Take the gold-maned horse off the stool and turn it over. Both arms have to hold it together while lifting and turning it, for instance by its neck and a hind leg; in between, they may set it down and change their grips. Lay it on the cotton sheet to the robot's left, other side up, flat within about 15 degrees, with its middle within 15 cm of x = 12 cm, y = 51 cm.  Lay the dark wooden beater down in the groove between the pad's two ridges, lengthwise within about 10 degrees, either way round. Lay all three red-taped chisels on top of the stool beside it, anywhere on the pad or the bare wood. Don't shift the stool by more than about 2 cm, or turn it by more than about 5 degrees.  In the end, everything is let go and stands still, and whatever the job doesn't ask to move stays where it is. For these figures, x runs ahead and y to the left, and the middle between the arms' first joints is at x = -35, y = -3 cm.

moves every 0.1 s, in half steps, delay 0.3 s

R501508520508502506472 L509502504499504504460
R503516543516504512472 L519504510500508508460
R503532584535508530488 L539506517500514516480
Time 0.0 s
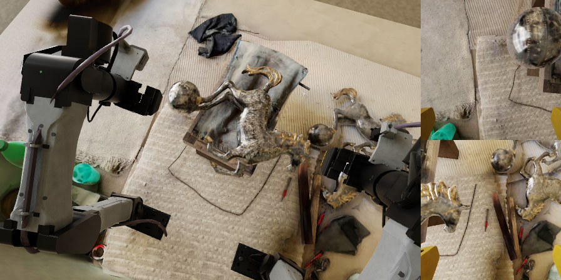C570 R573630279515589543594500466094 L450633325515590542593502462094

R499544614548512548500 L554504523502518522500
R493554617551512561500 L559498530506518523500
R491554610551510569500 L554488531510514524500
R488548590550508572500 L551484528512510522500
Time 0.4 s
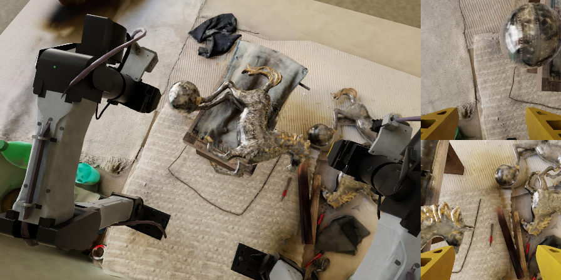C570 R576634292512581557593511465067 L456636327513592537588506454053

R487542576548504572500 L549482529514508521500
R484538556541500572500 L544486526513506519500
R484536543539498570500 L543488522511506520500
R486534524534494568500 L542488520513504519500
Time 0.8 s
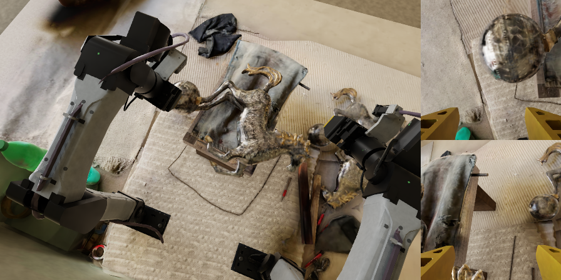C570 R578643310496561579583546469067 L466638330506593537581517444053

R487534512530492567500 L545488521513504517500
R487532497525488566500 L542488520513504517500
R484532488522486562500 L544490519513504517500
R483532473518484559500 L548494517515506517500
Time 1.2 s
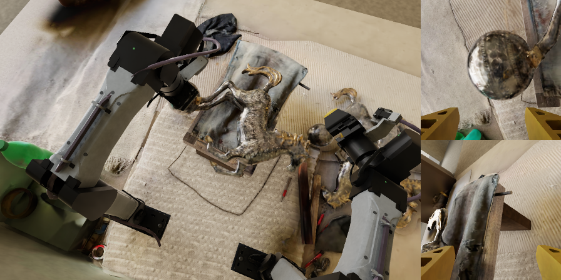C570 R579648317483537591568572484067 L475640332498592538575527439053

R481534466515484558500 L550496516515506517500
R478532456512484553500 L554498515515508519500
R477536450505482552500 L557498514516510521500
R474534447502482549500 L561504511518512520500
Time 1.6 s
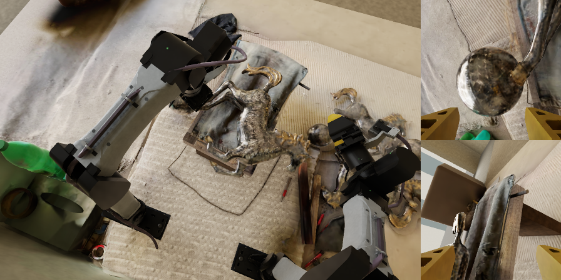C570 R579652315473515595551586500067 L483642334490591541567536436053

R471534445499482546500 L563506511518512520500
R468530450494484541500 L556504510519512516500
R470528456493486537500 L551504512518510514500
R473518468494490526500 L535500514517508508500
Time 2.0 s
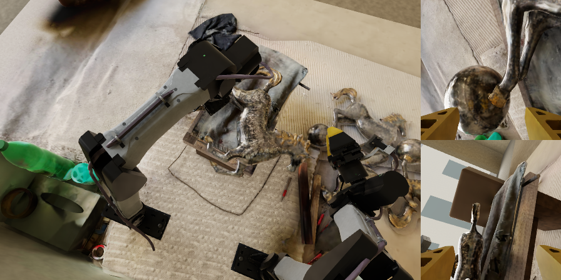C570 R576656308466501594534593511067 L493646334483588545556546431053

R476518477493492520500 L525500518514504505500
R486510487495496514500 L512494515511502501500
R494504493498496507500 L507494511509502502500
R499504496497498505500 L506494509506502500500
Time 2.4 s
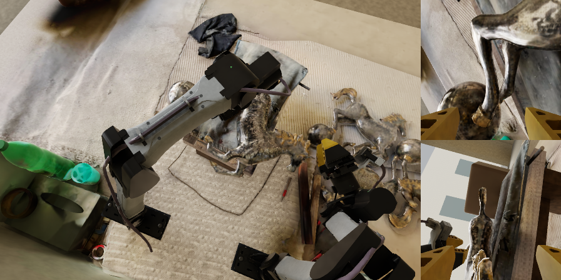C570 R571659302461498592521597511067 L499649334480584550549553431053

R499504496 L505494505
R499502496 L505494505
R499502496 L505494505
L505496505
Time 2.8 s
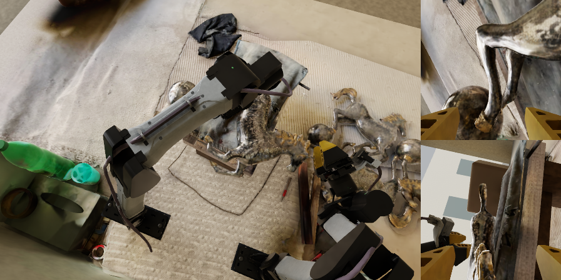C570 R570660302461498592518598510067 L500649335480583552549554432053

L505496503
L503498503
hold
hold
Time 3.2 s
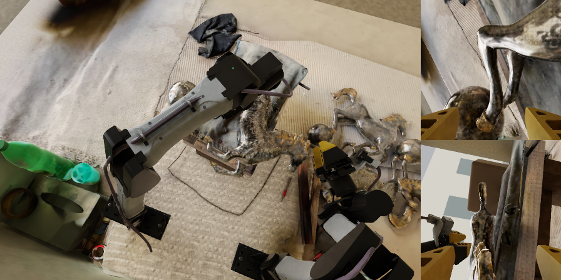C570 R570660302460498592518598510067 L500649336480583553548555432053

hold
L502496501
hold
L502496499
L500496500
L500496500
L500496500
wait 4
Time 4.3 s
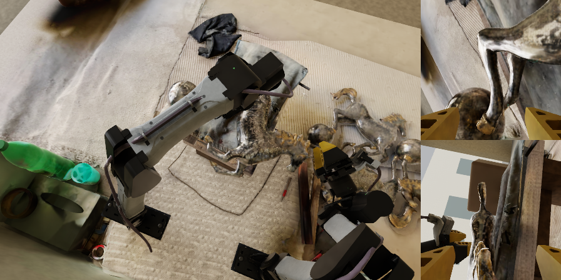C570 R570660302460498592518598510067 L500649336480582553548555432053

R492500500 L493502506
R484500500 L488508509502498499500
R463500501 L483524515
R447496503504500499500 L475540517497498505500
R436490506 L466548519496498507500
R438490508 L466546521495500505500
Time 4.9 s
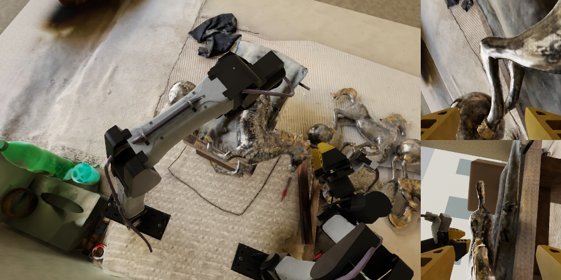C570 R567662300459499591516598508067 L502651338482582555549556433053

R448488507503504497500 L467544515495500505500
R456486507505506497500 L470538510495500503500
R470486506505506497500 L474528503495500503482
R479490506505506497500 L477518500495500503482
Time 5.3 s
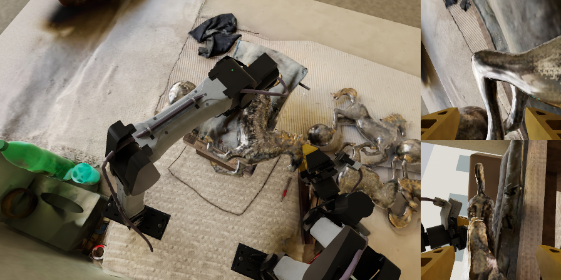C570 R556662300457499590515599508067 L500658343481581555549556433053

R489488507505506495500 L478512495494500502491
R494488508505504495500 L480510495
R498486507505502495460 L483510492494500502465
R497488505505502495460 L489506490496500501466
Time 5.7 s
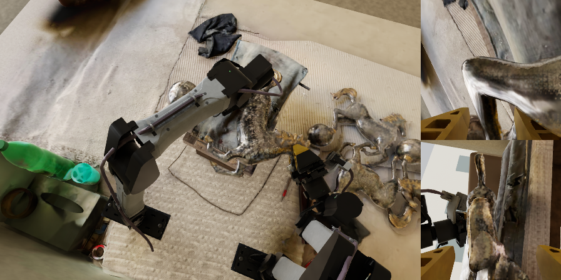C570 R553663300459499591515599508067 L499660344480581555548557433035

R495488505505502495460 L488502493499498502478
R495494505503500497468 L488502493498498501478
R495496503501500498468 L488500493498498501478
R493500504500498500469 L486500493
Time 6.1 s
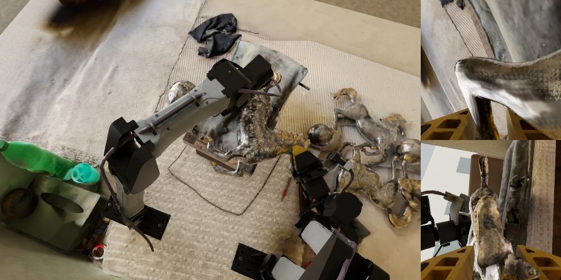C570 R553661301460498592517598509033 L499661344480582554547556432023

R493502504 L488500495
R495502503 L488500493
R495502503 L488500493
R495502503 L490500492
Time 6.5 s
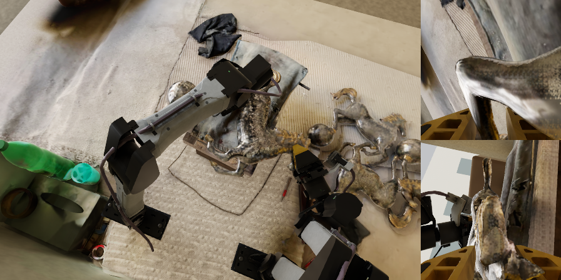C570 R553661301461498592518598510031 L499661344480582554547556432022

R495502503 L490500492
R495502503 L492500494
R497502503 L497500495
L499500496
hold
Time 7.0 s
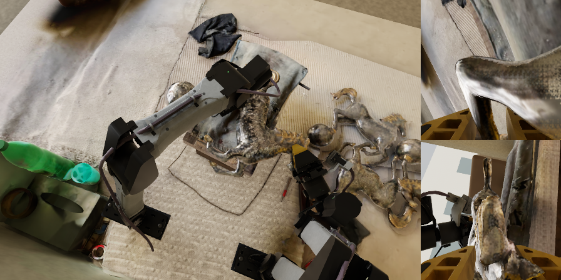C570 R553660301460497592518598511031 L498661344479582554547557432022

hold
hold
hold
R501482502503500497490 L503476503505498495490
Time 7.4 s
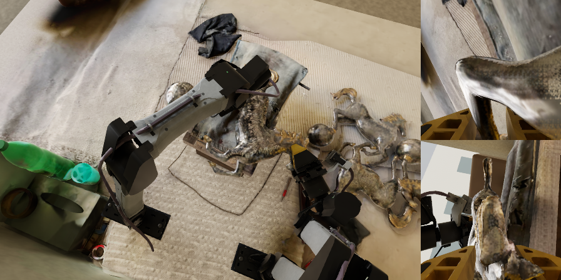C570 R552660301460497591518598511031 L497661344479582554547557432022

R501462502509500494490 L503452510513498493490
R486422504519502493490 L490416517514500492490
R476392504527504493490 L480382526518502489490
R448366507536510495471 L466356544523508484490
R431354512542514493474 L458334563534514479490
R412358511546518492476 L442334569535520476490
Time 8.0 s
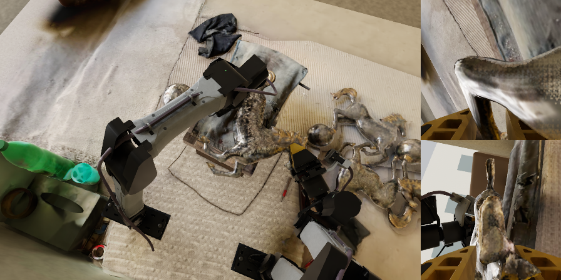C570 R548654301459494591515598513026 L492660343476585548547553430021

R406360510548520494476 L440346571536524472490
R406370512546526492477 L445368576535528468490
R408382514544530493490 L445386574533528467490
R411396515541532491490 L442408571530528463490
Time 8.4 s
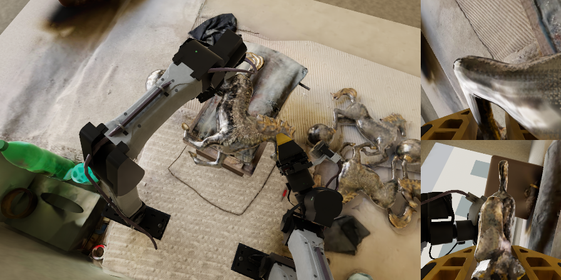C570 R533640304462483591518595525024 L481648351483583553546555430021

R414402520539534490490 L443420573531530461490
R414408529540536487490 L441428575530530457490
R414408529542534485490 L443434575529530453490
R415408530539534484490 L445440574529532451490
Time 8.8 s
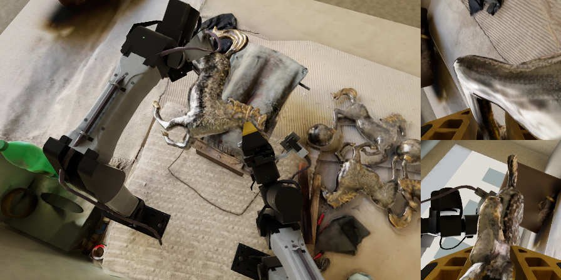C570 R512631308468474591530588536023 L468640362500579562544556429021

R417408530537536482490 L448448571526532448490
R418412536536536478490 L453460572523534446490
R420420542533536477490 L460480575520536443490
R424428549531534475490 L466500577516536442490
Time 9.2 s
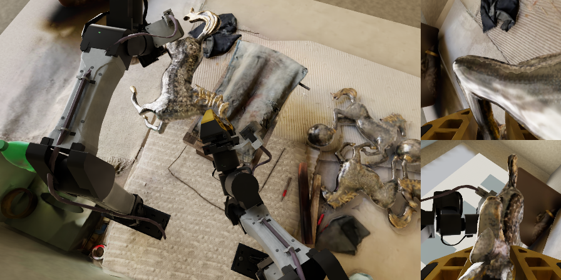C570 R490628315471468590548577542023 L453637374519571568546555430021

R426428548533532475490 L465504573515536440490
R426426550534530472490 L465504571515532438490
R427420552538526471490 L464498567516532436490
R429424554540522471490 L464492567521530437490
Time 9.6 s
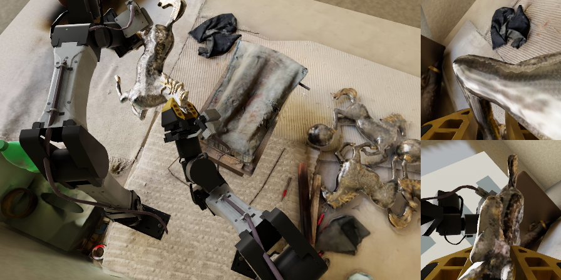C570 R469630324473468591567561542023 L440643386540560570551548429021

R429424554539518469490 L464488567523528438490
R431430553539512469490 L462496561523526438490
R433434551540508471490 L461502558522524441490
R441438542539504475490 L463508547519522445490
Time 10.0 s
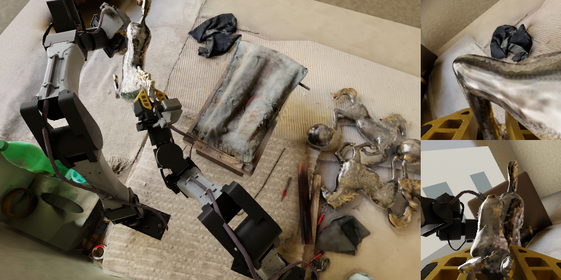C570 R450636333471469590583539540023 L428655398557544569560535428020

R447440536538500478490 L464512538516520450490
R460438529537498484490 L470510528516518459490
R467438523536498488490 L471512522515518463490
R472442520535496493490 L472518518514516467490
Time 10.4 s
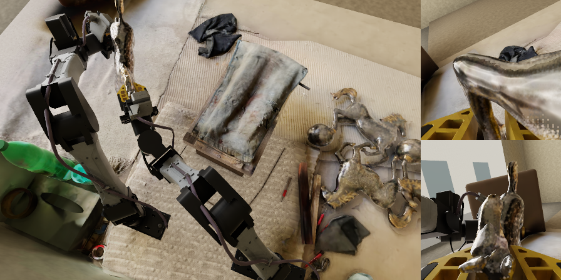C570 R435647342464472589590513541023 L419666408566522572568523430020

R473448517533494493490 L471526516513514470490
R477458514532492498490 L472536513514512474490
R476464512533492500490 L472542511514510476490
R481470507533492502490 L475542507513510480490
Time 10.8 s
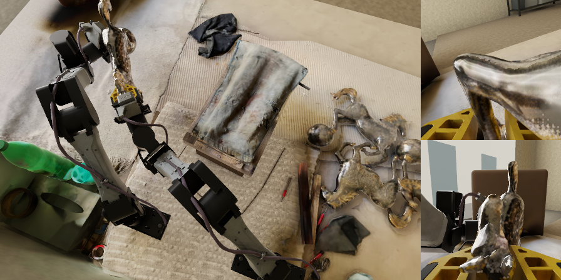C570 R427658346457474586590494543023 L413676413567505574573514433020

R487472505532492504490 L480544503512510484490
R495458503532492510490 L488532503510510491490
R499446502528490513490 L492520502509508496490
R500424500529490517490 L492498502510508497490
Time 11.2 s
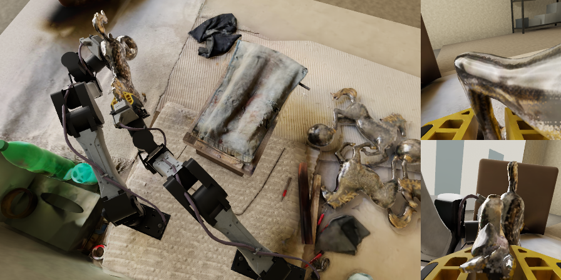C570 R422672347453475585588483544023 L409690415566492575575509434020

R500410500527490518490 L492484502510508499490
R501426504522490513490 L496492499503508497490
R500444506515490509490 L497508495495510495490
R498466507510490506490 L500524492490510494490
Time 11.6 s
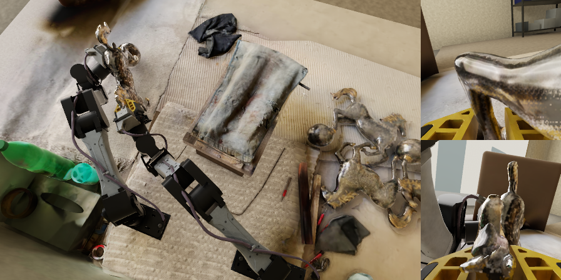C570 R421681347452476584588480544023 L409698415566489574575507434020

R498486509506490500490 L502536491485510491490
R500480508507492502490 L504522491490512492490
R500472508509492504490 L502504493494510493490
R500470508509492504490 L502504493494510493490
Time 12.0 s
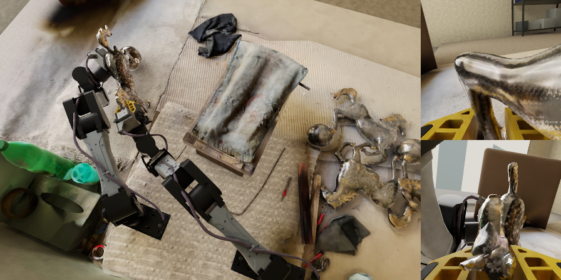C570 R421683347451478584587480545023 L409703414566491575575503434020

R500470508509492504490 L502504493494510493490
R500470508509492504490 L503504495494510493490
R501470510509492504490 L502504493494510493490
R502472508509492504490 L502504493492510494490
R502472506509492504490 L504504493493510496490
R503472505507494504490 L506504492493510496490
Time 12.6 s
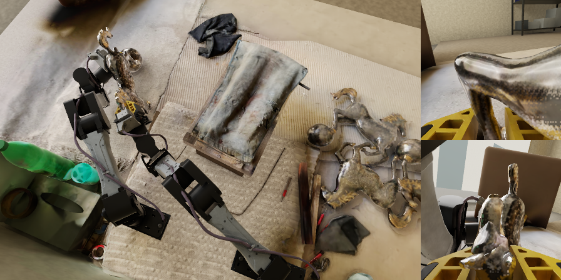C570 R420683347451478584587479545023 L408703414566491575575503434020

R503474503506496507490 L508504492495510497490
R503474503504498507490 L510504491495508497490
R503476503504498507490 L511504493496508499490
R505478503502500508490 L513504493496508499490
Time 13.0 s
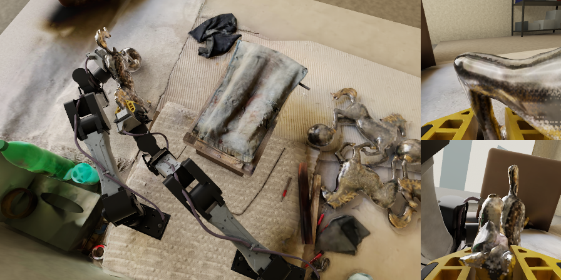C570 R420683348448477582585477547023 L407703414566491574575501434020

R505480503502500508490 L513504495498508501490
R505482503500502508490 L511504495498506501490
R505484503500502506490 L509504496
R505484505500502506490 L507502496
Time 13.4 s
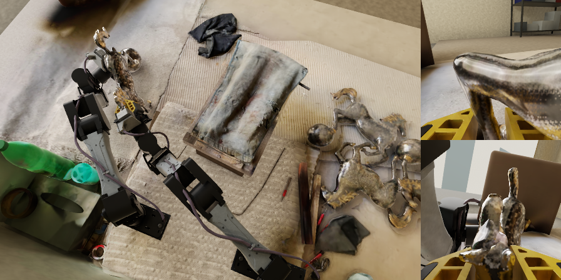C570 R420682348447476581584476548023 L407703414567491574574500433020

R505486505500502506490 L505504497
R505486505500502506490 L503502497500502500521
R503488505500502506490 L502502499500502500521
R503488503 L479502491501496502516
R495492497 L447502493510482506500
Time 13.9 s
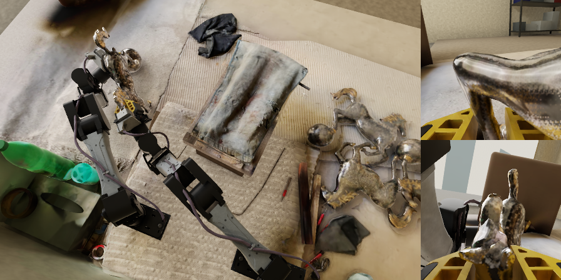C570 R421682348447475581585478548023 L408703413570492571571495429032

R493494496 L415492499507472502500
R493494498 L380480507499462498500
R493494498 L355448540490444492500
R490496494503502495490 L342404576487426491500
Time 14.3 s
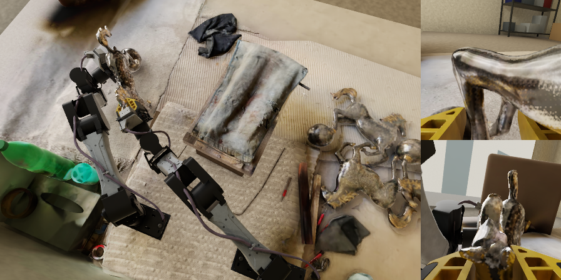C570 R421681349448474581585481548023 L407703410573493568566487426041

R492496494502502493490 L356358599492416502500
R492496494502502493490 L365336610493410514500
R495496495503504495490 L384334601490408525500
R497498497503504495490 L397344587486408535500
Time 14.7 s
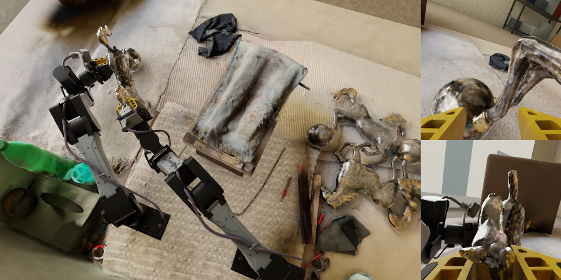C570 R422681349448474582586481548023 L391698413564504576567450446041

R499496498 L426354565479410545500
L446362547473414555500
L469364514467416564500
R502496499 L478362487463420574500
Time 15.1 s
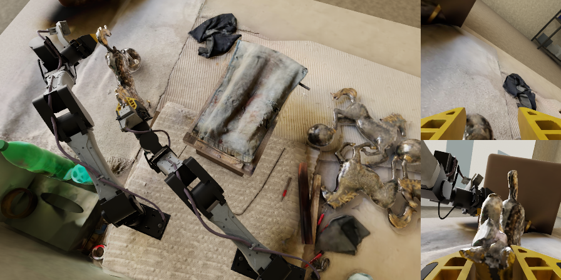C570 R421681349448475581585480549023 L387678421544523587572434481041

R502496501 L489376449459422581500
R504496501 L495392425454426586500
R505496503 L500426399449426590500
R505496503 L501458384445426591500
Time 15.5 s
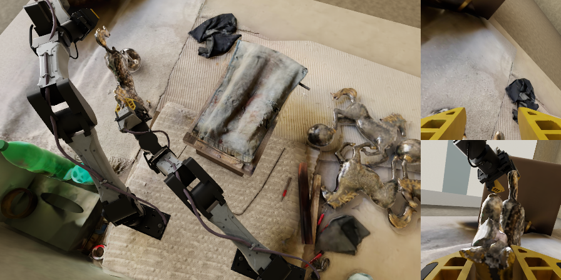C570 R420681348447475581585478548023 L397660418524547585577438512041

R505496503 L495502379442424594500
R505496503 L490538374438422597500
R505496503 L487580379435422606540
R505496503 L490600381433424617540
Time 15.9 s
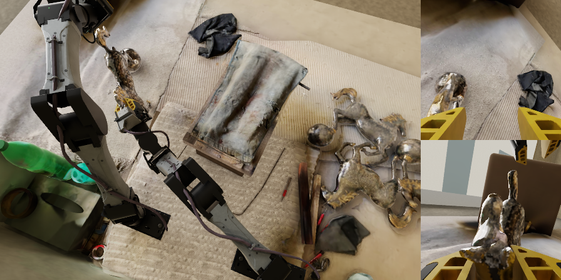C570 R420681348447475581585478548023 L414647403498569572581459542041

R505496503 L486614392437434630531
R505498503 L484636407438446642514
R505498503 L474644424438462644506
R505498503 L465630439442480643500
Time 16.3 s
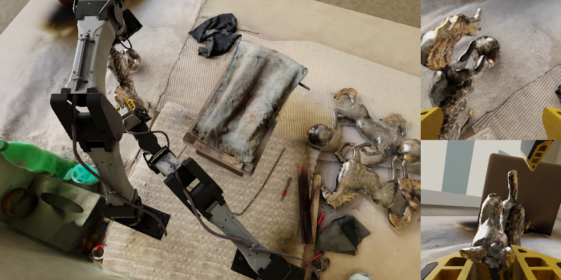C570 R420681348448475581585478548023 L425658389467582546572490569088

L451576461459496627500
L439520489475508604500
L435468505486514582500
L436452508487518569500
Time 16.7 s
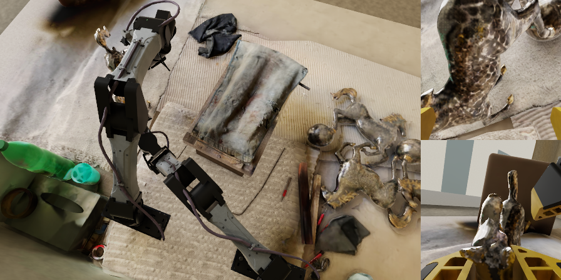C570 R420681348448475582585479548023 L431686377431572513554538575094

L444458508481520563500
L447464503478520559500
L450464505478520557500
L452466504478520557500
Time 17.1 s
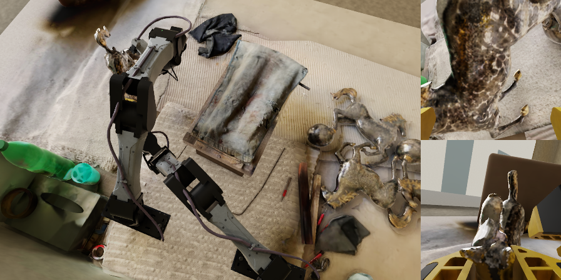C570 R420681348448475582585479548023 L429687377424563512548542577094

L454462508479518553500
L459462509482518548500
L464462512486516543500
L470458510488514540500
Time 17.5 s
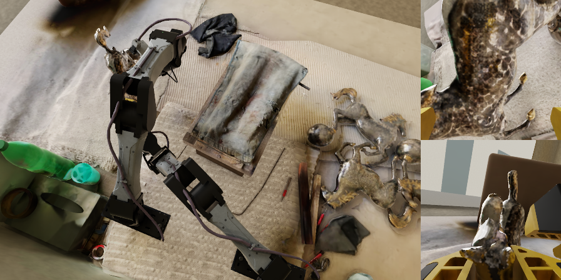C570 R420681348448475582585479548023 L427687376420559512546547576094

L476460510493512535500
L480464511497510530500
L484466510500508523500
L487470507501504518500
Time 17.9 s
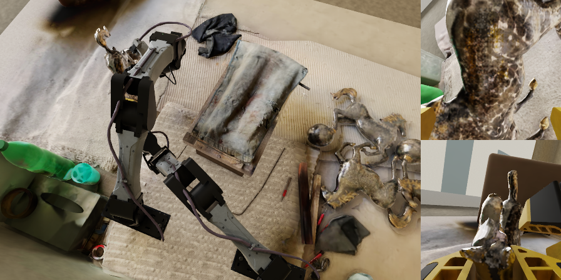C570 R420681348448475582585479548023 L425686376415552512545556570094

L491476504504502514500
L495482505504500509500
L497488505505500505500
L499492504
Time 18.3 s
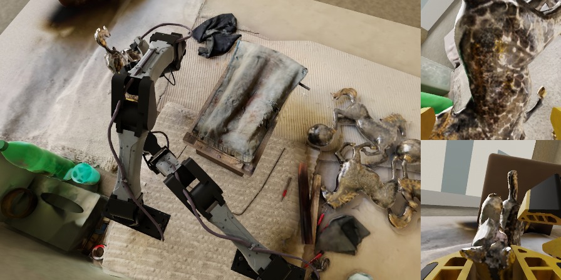C570 R420681348448475582585479548023 L423683377412546514542560568094

L501496502
hold
hold
L495504503501500502500
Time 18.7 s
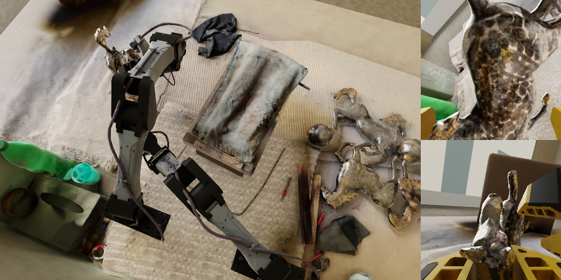C570 R420681348448475582585479548023 L422682377411544514541561568094

L487510507
L470522512498500507500
L455534512495500512500
L443544504488502511500
L438548500484502508500
L444542498481504507500
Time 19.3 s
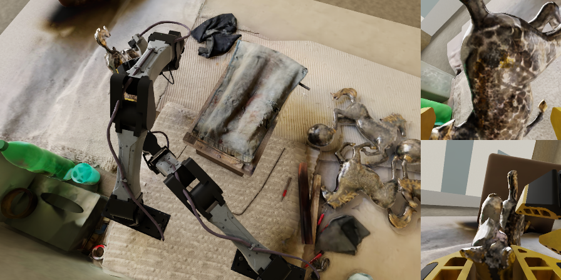C570 R420681348448475582585479548023 L419682380411542516540557572094

L449532503483504505500
L467524500485504504500
L479520499486504504500
L486516495488502503500
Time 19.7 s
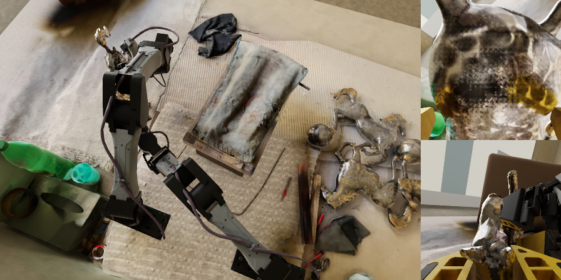C570 R420681348448475582585479548023 L409690382409539515538559571094

L488514493490500503500
L490514492492500502500
L490514492492500502500
L490514492494500502460
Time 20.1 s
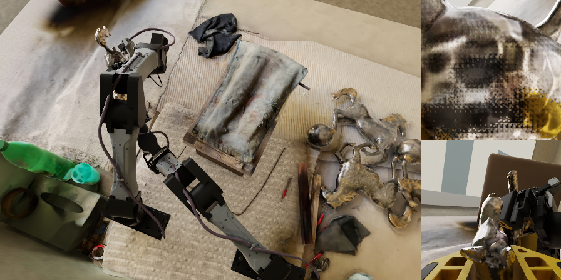C570 R420681348448475582585479548023 L408690383409539516539561569094

L492514492494500502460
L492508492496498501460
L492508494500496500460
L492508494502496499460
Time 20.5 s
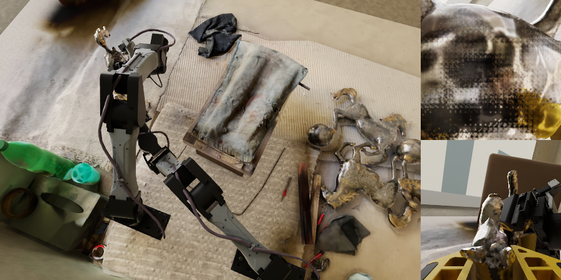C570 R420681348448475581585479548023 L408691383409539516539564566083

L493508496502496499460
L493508496
L493508496
L493508496
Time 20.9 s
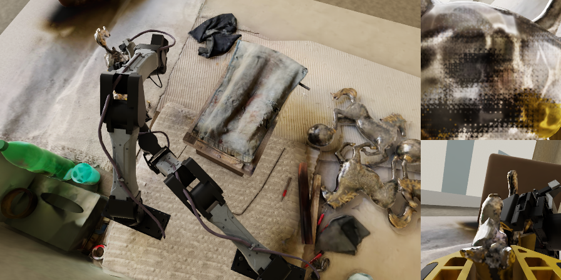C570 R420681348448475581585478548023 L408691383409539516539564566082

L493508496
L493508498
L493508498
L495508497
L495508497
R498500499501498498490 L495504497503496497490
R499502496504496493490 L497502495504496493490
R493508489511492485490 L489504490511492485490
R490510484514488476490 L483506484514488476490
R483516475520482466490 L477512475520484464490
R480520470524478459490 L473516468522482457490
R477520469528478456490 L471518466525482454490
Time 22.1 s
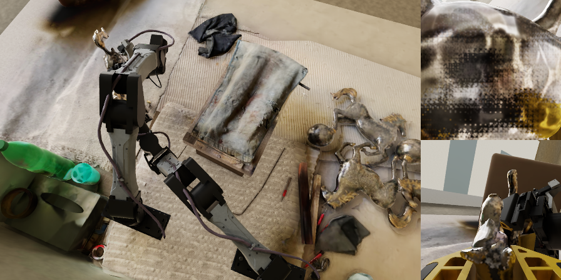C570 R420683346443476578581471551023 L406692381411544513539559570082

R477518469528478456490 L473516468525482454490
R478516471528478456490 L475516469525484452490
R478518473530478455490 L478518473525486452490
R479520475530478455490 L481520476525486452490
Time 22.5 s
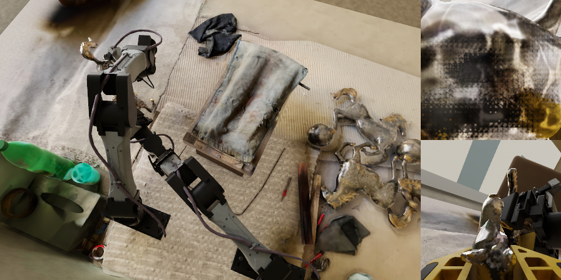C570 R417689342431481570569451554023 L402697376420559510541543580082

R481520476530480457490 L486522479525488454490
R484522477530480457490 L490522484527490454490
R484524479530480457490 L493524487527490454490
R488526485530480457490 L498526492529492453490
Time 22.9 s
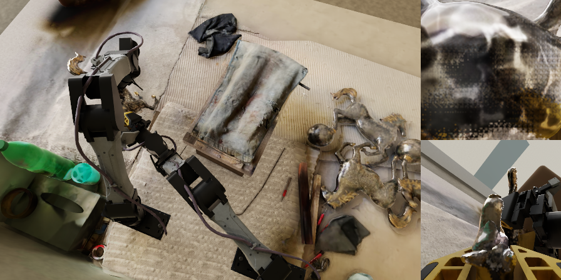C570 R414695338421491560548430552023 L397703371435575511540522589082

R488530487532482457490 L501528498530494455490
R489532490533482458490 L505530503530496455490
R490532494531484459490 L506530509530498455490
R489536499531484459490 L510532516530500455490
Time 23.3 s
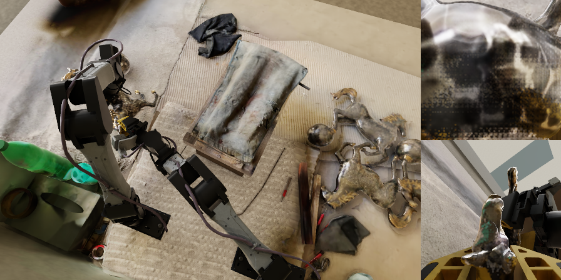C570 R411702335415503552524414545023 L393710367453587517533500594082

R488538501531484459490 L511534520532502457490
R488538503530486463490 L514534523529504461490
R488540503527488468490 L515534525528506464490
R488536503523490476490 L517530527524510473490
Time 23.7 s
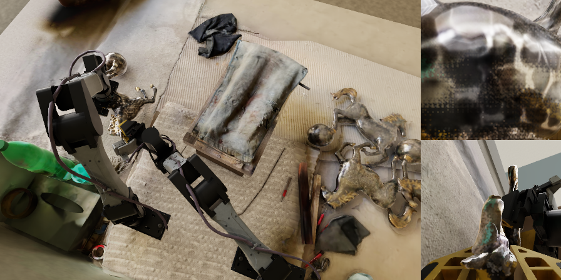C570 R410710334414517548499405532023 L391717366473593527522479595082

R488536503518492481490 L517528527521512478490
R488530501513492488490 L517520527517514485490
R485524500509494494490 L517514525513514493490
R487518497504494499490 L514508523510514497490
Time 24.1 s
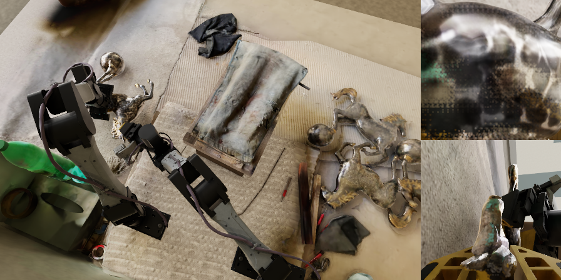C570 R410715335416528546480404521023 L391722367489592537512464593082

R484514496501494502490 L513504519507516502490
R484512494499494504490 L513502519505516505490
R484510494500492506490 L513500519505516505490
R484510494498492507490 L511500520506516507490
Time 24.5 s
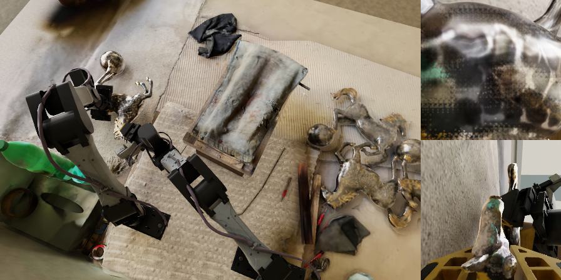C570 R411717335417530548475405517023 L392724367494591540509460591082

R483510492498492507490 L511500518506516507490
R483510492498492507490 L511500518506516507490
R483510492498492507490 L513500517504516507490
R483510492498492507490 L513500517504516507490
R483510492498492507490 L511500518504516507490
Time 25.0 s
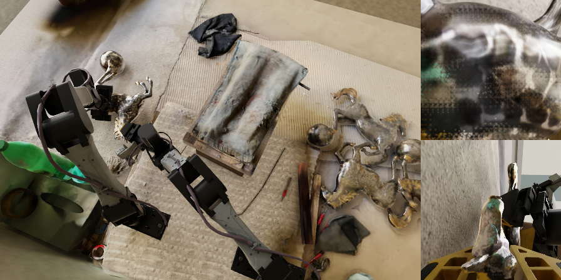C570 R411717335418531548474405516023 L392724367494591541509460591082

R485506491498494507490 L513498517504516507490
R487504491495494505490 L515496517503516505490
R492500492495494505490 L514494515502516506490
R494500493495494503490 L516494512501516504490
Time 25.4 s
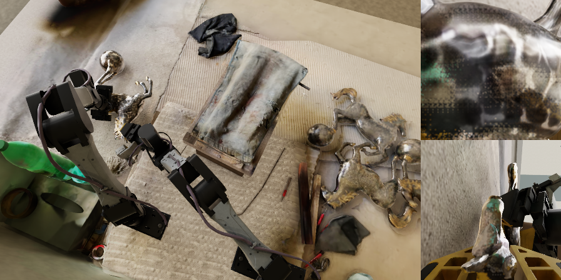C570 R410718336417529548475404515023 L391725368493591542509459591082

R494498491495494503490 L511494512501514504490
R492498492495494503490 L511494510503514503490
R494498491497496503490 L511494510503514503490
R494498493497496503490 L513494509502512501490
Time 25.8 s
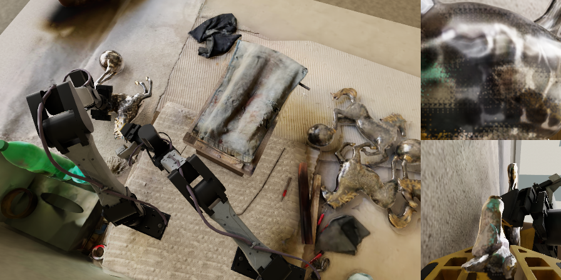C570 R410719336417529548476404515023 L391725368493591542509459591082

R497498495 L513494509502512501490
R497498495 L513494509502512501490
R498498494496496501536 L513494509502512501490
R498498494496496501536 L513496509502512501490
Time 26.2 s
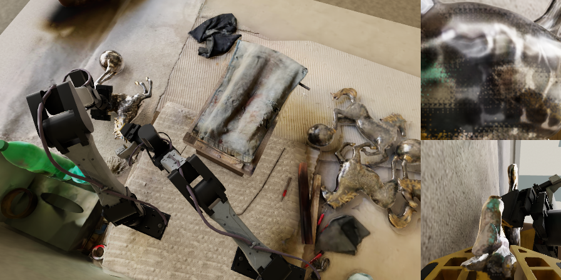C570 R410719336417528547476404516023 L391725368492591542510459591082

R501506496498498499525 L513494509502510501490
R512528497499504490500 L517494508501506498490
R512526499501506489500 L516496506503504495490
R512526499501506489500 L517496508503504495490
R529522492501506489500 L516496506503504495490
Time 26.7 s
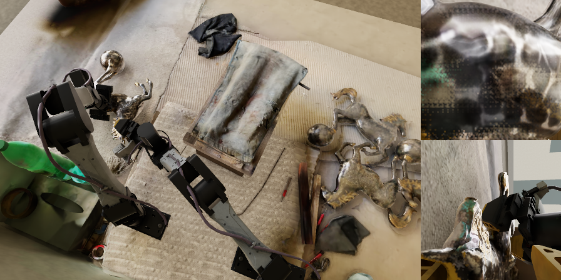C570 R408715335413524544481403516059 L390725368491590542514460590082

R543516483499506490500 L514496507503504495490
R571508471500506492500 L514494505
R587500463498504492500 L512494505
R584494466496504493500 L507494504
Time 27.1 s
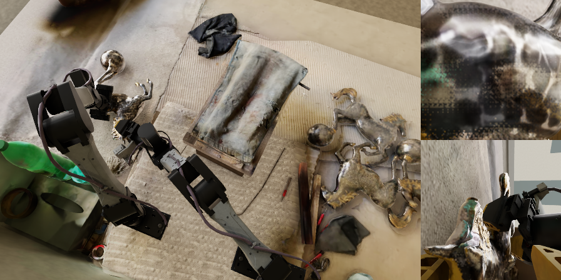C570 R409715334414525544480403515059 L390725369491590542515460590082

R569490472494504493500 L505494503
R529488453475502490500 L503496503
R497490433453500485500 L501500504507498496490
R496468429439502489500 L501512504513498493490
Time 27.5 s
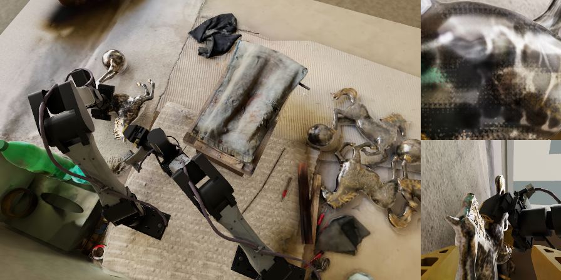C570 R419706328413523544481403514059 L392725369492590542516460590082

R497442424434504494500 L501520504516498492490
R537430437428508500500 L499522502518496489490
R574428450422514502500 L494522500518494489490
R610438463422520504500 L491518496516492490490
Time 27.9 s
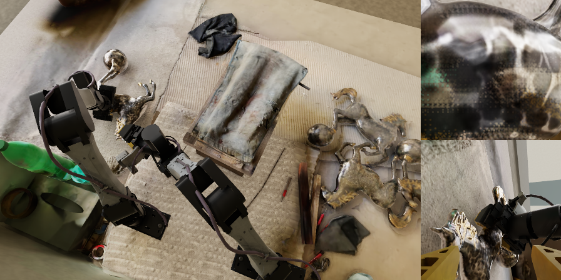C570 R418694318414538535475410537059 L393728370495588546517455588082

R639444485425526507500 L486512495514490490490
R658462494430530508500 L486506495510490489490
R663476491430528510500 L486502495506490492490
R663490482435528513500 L484500496505490495490
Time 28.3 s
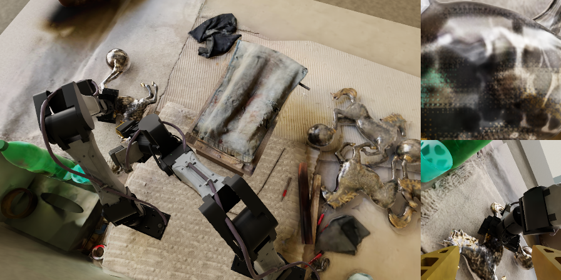C570 R432673311414544526483427566059 L394732370499584554516447583082

R664496480440528516500 L484500496505490495490
R667506473443530519500 L484500496505490495514
R666512469445530520500 L484500496505490495513
R666522461448534522500 L484500496505490495511
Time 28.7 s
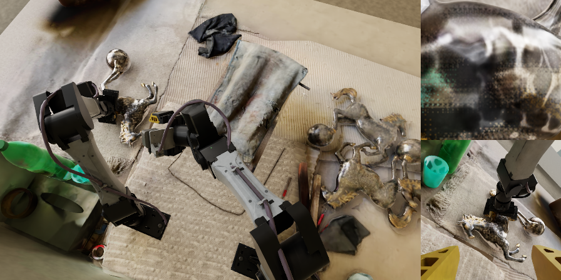C570 R459659311414543529501446584059 L395733370500584554516447583082

R663526458451534525500 L482508488499488498500
R662538449456538528500 L481490476499486498500
R661546446458542530500 L482472463498488499500
R657558436460546529500 L484432430498486499500
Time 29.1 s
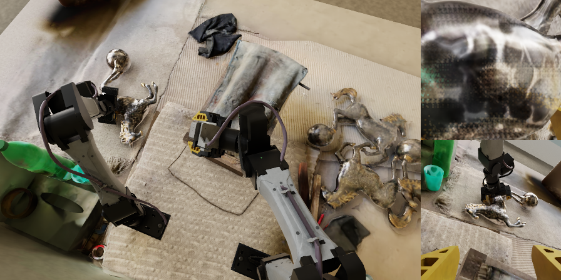C570 R488652308416537539525463589059 L395732371502582557516444581093

R653564435464550530500 L481390410499486502500
R650576432466556529500 L475366395504486507500
R647588431469562531500 L476366391507486513500
R641602430468568527491 L490388383503488512500
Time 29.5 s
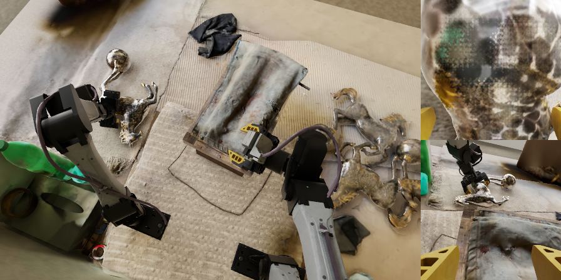C570 R518653299425530559554477581059 L400726362507584554513446583094

R637610431467572523491 L499406378501490510500
R633622430461576518500 L494424396501490510500
R630632429455578516500 L489436412501490510500
R623646425442576509500 L485456436501490510500
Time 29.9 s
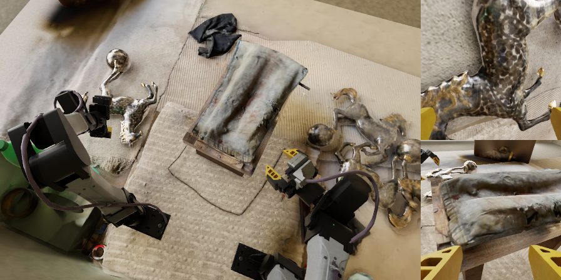C570 R544661289450529582583490554050 L402706343506583556513444582094

R615656418431572506500 L483472451499490511500
R599662412416560503500 L479488468498490509500
R586668403406550504500 L475496476496488507500
R570650405404534498500 L474500480496488507500
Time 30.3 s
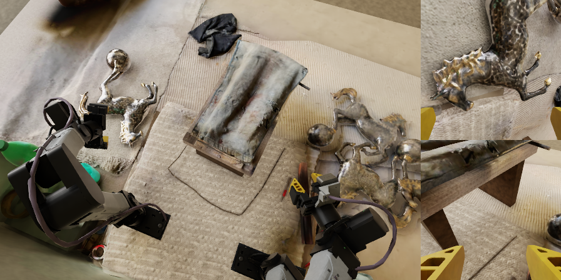C570 R565675279485544588599500517050 L404697333505582558514442580094

R564624413407522491500 L475500482496488507500
R545610435424510493500 L475498482496488507500
R528606456439506495500 L473500482496486507500
R509590473457500501500 L478500485498488507500
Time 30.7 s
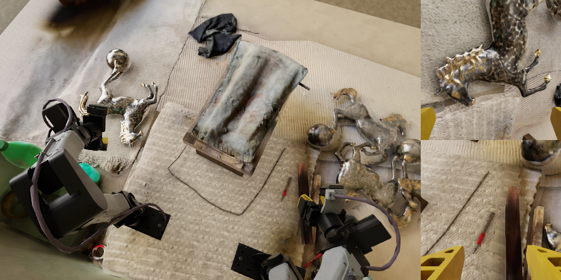C570 R576694268500576565600504495050 L405696333505582558515442580094

R499574480470502504500 L482502488497490505500
R493554479477502506500 L488502493497494505500
R486546477480502509500 L491500498
R481544476480502511500 L496500499
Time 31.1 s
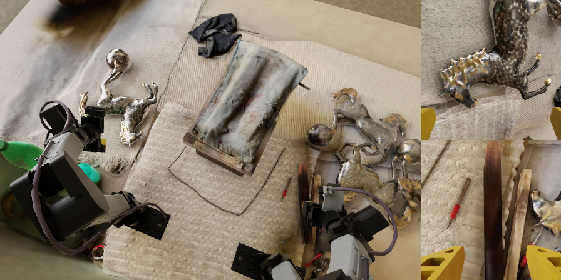C570 R582704266505587549600497494050 L403696331502582557513443581094

R481542476483502513500
R481540476483502513500
R482540478485502512500
R484532479486502510500
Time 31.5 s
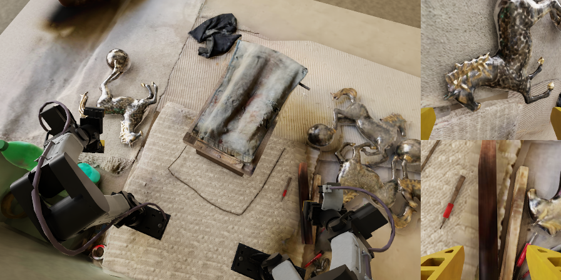C570 R582705266507587548600496493050 L402696330500583556513444582094

R486522485491500506500
R489514490493500504500
R490510494
R490508494
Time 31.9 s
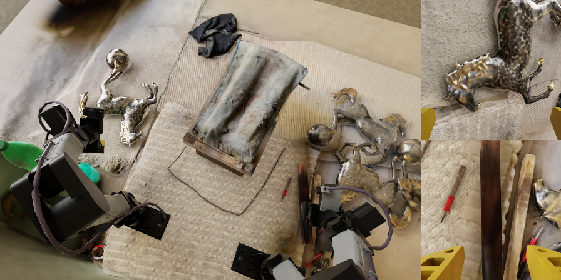C570 R581708264504590543600499493050 L402696330500583557513444582094

R493506496
R495504497
hold
hold
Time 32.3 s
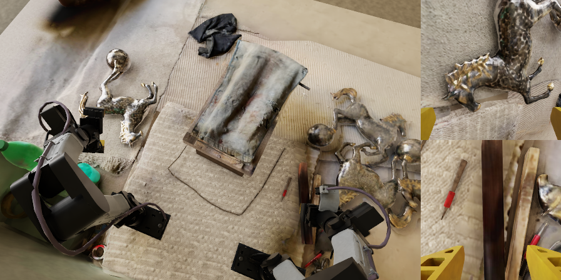C570 R580709263503591542600500493050 L402696330500583557513444582094

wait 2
R495520505
R492540510499500502500
R493562520
R499570527
R504564530
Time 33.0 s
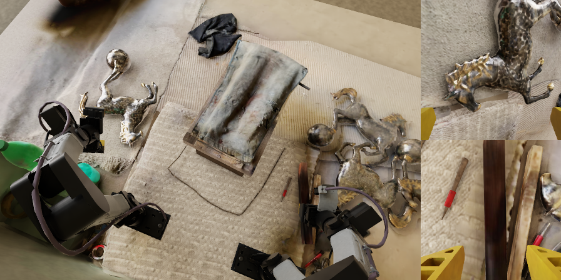C570 R579714265502591542600500494050 L402696330500583556513444582094

R507554527499502502500
R513534526499502498500
R522518527
R526506528504502493500
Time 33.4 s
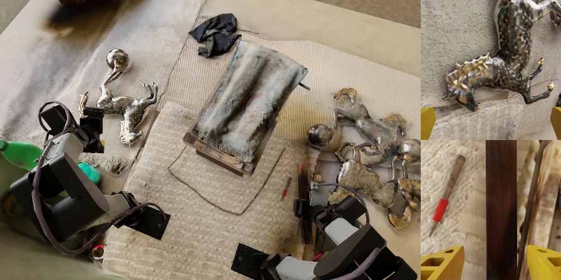C570 R578725268500592540600503494050 L402696330500583556513444582094

R528502528506502492500
R525498524507502494500
R524496521505500495500
R521492517505500495460
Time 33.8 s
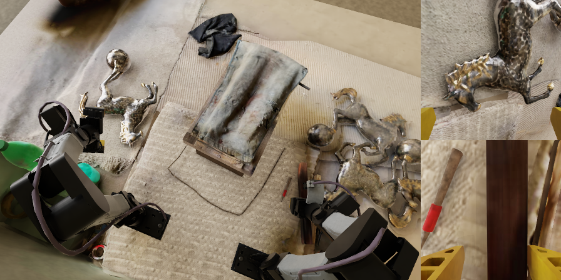C570 R579728270500592540600502494050 L402696330500583557513444582094

R518488514507500494460
R516488512507500496472
R516488512507500496472
R516488512507500496472
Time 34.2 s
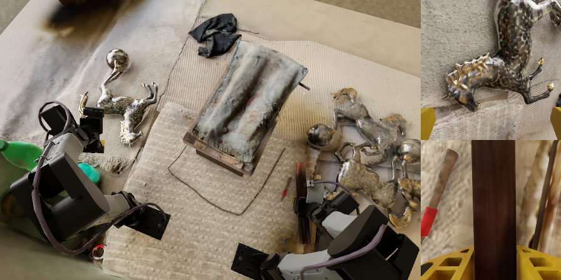C570 R579729270500592539600503493029 L402696330500582557513444582094

R514488513507500496490
R514488513507498496490
R514488513507498496490
R514488513505498497490
R514490513505500497490
R514490513505500497490
R513490511505500497490
R511492510
R508494506
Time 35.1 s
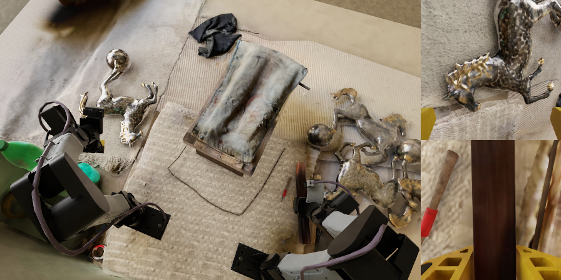C570 R579729271500592540600502493029 L402696330500582557513444582094

R505494505
R504496501
R502496501
hold
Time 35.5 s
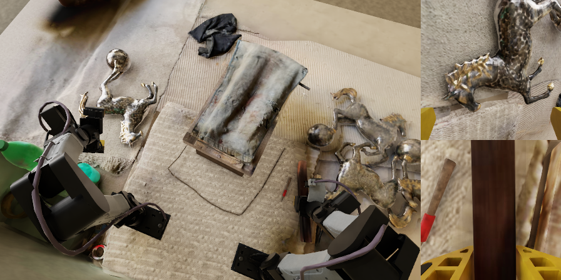C570 R580728272501591541600502493029 L402696330500582557513444582094

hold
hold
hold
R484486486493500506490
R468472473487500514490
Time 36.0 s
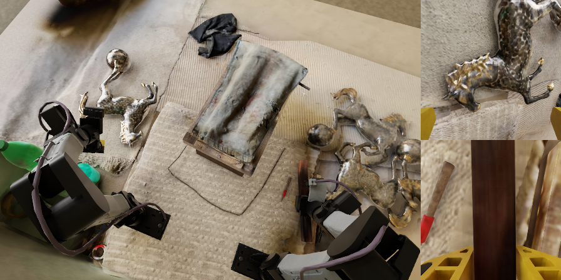C570 R580727271501591541600502493029 L402696330500582557513444582094

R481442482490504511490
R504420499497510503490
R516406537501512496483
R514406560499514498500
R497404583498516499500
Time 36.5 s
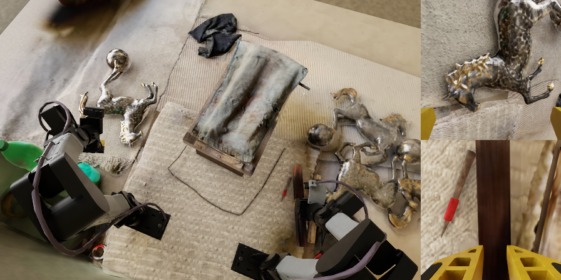C570 R577718269496593537599507493000 L402696330500582557513444582094

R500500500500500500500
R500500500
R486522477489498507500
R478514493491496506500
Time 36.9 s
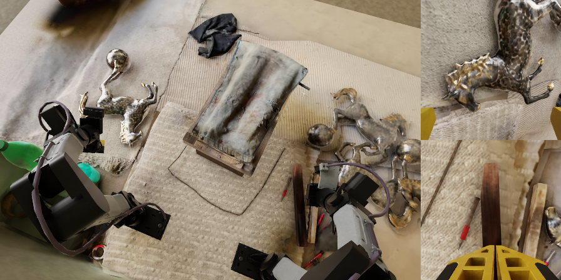C570 R580702282501590544600503491000 L402696330500582557513444582094

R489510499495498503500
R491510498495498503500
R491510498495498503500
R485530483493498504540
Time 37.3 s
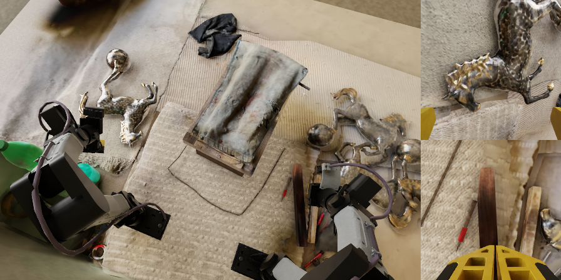C570 R580703279500591542599505490000 L402696330500582557513444582094

R483550467493498504540
R473582445492496502534
R457610420489496505513
R456616417487496505506
R458606424487496505500
R463590452487496507500
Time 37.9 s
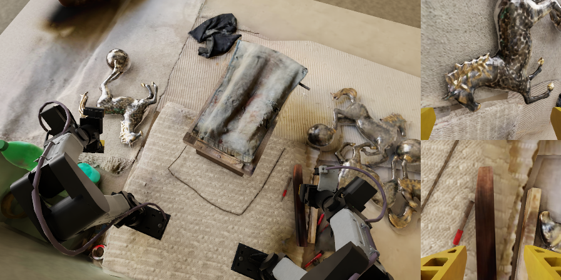C570 R579712274503590544600501492052 L402696330500582557513444582094

R463582470486498510500
R473566484487500507500
R479552489489500507500
R484540488489502505500
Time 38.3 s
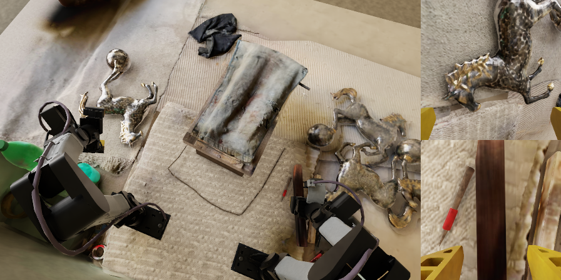C570 R577723271503590543600500494052 L402696330500582557513444582094

R491532488491504504500
R495526489492504502500
R496522491492506502500
R492518486493504504460
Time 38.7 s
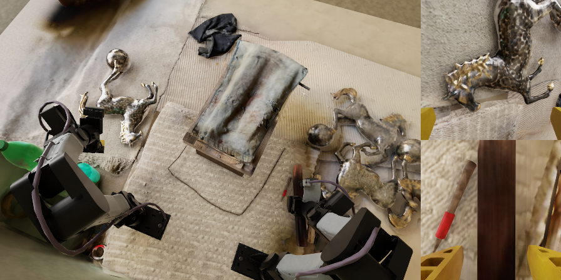C570 R576727272501590543600501496052 L402696330500582557513444582094

R491516480493504504460
R491516480493504504470
R489516480493504504472
R489516480493504504472
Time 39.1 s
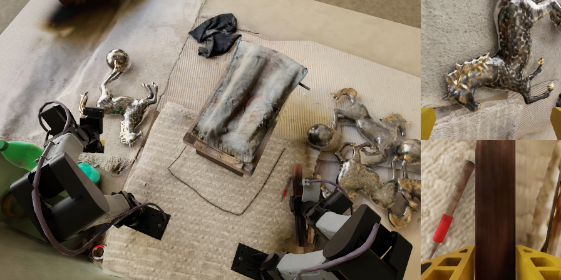C570 R576728272502590543600500496029 L402696330500582557513444582094

R489516480493504504472
R489516480493504504490
R489516480493504504490
R489514480493504504490
R489514482493504504490
R489514482493502504490
R489514482493502504490
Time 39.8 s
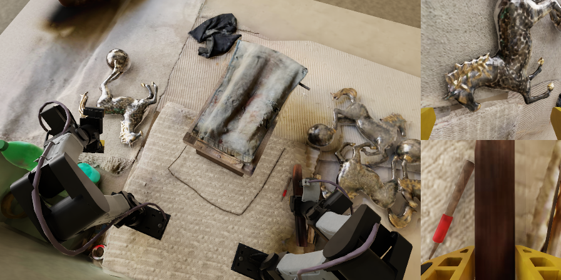C570 R576728272502590543600500495029 L402696330500582557513444582094

R473502468485502512490
R457490453478502520490
R467456461482506517490
R491428482491510504490
R522402529500514494490
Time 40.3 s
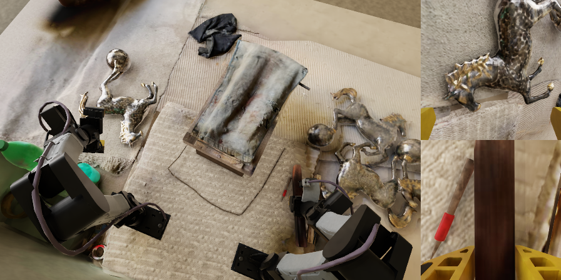C570 R573728269497592538600506495029 L402696330500582557513444582094

R543384571507516488490
R544366615511518485490
R532356632512520484490
R511352636511524485490
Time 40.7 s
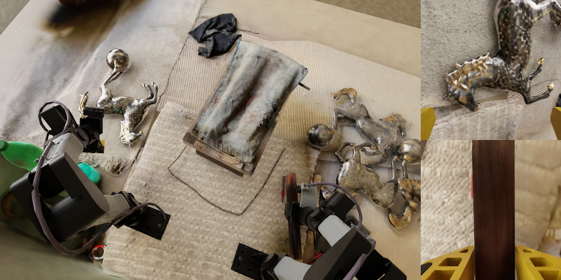C570 R569718266491596528599512489029 L402696330500582557513444582094

R497350631509528485490
R483348624509534485490
R475346620511538485490
R464354615511542485490
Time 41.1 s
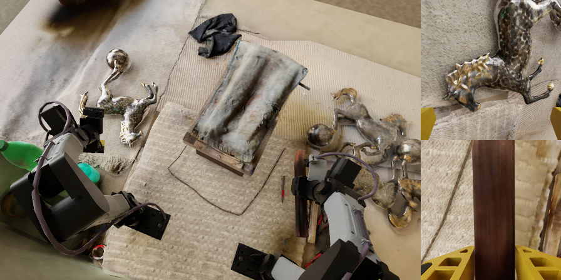C570 R569698285497596527598507484029 L402696330500582557513444582094

R455362611511544485490
R440370613512544484490
R431374617514544484490
R415392626519540487490
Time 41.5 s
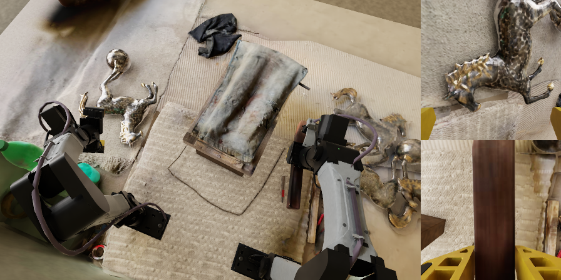C570 R560677303507596527596502471029 L402696330500582557513444582094

R402408631524536490490
R394442625524526496490
R393464619524520498490
R416488605523514500490
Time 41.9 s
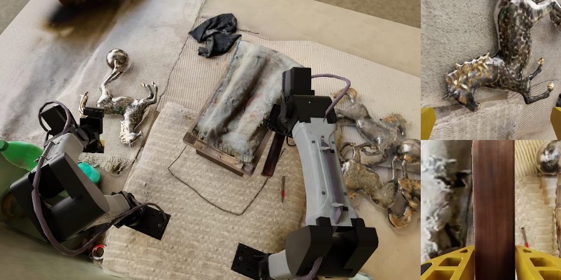C570 R541662326516594529590497457029 L402696330500582557513444582094

R435498593523510500490
R473512557516510500490
R497520530512508497490
R509516504505506495490
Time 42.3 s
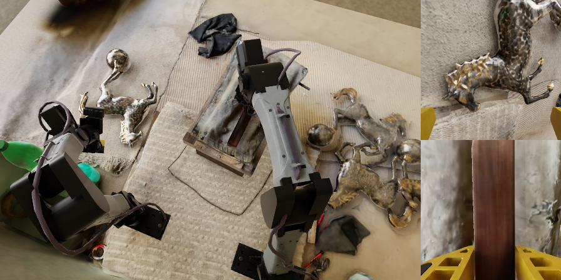C570 R526665341516593533589501454029 L402696330500582557513444582094

R511522495500504494490
R509522496498504494490
R509520496497504495490
R509520496497504495490
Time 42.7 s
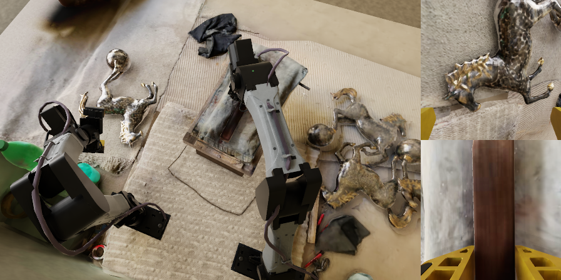C570 R524667344516591537588504453029 L402696330500582557513444582094

R509520496497504495490
R509520496496504493490
R509520496496504493490
R509520496497504495490
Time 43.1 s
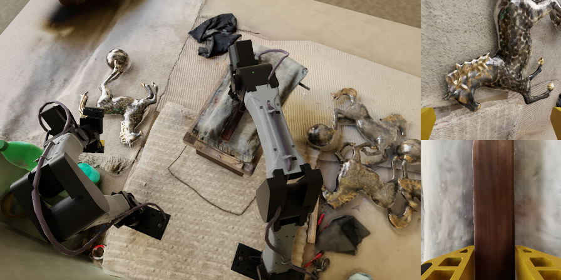C570 R524667344516591538588504453029 L402696330500582557513444582094

R510520497497504495490
R509520496497504495514
R507520496497504495514
R507520496497504495512
R506508498
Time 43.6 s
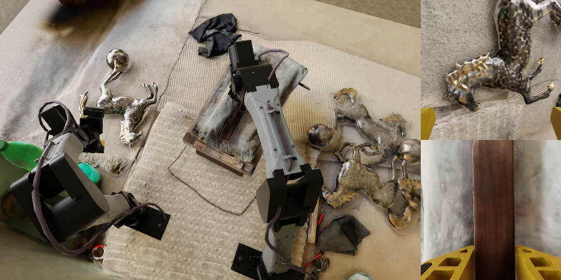C570 R524668344516591538588504453030 L402696330500582557513444582094

R504502501
hold
R502454499505500495500
R500404500511500493500
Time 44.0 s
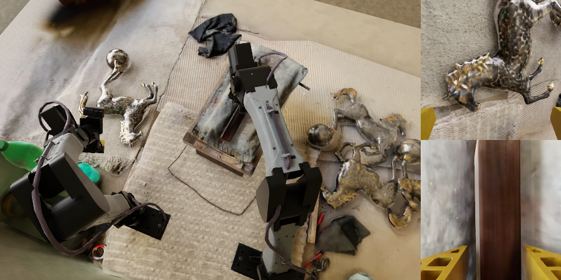C570 R525670344518591536587502451042 L402696330500582557513444582094

R532400496507500496500
R564420492504500501500
R609468465491498506500
R642484451487498512500
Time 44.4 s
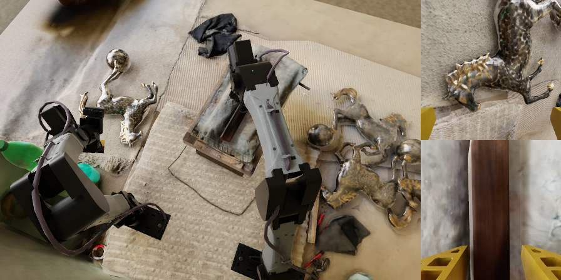C570 R526662343521591536587499451042 L402696330500582557513444582094

R647492429488492516500
R632490420493486520500
R616496412498482523500
R608502408502480524500
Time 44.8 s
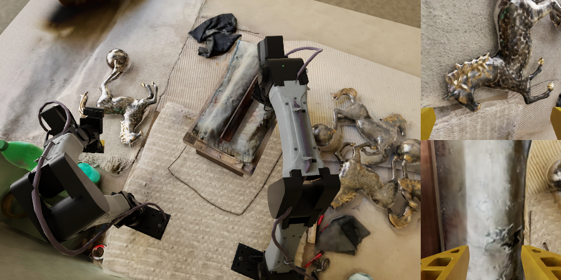C570 R549666335521595524584495446042 L402696330500582557513444582094

R598514402504478524500
R592520402508478523500
R583526398513478519500
R577530397517478518500
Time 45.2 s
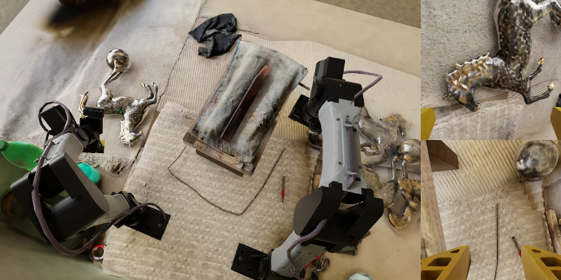C570 R572672319511598518584501446042 L402696330500582557513444582094

R567534392519478516478
R561536391522478513478
R549542388523480510490
R543544388525482508500
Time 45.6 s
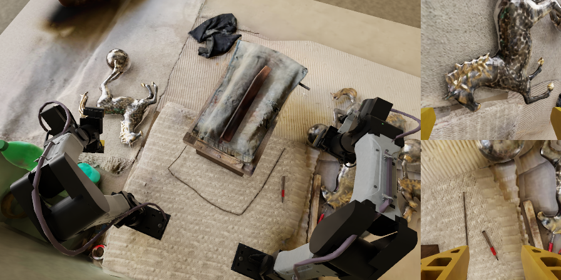C570 R591685297500598520584511447025 L402696330500582557513444582094

R532548386526486504500
R524550386525488502500
R508552386525490500500
R500556390524492498500
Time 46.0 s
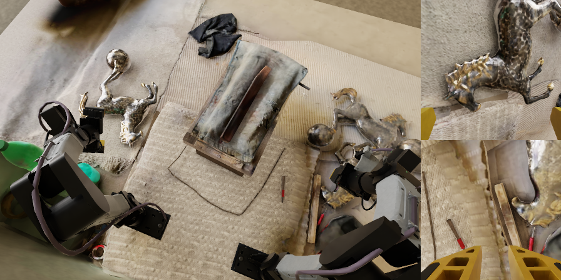C570 R599697278495597525583517447021 L402696330500582557513444582094

R488552408522494498500
R483548426522494496500
R483546465520492497500
R481550492516492500500
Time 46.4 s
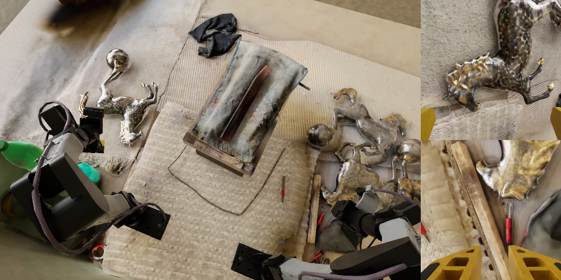C570 R600711255495595530580522445021 L402696330500582557513444582094

R485538514513492503500
R489526520511494503500
R495508520511496501500
R494498516511496501500
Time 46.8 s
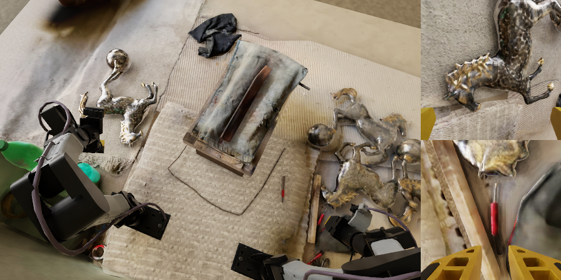C570 R598721250496594534581523446021 L402696330500582557513444582094

R494494516511496501500
R496492516511496501500
R496492516511496501500
R494492516511496501500
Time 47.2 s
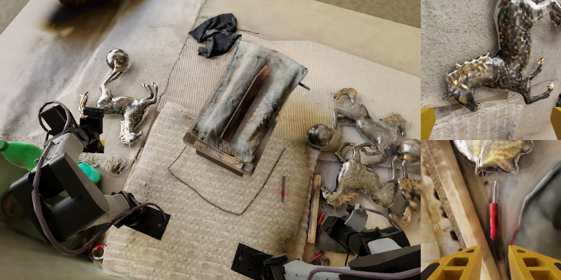C570 R598723250496594534581523446021 L402696330500582557513444582094

R495492514511496501500
R497494511506498500500
R500496506
hold
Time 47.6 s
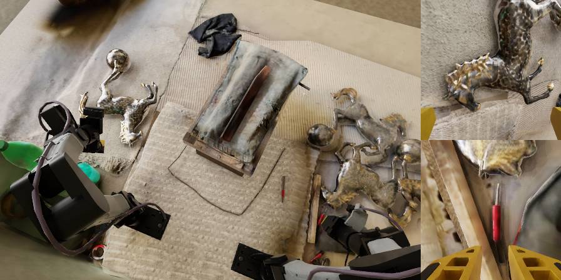C570 R598723251495593537581525447021 L402696330500582557513444582094

hold
hold
hold
R500520508501500498500
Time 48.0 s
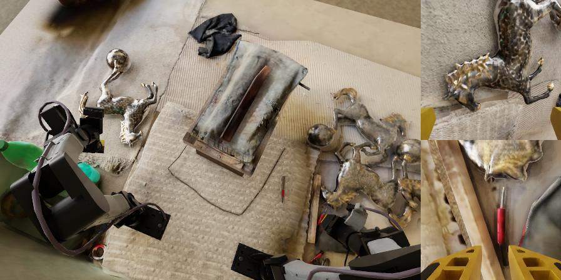C570 R598722252495592538581526448021 L402696330500582557513444582094

R498542517501502498500
R493562520
R487572520498506509500
R496558516498508507500
R501542512497508505500
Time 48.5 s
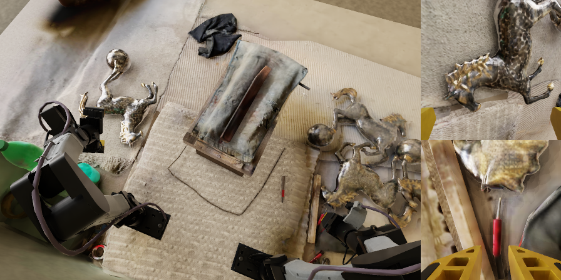C570 R599727255498592540584523450021 L402696330500582557513444582094

R506526509499508502500
R510520506498506501500
R509516504496506501495
R509516502496506501495
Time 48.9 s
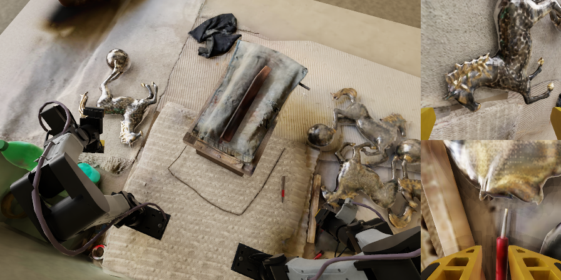C570 R598735258498592540583524450021 L402696330500582557513444582094

R511514501
R512516499
R509512496499504502484
R506508492499504502484
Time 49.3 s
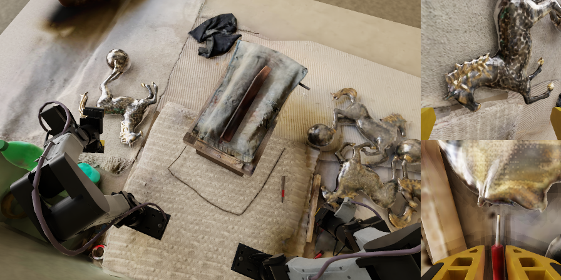C570 R599736259498591541583524449016 L402696330500582557513444582094

R506504492499504502491
R505504495499504502491
R505504495499504502491
R505504495
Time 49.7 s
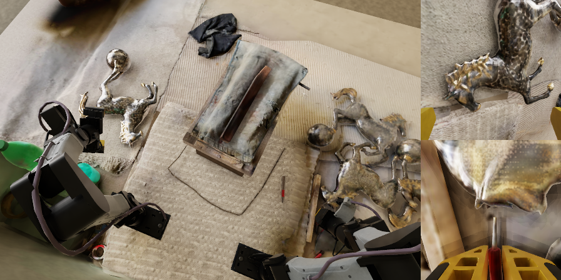C570 R599737259498591541583524449010 L402696330500582557513444582094

R505504495
R505504495
R505504497
R507504496
R507504496
R505504497
R505504497
R505504497
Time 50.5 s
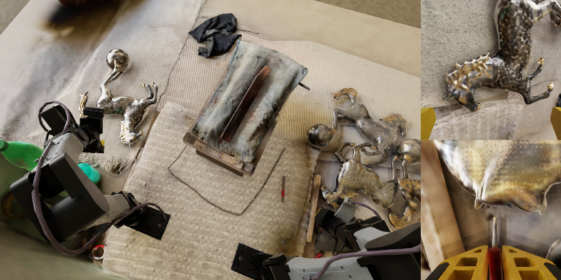C570 R599737259497591541582525449010 L402696330500582557513444582094

R505504497
R491482490493502506491
R477458483491502515491
R488426487492506510491
R510404497494510500491
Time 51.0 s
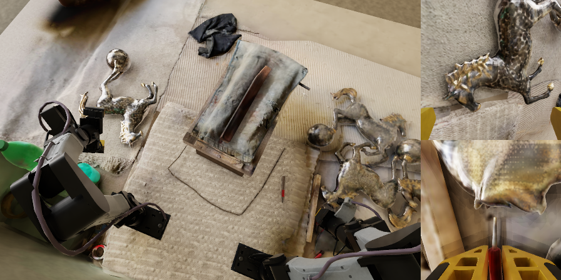C570 R598737258496591540582527449010 L402696330500582557513444582094

R535392538496508491491
R548388574494504485491
R539384612492500484491
R525380626490500484491
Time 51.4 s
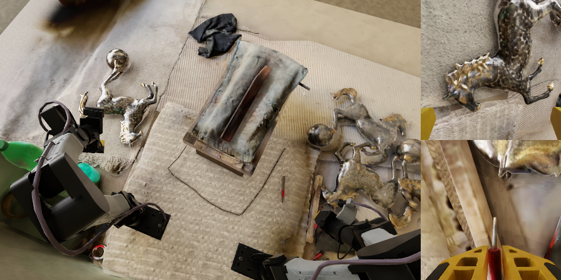C570 R594725256486593535576533444010 L402696330500582557513444582094

R505378629488504485491
R494376628489508482491
R478374621488510478491
R469372618490512478491
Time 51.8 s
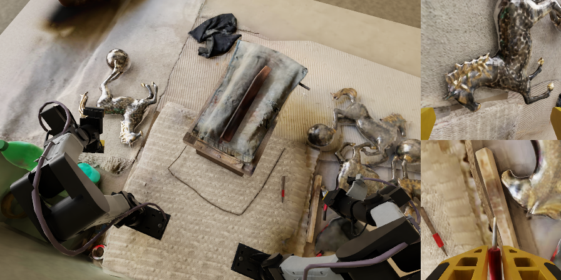C570 R595709275486595527580527447010 L402696330500582557513444582094

R457368612493514473491
R450368610494516470491
R439372607498518469491
R433380606500518469491
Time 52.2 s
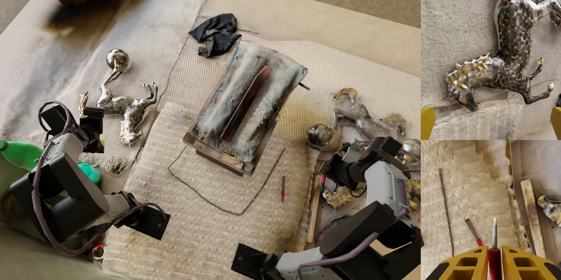C570 R585690297491598517582517446010 L402696330500582557513444582094

R424398605503518470491
R415412603505516470491
R403422604511512470491
R393424606517510471491
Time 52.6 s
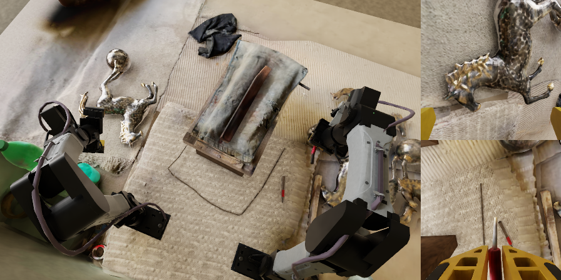C570 R572673312501599515583508445010 L402696330500582557513444582094

R391440599521506476491
R395454589524504479491
R412472577523502486491
R427484569522500488491
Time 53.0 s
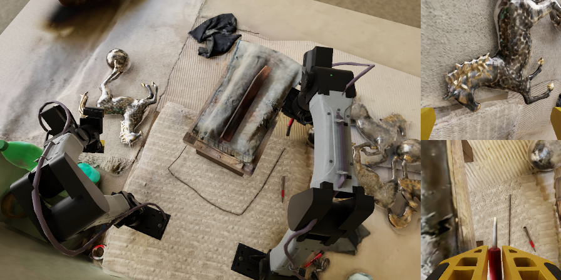C570 R552662330512597521584501446010 L402696330500582557513444582094

R462510545512502491491
R488530526504504493491
R504532507500506494491
R507534494496504493491
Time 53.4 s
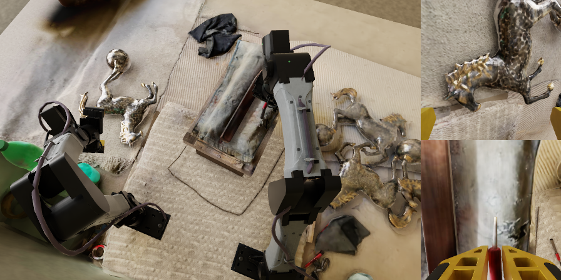C570 R537662341514595529586503449010 L402696330500582557513444582094

R506522492496504493491
R505504497500504494491
R506496500502504493491
R504496501502502493491
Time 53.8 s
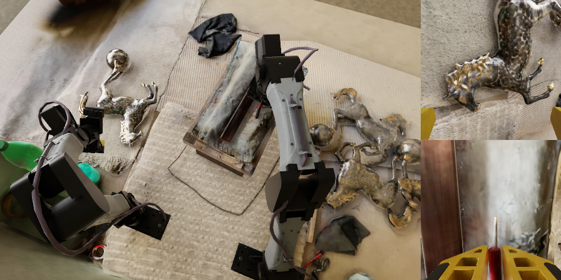C570 R537668341514595527586502448010 L402696330500582557513444582094

R504496501502502493491
R504496501502502493491
R506496500502502493491
R504496499
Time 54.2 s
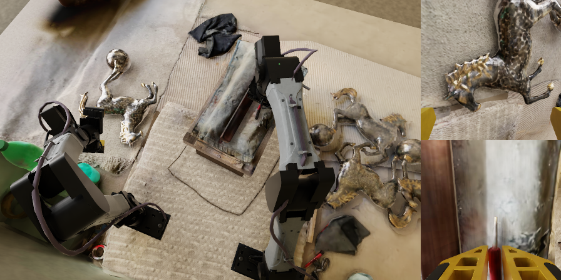C570 R537668341514595527585502448010 L402696330500582557513444582094

R499496498
R498494499
R496494499
R496494499
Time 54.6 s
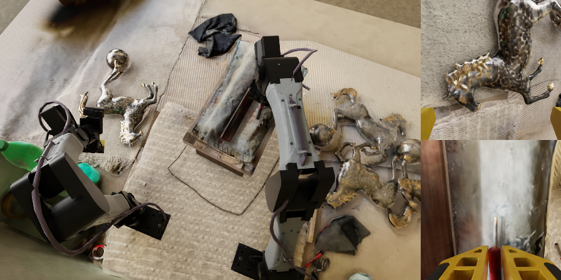C570 R539668341518595527585499447010 L402696330500582557513444582094

R496492499
R498492499
R498492499
R498492499
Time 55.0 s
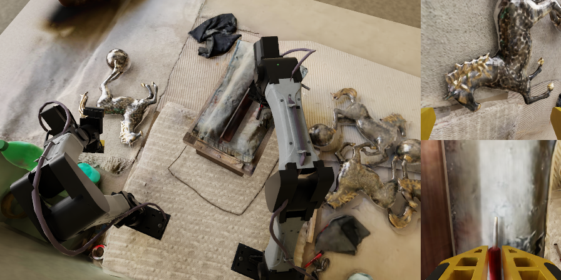C570 R538668341518595527585499447010 L402696330500582557513444582094

R498494501
R498494501
R498494499
R498494501
R500494500
R500494500
R500494500
R500494500
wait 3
R500500500501500502514
R500500500501500502512
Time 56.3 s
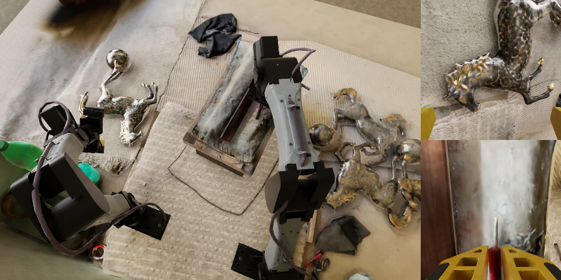C570 R538668341518595527585499447010 L402696330500582557513444582094

R500500500501500502508
hold
R502504501
R502504501
R492462494503500497500
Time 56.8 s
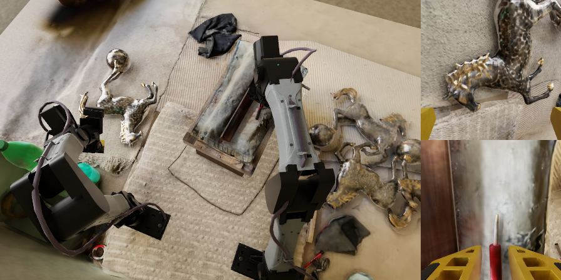C570 R538667341517595528585500447020 L402696330500582557513444582094

R480420489509500494500
R473386482523502486500
R468376479538502480500
R520408460523506486500
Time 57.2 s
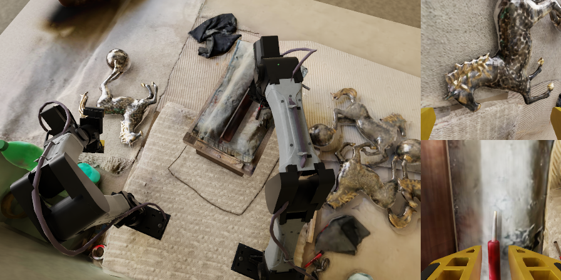C570 R537664339517595526585499448020 L402696330500582557513444582094

R576446443500512494500
R624490428484516500500
R643520415475514507500
R632528395476508512500
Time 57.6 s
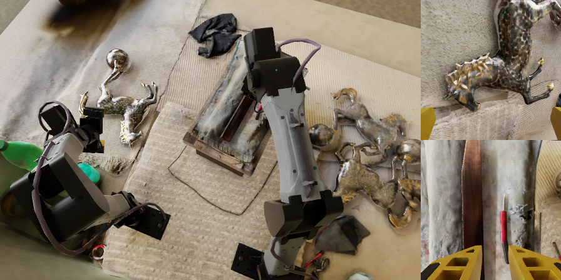C570 R535645334520589541585505448020 L402696330500582557513444582094

R616524383480502518500
R598528377484498519500
R589536375489496520500
R576550373491496521500
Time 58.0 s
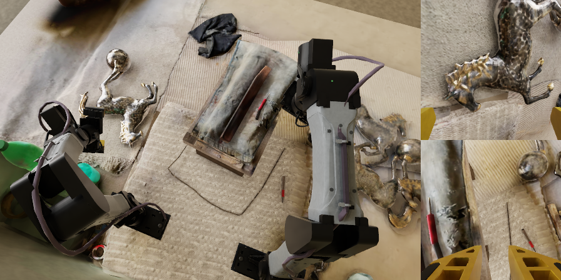C570 R560648316520594527577502437020 L402696330500582557513444582094

R570556370491494521500
R559566369494492518500
R554572372498492515500
R545580371499490513500
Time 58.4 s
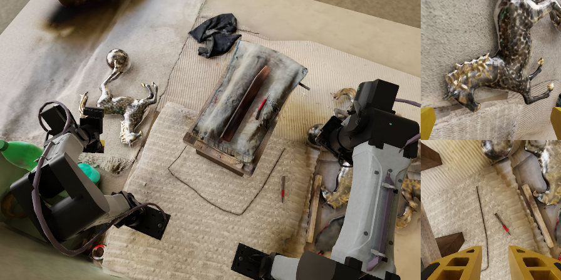C570 R576654293512597521573506431020 L402696330500582557513444582094

R543586371501490510500
R533592374500490508500
R527596373502492506500
R515600374501492502500
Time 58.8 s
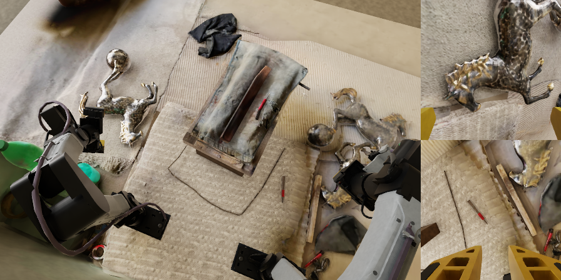C570 R586666269508597521568510428020 L402696330500582557513444582094

R507602374500494500500
R491606376498496501500
R480608377496498501500
R461612384497500503500
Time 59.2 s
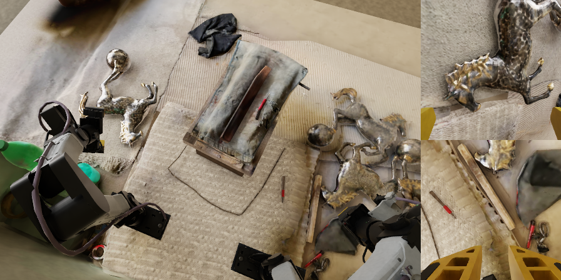C570 R592682246509597521564510424020 L402696330500582557513444582094

R448612389497502503500
R439606415497502505500
R438596436499500504500
R455582470502496506500
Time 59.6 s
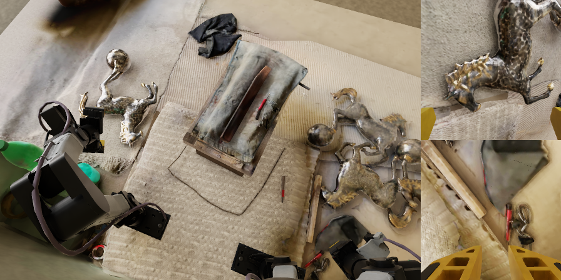C570 R588701225513598518556507417020 L402696330500582557513444582094

R467574494502492508500
R477556508504492509500
R478542510505496511500
R480526509505496511500
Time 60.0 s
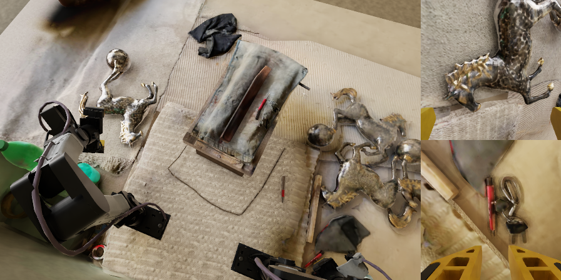C570 R584715216517598515554503416020 L402696330500582557513444582094

R482518509505496511500
R484514508504496509500
R484514508504496509500
R484512508504498507500
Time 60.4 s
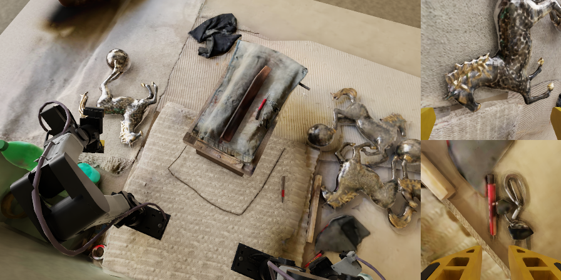C570 R583718216515598515554504416020 L402696330500582557512444582094

R484512508504498509500
R487508507504498507500
R493506504
R497502503
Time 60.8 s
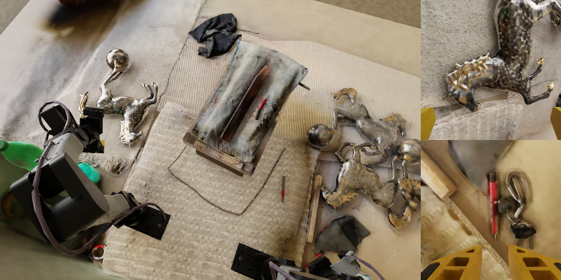C570 R581719217513598515554506416020 L402696330500582557512444582094

hold
hold
hold
R503514495504500501500
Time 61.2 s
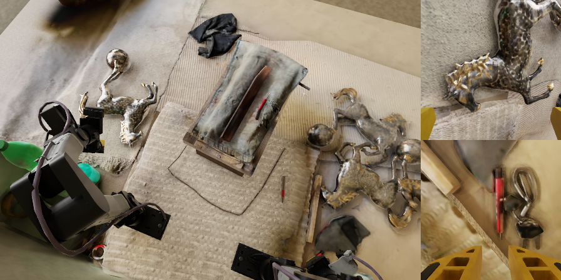C570 R581720217512598517555508417020 L402696330500582557512444582094

R505528488507500502500
R507548486509498504500
R509558485511496503500
R504558499509496504500
R499554511507496504500
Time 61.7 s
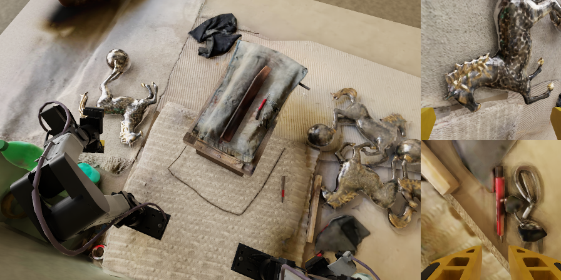C570 R581724216509598520554512417020 L402696330500582557512444582094

R502538514
R499528513
R501518510
R498516509
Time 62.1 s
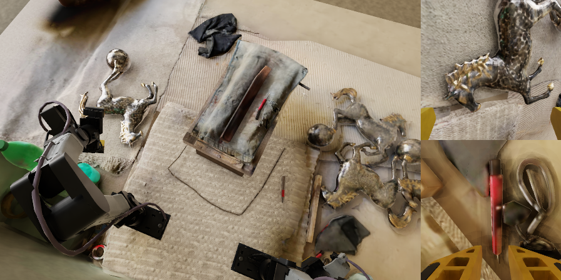C570 R581734216507597524555517418020 L402696330500582557512444582094

R496512507501502502495
R493512506501502504495
R491510504
R491510504
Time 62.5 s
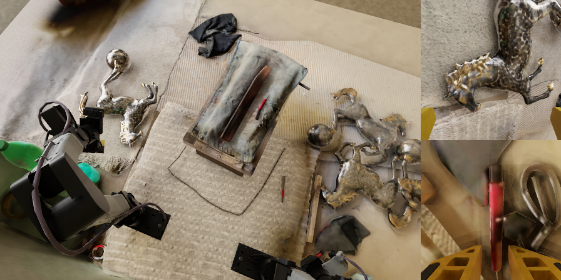C570 R582736217509596525556516419018 L402696330500582557512444582094

R489508499497502505485
R490506494495502505485
R492504494495502505492
R492504494495502505492
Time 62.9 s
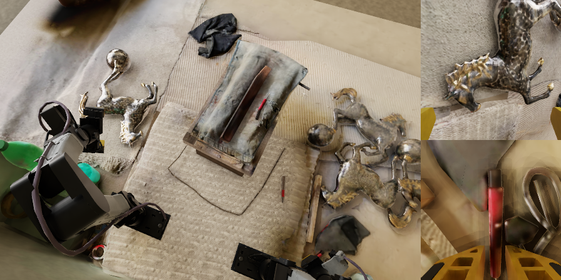C570 R582737218509596526556516419009 L402696330500582557512444582094

R494504493495502503492
R496504493
R494504493
R494504493495502503492
R494504493
R495504495
R495504495
R474486503500502515492
R455468510503502526492
R477438508501504518492
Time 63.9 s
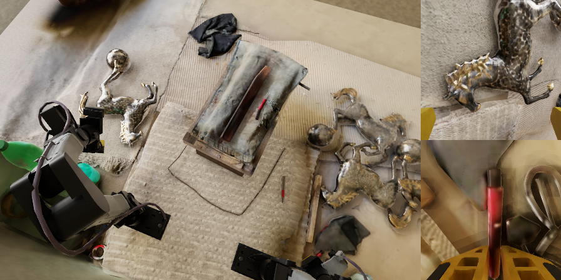C570 R582737218509596525556516419009 L402696330500582557512444582094

R508420506500508506492
R529410525499506504492
R556406539498502501493
R500500500500500500493
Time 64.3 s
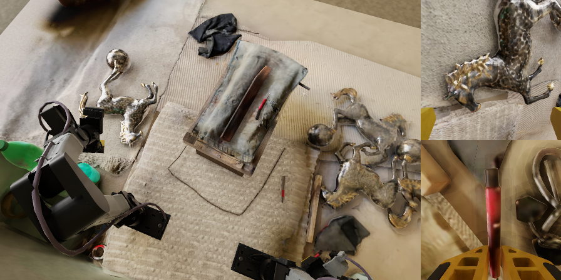C570 R577730218496597524552523417009 L402696330500582557512444582094

R500500500500500500493
R477486516507496513493
R494488510505498503493
R496502501
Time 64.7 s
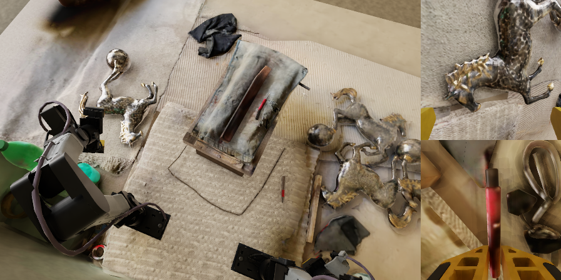C570 R577731216493598517553519417008 L402696330500582557512444582094

R496502501
R517488508
R537474515506498500493
R567456528506496498493
R594442542504496493493
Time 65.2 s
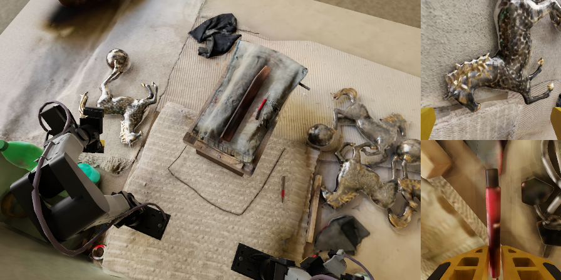C570 R576731216490598518552521417008 L402696330500582557512444582094

R599422580503492489493
R595402610503490489493
R575388636503490489493
R559384646505494486493
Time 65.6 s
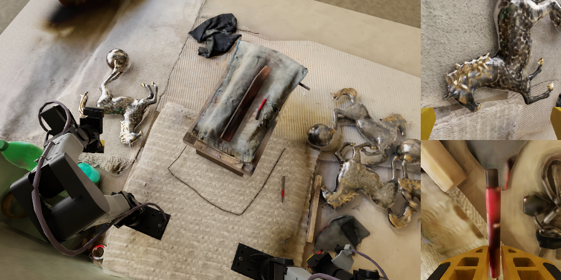C570 R583722224481597514559523423008 L402696330500582557512444582094

R529382652505498488493
R511380654505500488493
R493378655507502488493
R480378652507502488493
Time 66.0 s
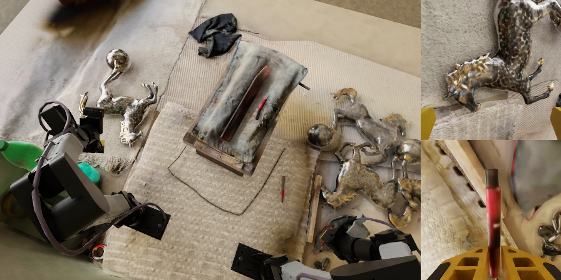C570 R587708243479597508568521429008 L402696330500582557512444582094

R464378648507504486493
R453378645508504483493
R442382641508506483493
R434388637508506483493
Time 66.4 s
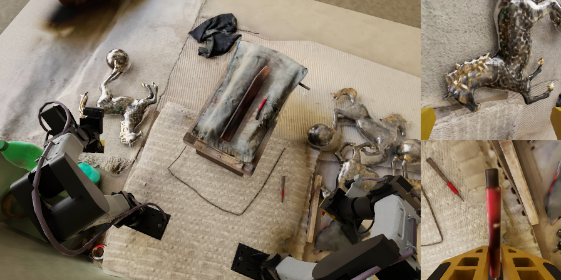C570 R581692266480598502574517435008 L402696330500582557512444582094

R423400632508508483493
R413412628508506483493
R402420623511506480493
R397426622515504479493
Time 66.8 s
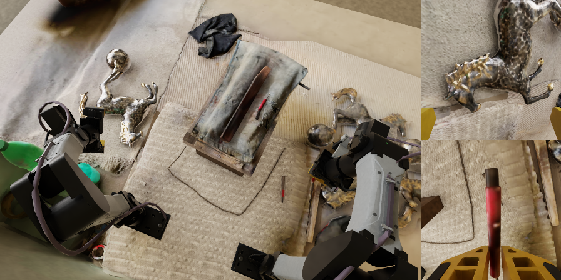C570 R568675288488599502579511439008 L402696330500582557512444582094

R387434612518504481493
R381440605520502480493
R369450594522500482493
R364454587527498483493
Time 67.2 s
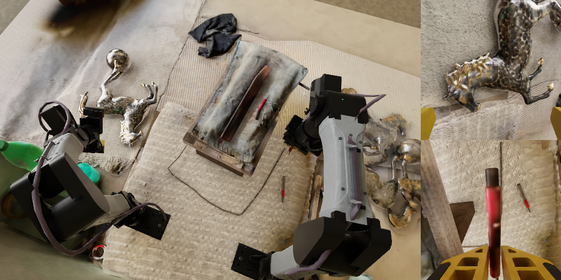C570 R549664307498600505583504444008 L402696330500582557512444582094

R366464572527498485493
R371472560528498487493
R396484546524500490493
R415490539521500493493
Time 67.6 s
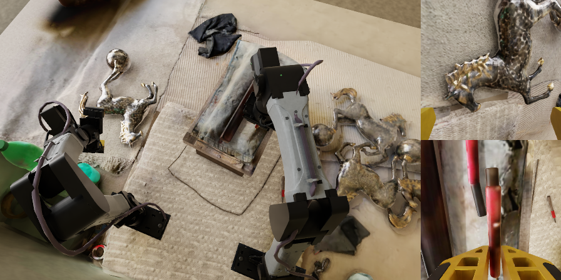C570 R523660321507599514587500451008 L402696330500582557512444582094

R453510533512502499493
R479526530505504505493
R495528520500504508493
R499528511494502508493
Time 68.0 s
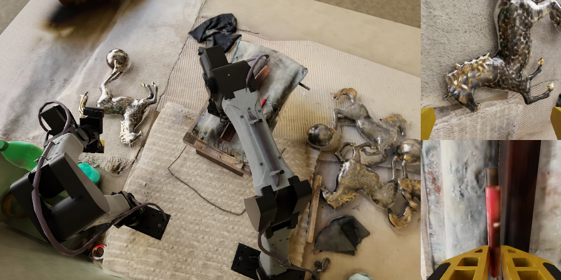C570 R507662326512597521589499455008 L402696330500582557512444582094

R501520504494502508493
R502510506498502509493
R503498505500502508493
R503494505502502508493
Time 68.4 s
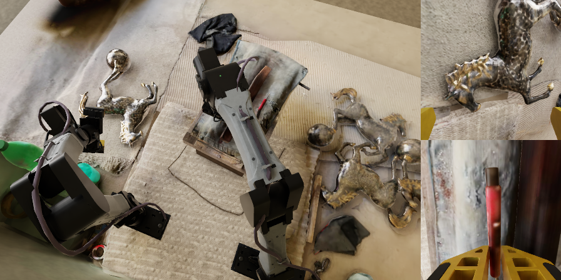C570 R505667328511598519589498455008 L402696330500582557512444582094

R504492507502502508493
R504492507502502506493
R503492505
R499492504
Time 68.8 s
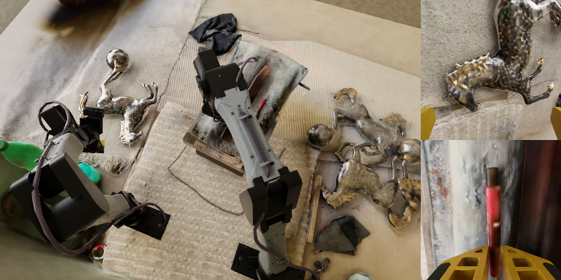C570 R505667328510598518589499455008 L402696330500582557512444582094

R497492505
R497492505
R499492504
R499492504
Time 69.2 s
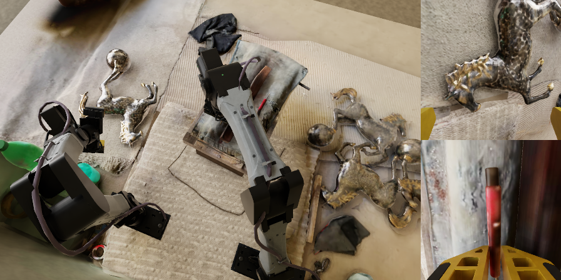C570 R506667328509598517589500454008 L402696330500582557512444582094

R501494504
R501496502
hold
hold
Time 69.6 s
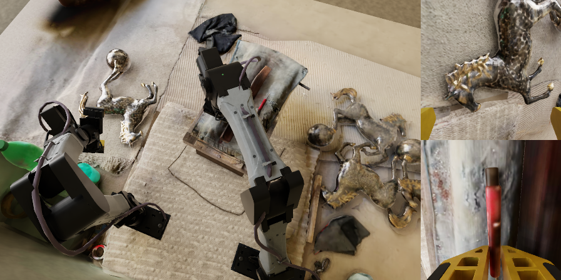C570 R505666328508598519589501454008 L402696330500582557512444582094

hold
R500500500500500500514
R502500499500500500513
R500500500500500500509
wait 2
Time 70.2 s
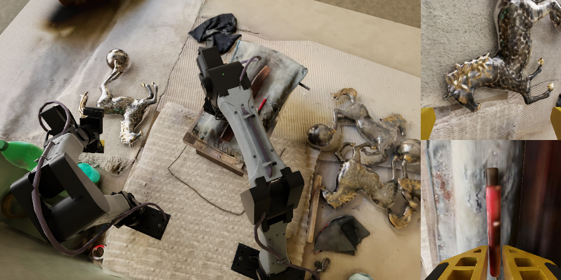C570 R505666328508598519589502454020 L402696330500582557512444582094

hold
R503460487509500496500
R504416476518500491500
R498384461535502483500
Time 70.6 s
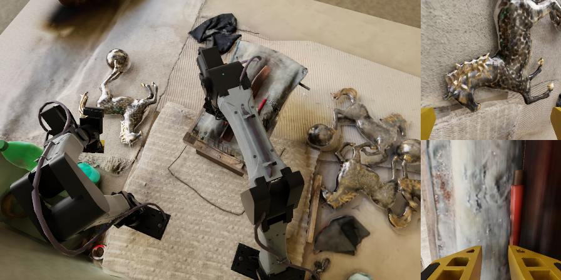C570 R506666328508598519589502454020 L402696330500582557512444582094

R490356455552502478500
R524402481537502484500
R573470518513508488500
R624538546492508494500
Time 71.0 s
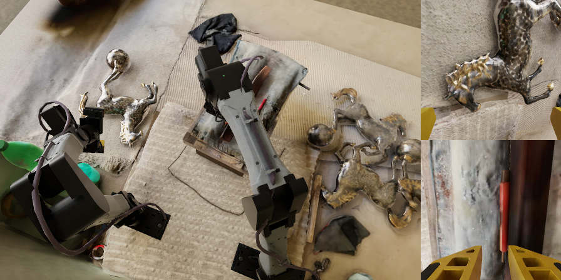C570 R505655325513594531589502455020 L402696330500582557512444582094

R644570553482504496500
R645578533482494503500
R634578515481486507500
R616556484488478509500
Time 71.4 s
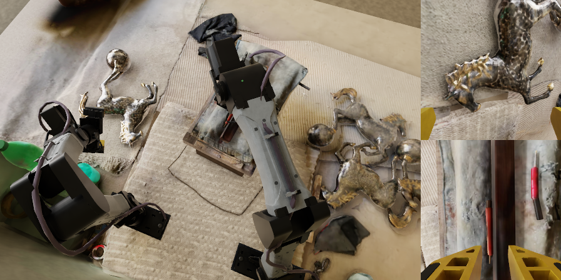C570 R522649331517591538585506448020 L402696330500582557512444582094

R599528468499474511500
R564498438506468509500
R541466421516464506500
R507458393521458501500
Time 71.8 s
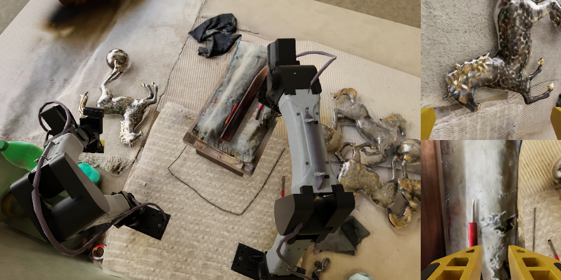C570 R547662334513594532586505449020 L402696330500582557512444582094

R488466373524456498500
R472498361519456493500
R470524361516458492500
R479568371508462492510
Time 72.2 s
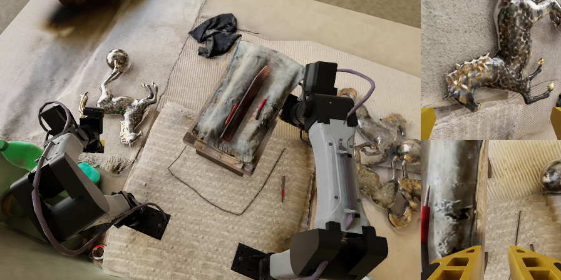C570 R554658318507590543592511463020 L402696330500582557512444582094

R491598378504466491510
R505626391498472492505
R514638401494476493500
R520644410491480496500
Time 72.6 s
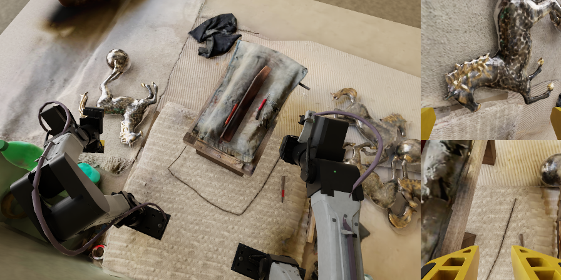C570 R552664297504585552597509479030 L402696330500582557512444582094

R523646413489484499500
R521642414490486503500
R517638413491488506500
R504624427490490509500
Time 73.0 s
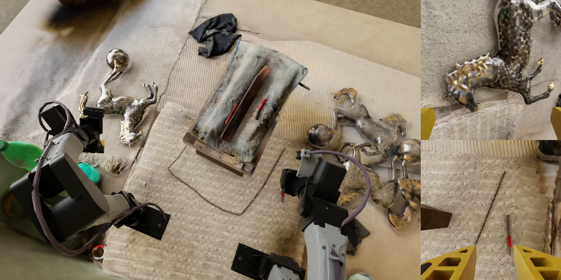C570 R559687282505587550598505482030 L402696330500582557512444582094

R490610437491490513500
R479584468494490510500
R475568490498490509500
R473550499498490509500
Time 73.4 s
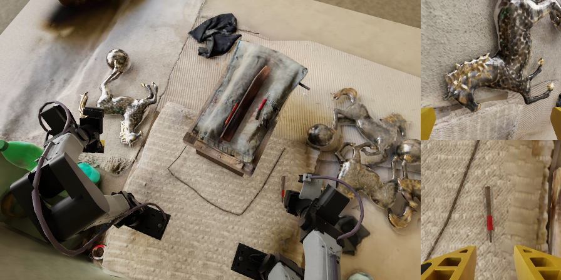C570 R565707271505588547598505480030 L402696330500582557512444582094

R469540494496492509500
R468526490496492509500
R468518490498492507500
R470514489498494507500
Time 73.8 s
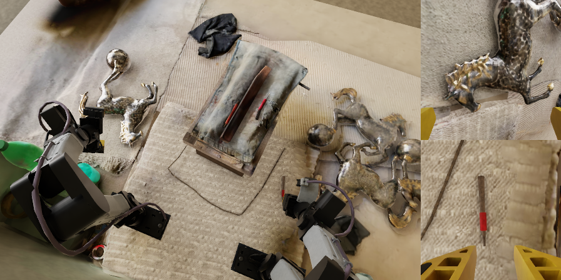C570 R566715271504588546598505481030 L402696330500582557512444582094

R470512489498494507500
R472512489498494507500
R472512489498494507500
R477510491500496506500
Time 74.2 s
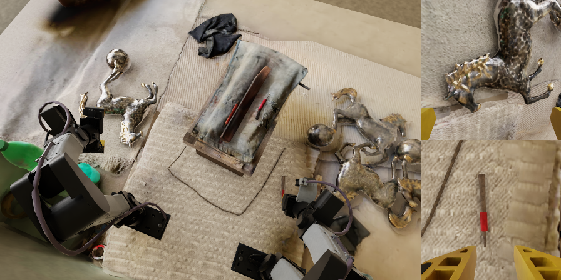C570 R566715272504589546598505482030 L402696330500582557512444582094

R487504497
R494502500
hold
hold
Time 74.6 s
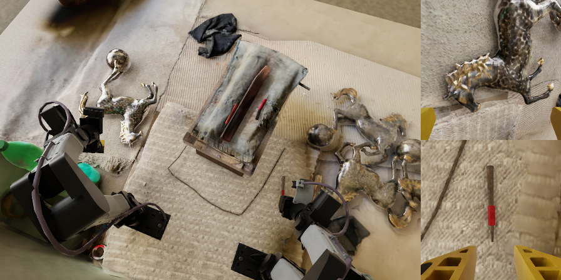C570 R563717270500589545598508484030 L402696330500582557512444582094

hold
hold
R496516501498500501500
R492532500496500501500
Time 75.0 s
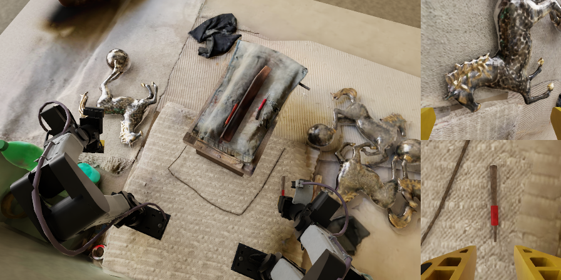C570 R563717270500589546598509484030 L402696330500582557512444582094

R494548510
R503554520496502501500
R508550525
R514542529498504499500
R518528530501506496500
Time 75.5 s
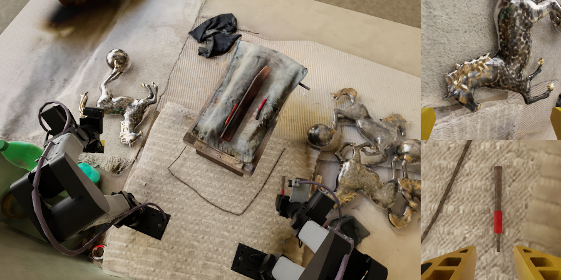C570 R561723273498588547599509487030 L402696330500582557512444582094

R522518529500506494500
R520512520499506496500
R520510520501506496500
R522506519502506493500
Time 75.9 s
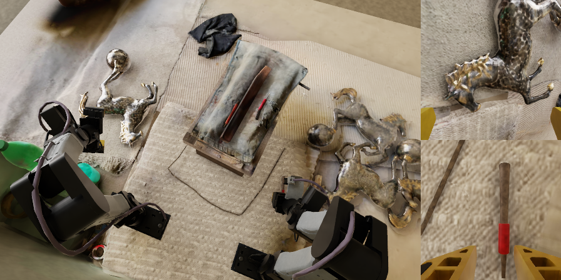C570 R560730275497589546599510488030 L402696330500582557512444582094

R519506516501506496500
R517504508499506496470
R515504500498506499470
R513504501498504499491
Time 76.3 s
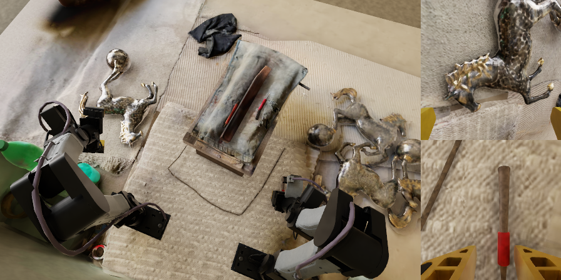C570 R561731277497588547599510487030 L402696330500582557512444582094

R513502501498504499492
R513502501498504499492
R513502501
R511502501
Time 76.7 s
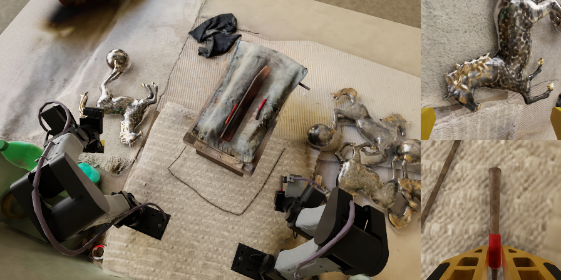C570 R561731277498588547599510487009 L402696330500582557512444582094

R511502501
R511502501
R511502503
R497496482488504503492
R486488462478504510492
R492458469485506506492
R506430490495506497492
R527412526506510490492
R541404553511514487492
R549388595513518486492
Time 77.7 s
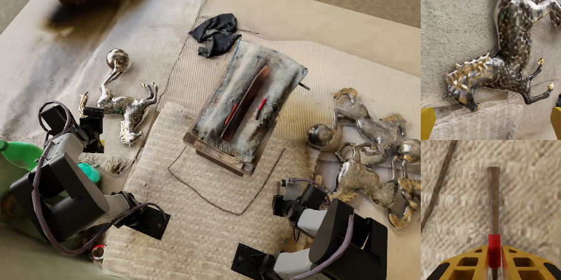C570 R557726269490594534598516484009 L402696330500582557512444582094

R548374620512518484492
R544360635514520484492
R537356635512524484492
R525356626508530483492
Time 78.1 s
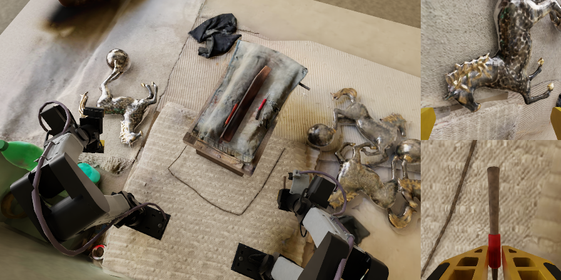C570 R561713279494594534597513481009 L402696330500582557512444582094

R518358624506532484492
R509366622504536484492
R505368621504538482492
R495374625508540481492
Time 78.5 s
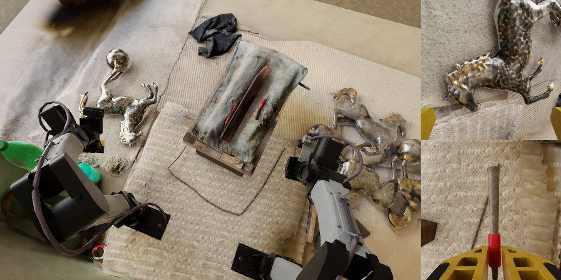C570 R562688302503593536596508472009 L402696330500582557512444582094

R490378627513540480492
R478396628516538481492
R468408630520536480492
R460432630523530484492
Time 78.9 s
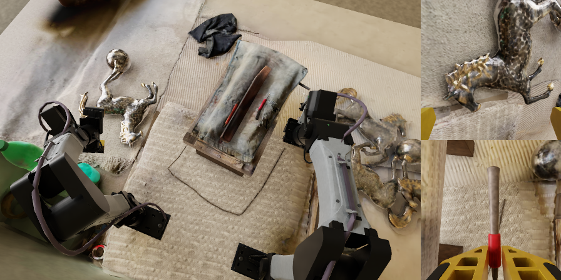C570 R559671320512593534592502461009 L402696330500582557512444582094

R453448628526524487492
R461476605520518491492
R469498587515514494492
R491520554504512499492
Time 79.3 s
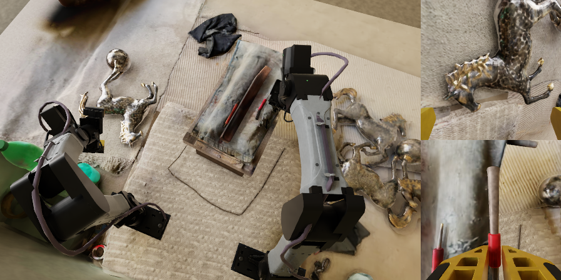C570 R549661342521589539588500452009 L402696330500582557512444582094

R507532535498510501492
R514526521498510501492
R513514517500508500492
R511498512502506501492
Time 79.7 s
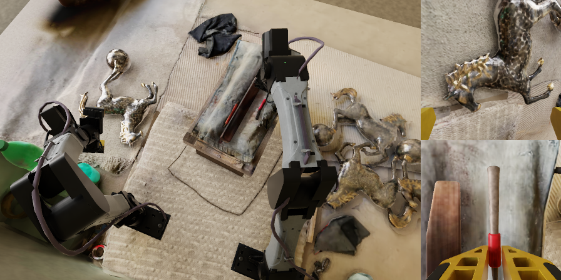C570 R544666352523589539586500450009 L402696330500582557512444582094

R511490510504506501492
R511490510506504500492
R513490509506504498492
R512490507504504499492
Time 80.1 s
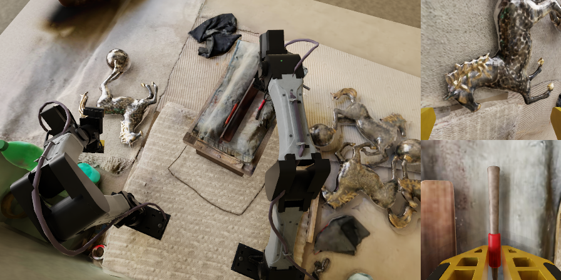C570 R544669353522590537586500449009 L402696330500582557512444582094

R512490507504504499492
R512490507504504499492
R511494503
R507498502
R504500501
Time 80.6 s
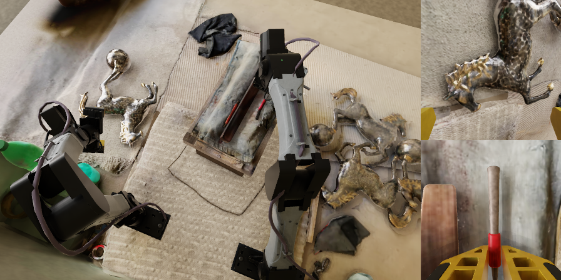C570 R544668354522590538586501448009 L402696330500582557512444582094

hold
hold
hold
R502498499501502498514
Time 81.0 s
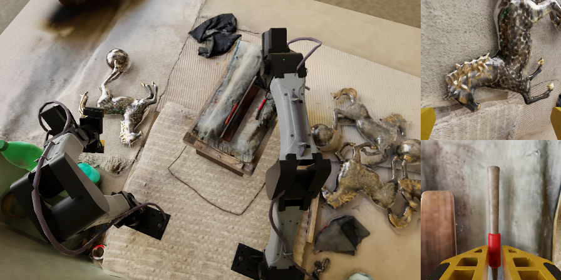C570 R545668354523590538585501448009 L402696330500582557512444582094

R502498499501502498512
R502500499499500498509
hold
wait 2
R488458495509500496500
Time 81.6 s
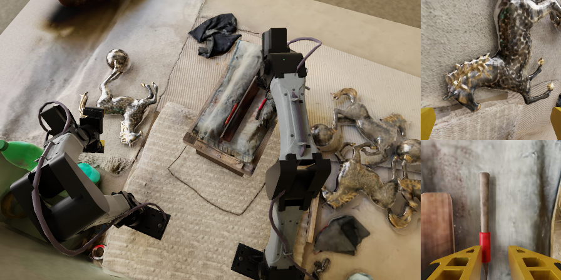C570 R546668354524589538585500447021 L402696330500582557512444582094

R479416489518500489500
R471384475525500485500
R458354459531498486500
R472368447526498489500
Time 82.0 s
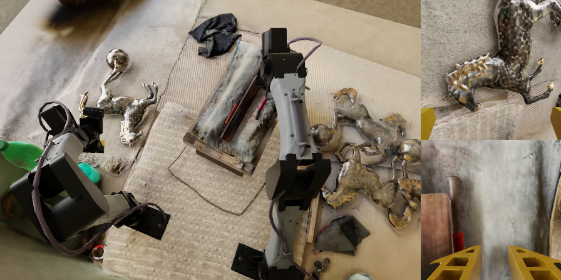C570 R546667354526589538584499446021 L402696330500582557512444582094

R494402444515500494500
R518450419505502497500
R530480393
R542480361
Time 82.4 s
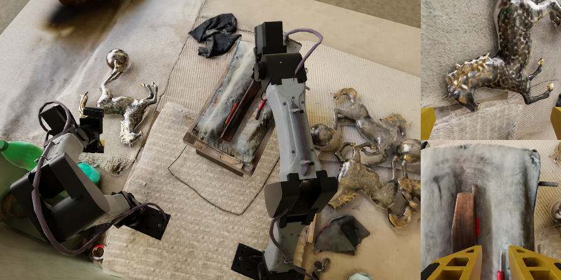C570 R542648348531581551585501447021 L402696330500582557512444582094

R554468343
R555468337
R548476343504494501500
R536490367501492502500
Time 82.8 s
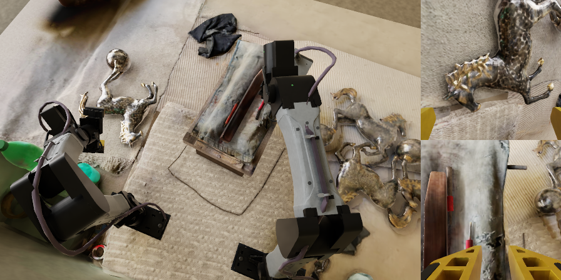C570 R549647330533581548583499445021 L402696330500582557512444582094

R527498388499490502500
R513504422499490502500
R504508443497490503500
R495510466497490503500
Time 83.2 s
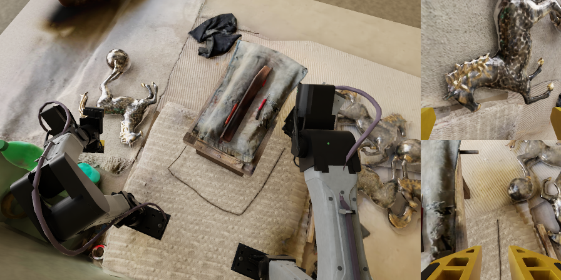C570 R558643307534579550582501443021 L402696330500582557512444582094

R492512477495490503500
R489510482497492503500
R490510484497492503500
R490508484497494503500
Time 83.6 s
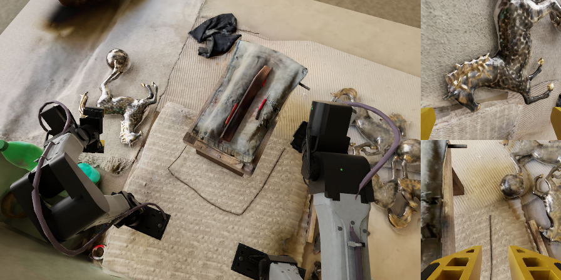C570 R560643302534579551583500444021 L402696330500582557512444582094

R490508486497494503500
R493504489
R496504493
R497502497
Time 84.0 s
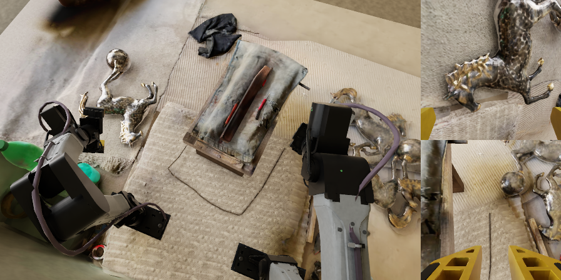C570 R559643300532580551584500446021 L402696330500582557512444582094

hold
hold
hold
hold
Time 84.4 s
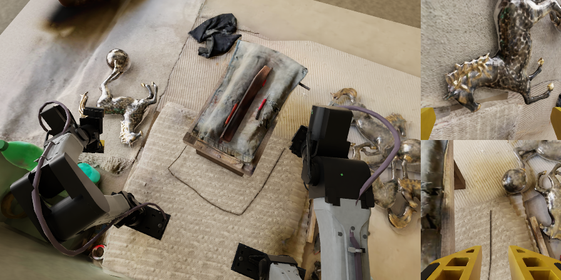C570 R559644300531580551585501447021 L402696330500582557512444582094

hold
hold
hold
hold
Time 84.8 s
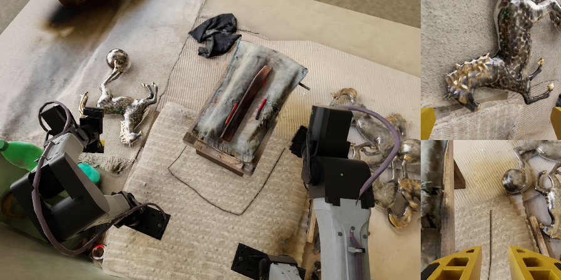C570 R559644300531581551585501447021 L402696330500582557512444582094

hold
hold
hold
hold
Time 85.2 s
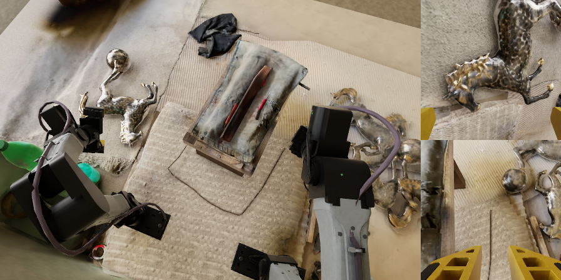C570 R559644299531581551585501447021 L402696330500582557512444582094

hold
hold
hold
hold
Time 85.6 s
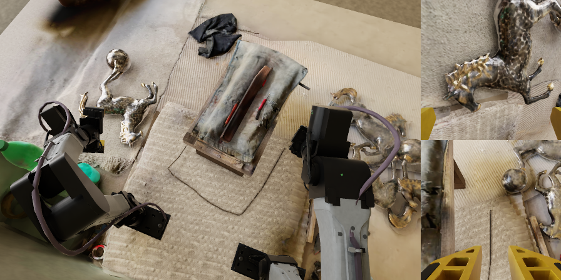C570 R559644299531581551585501447021 L402696330500582557512444582094

done
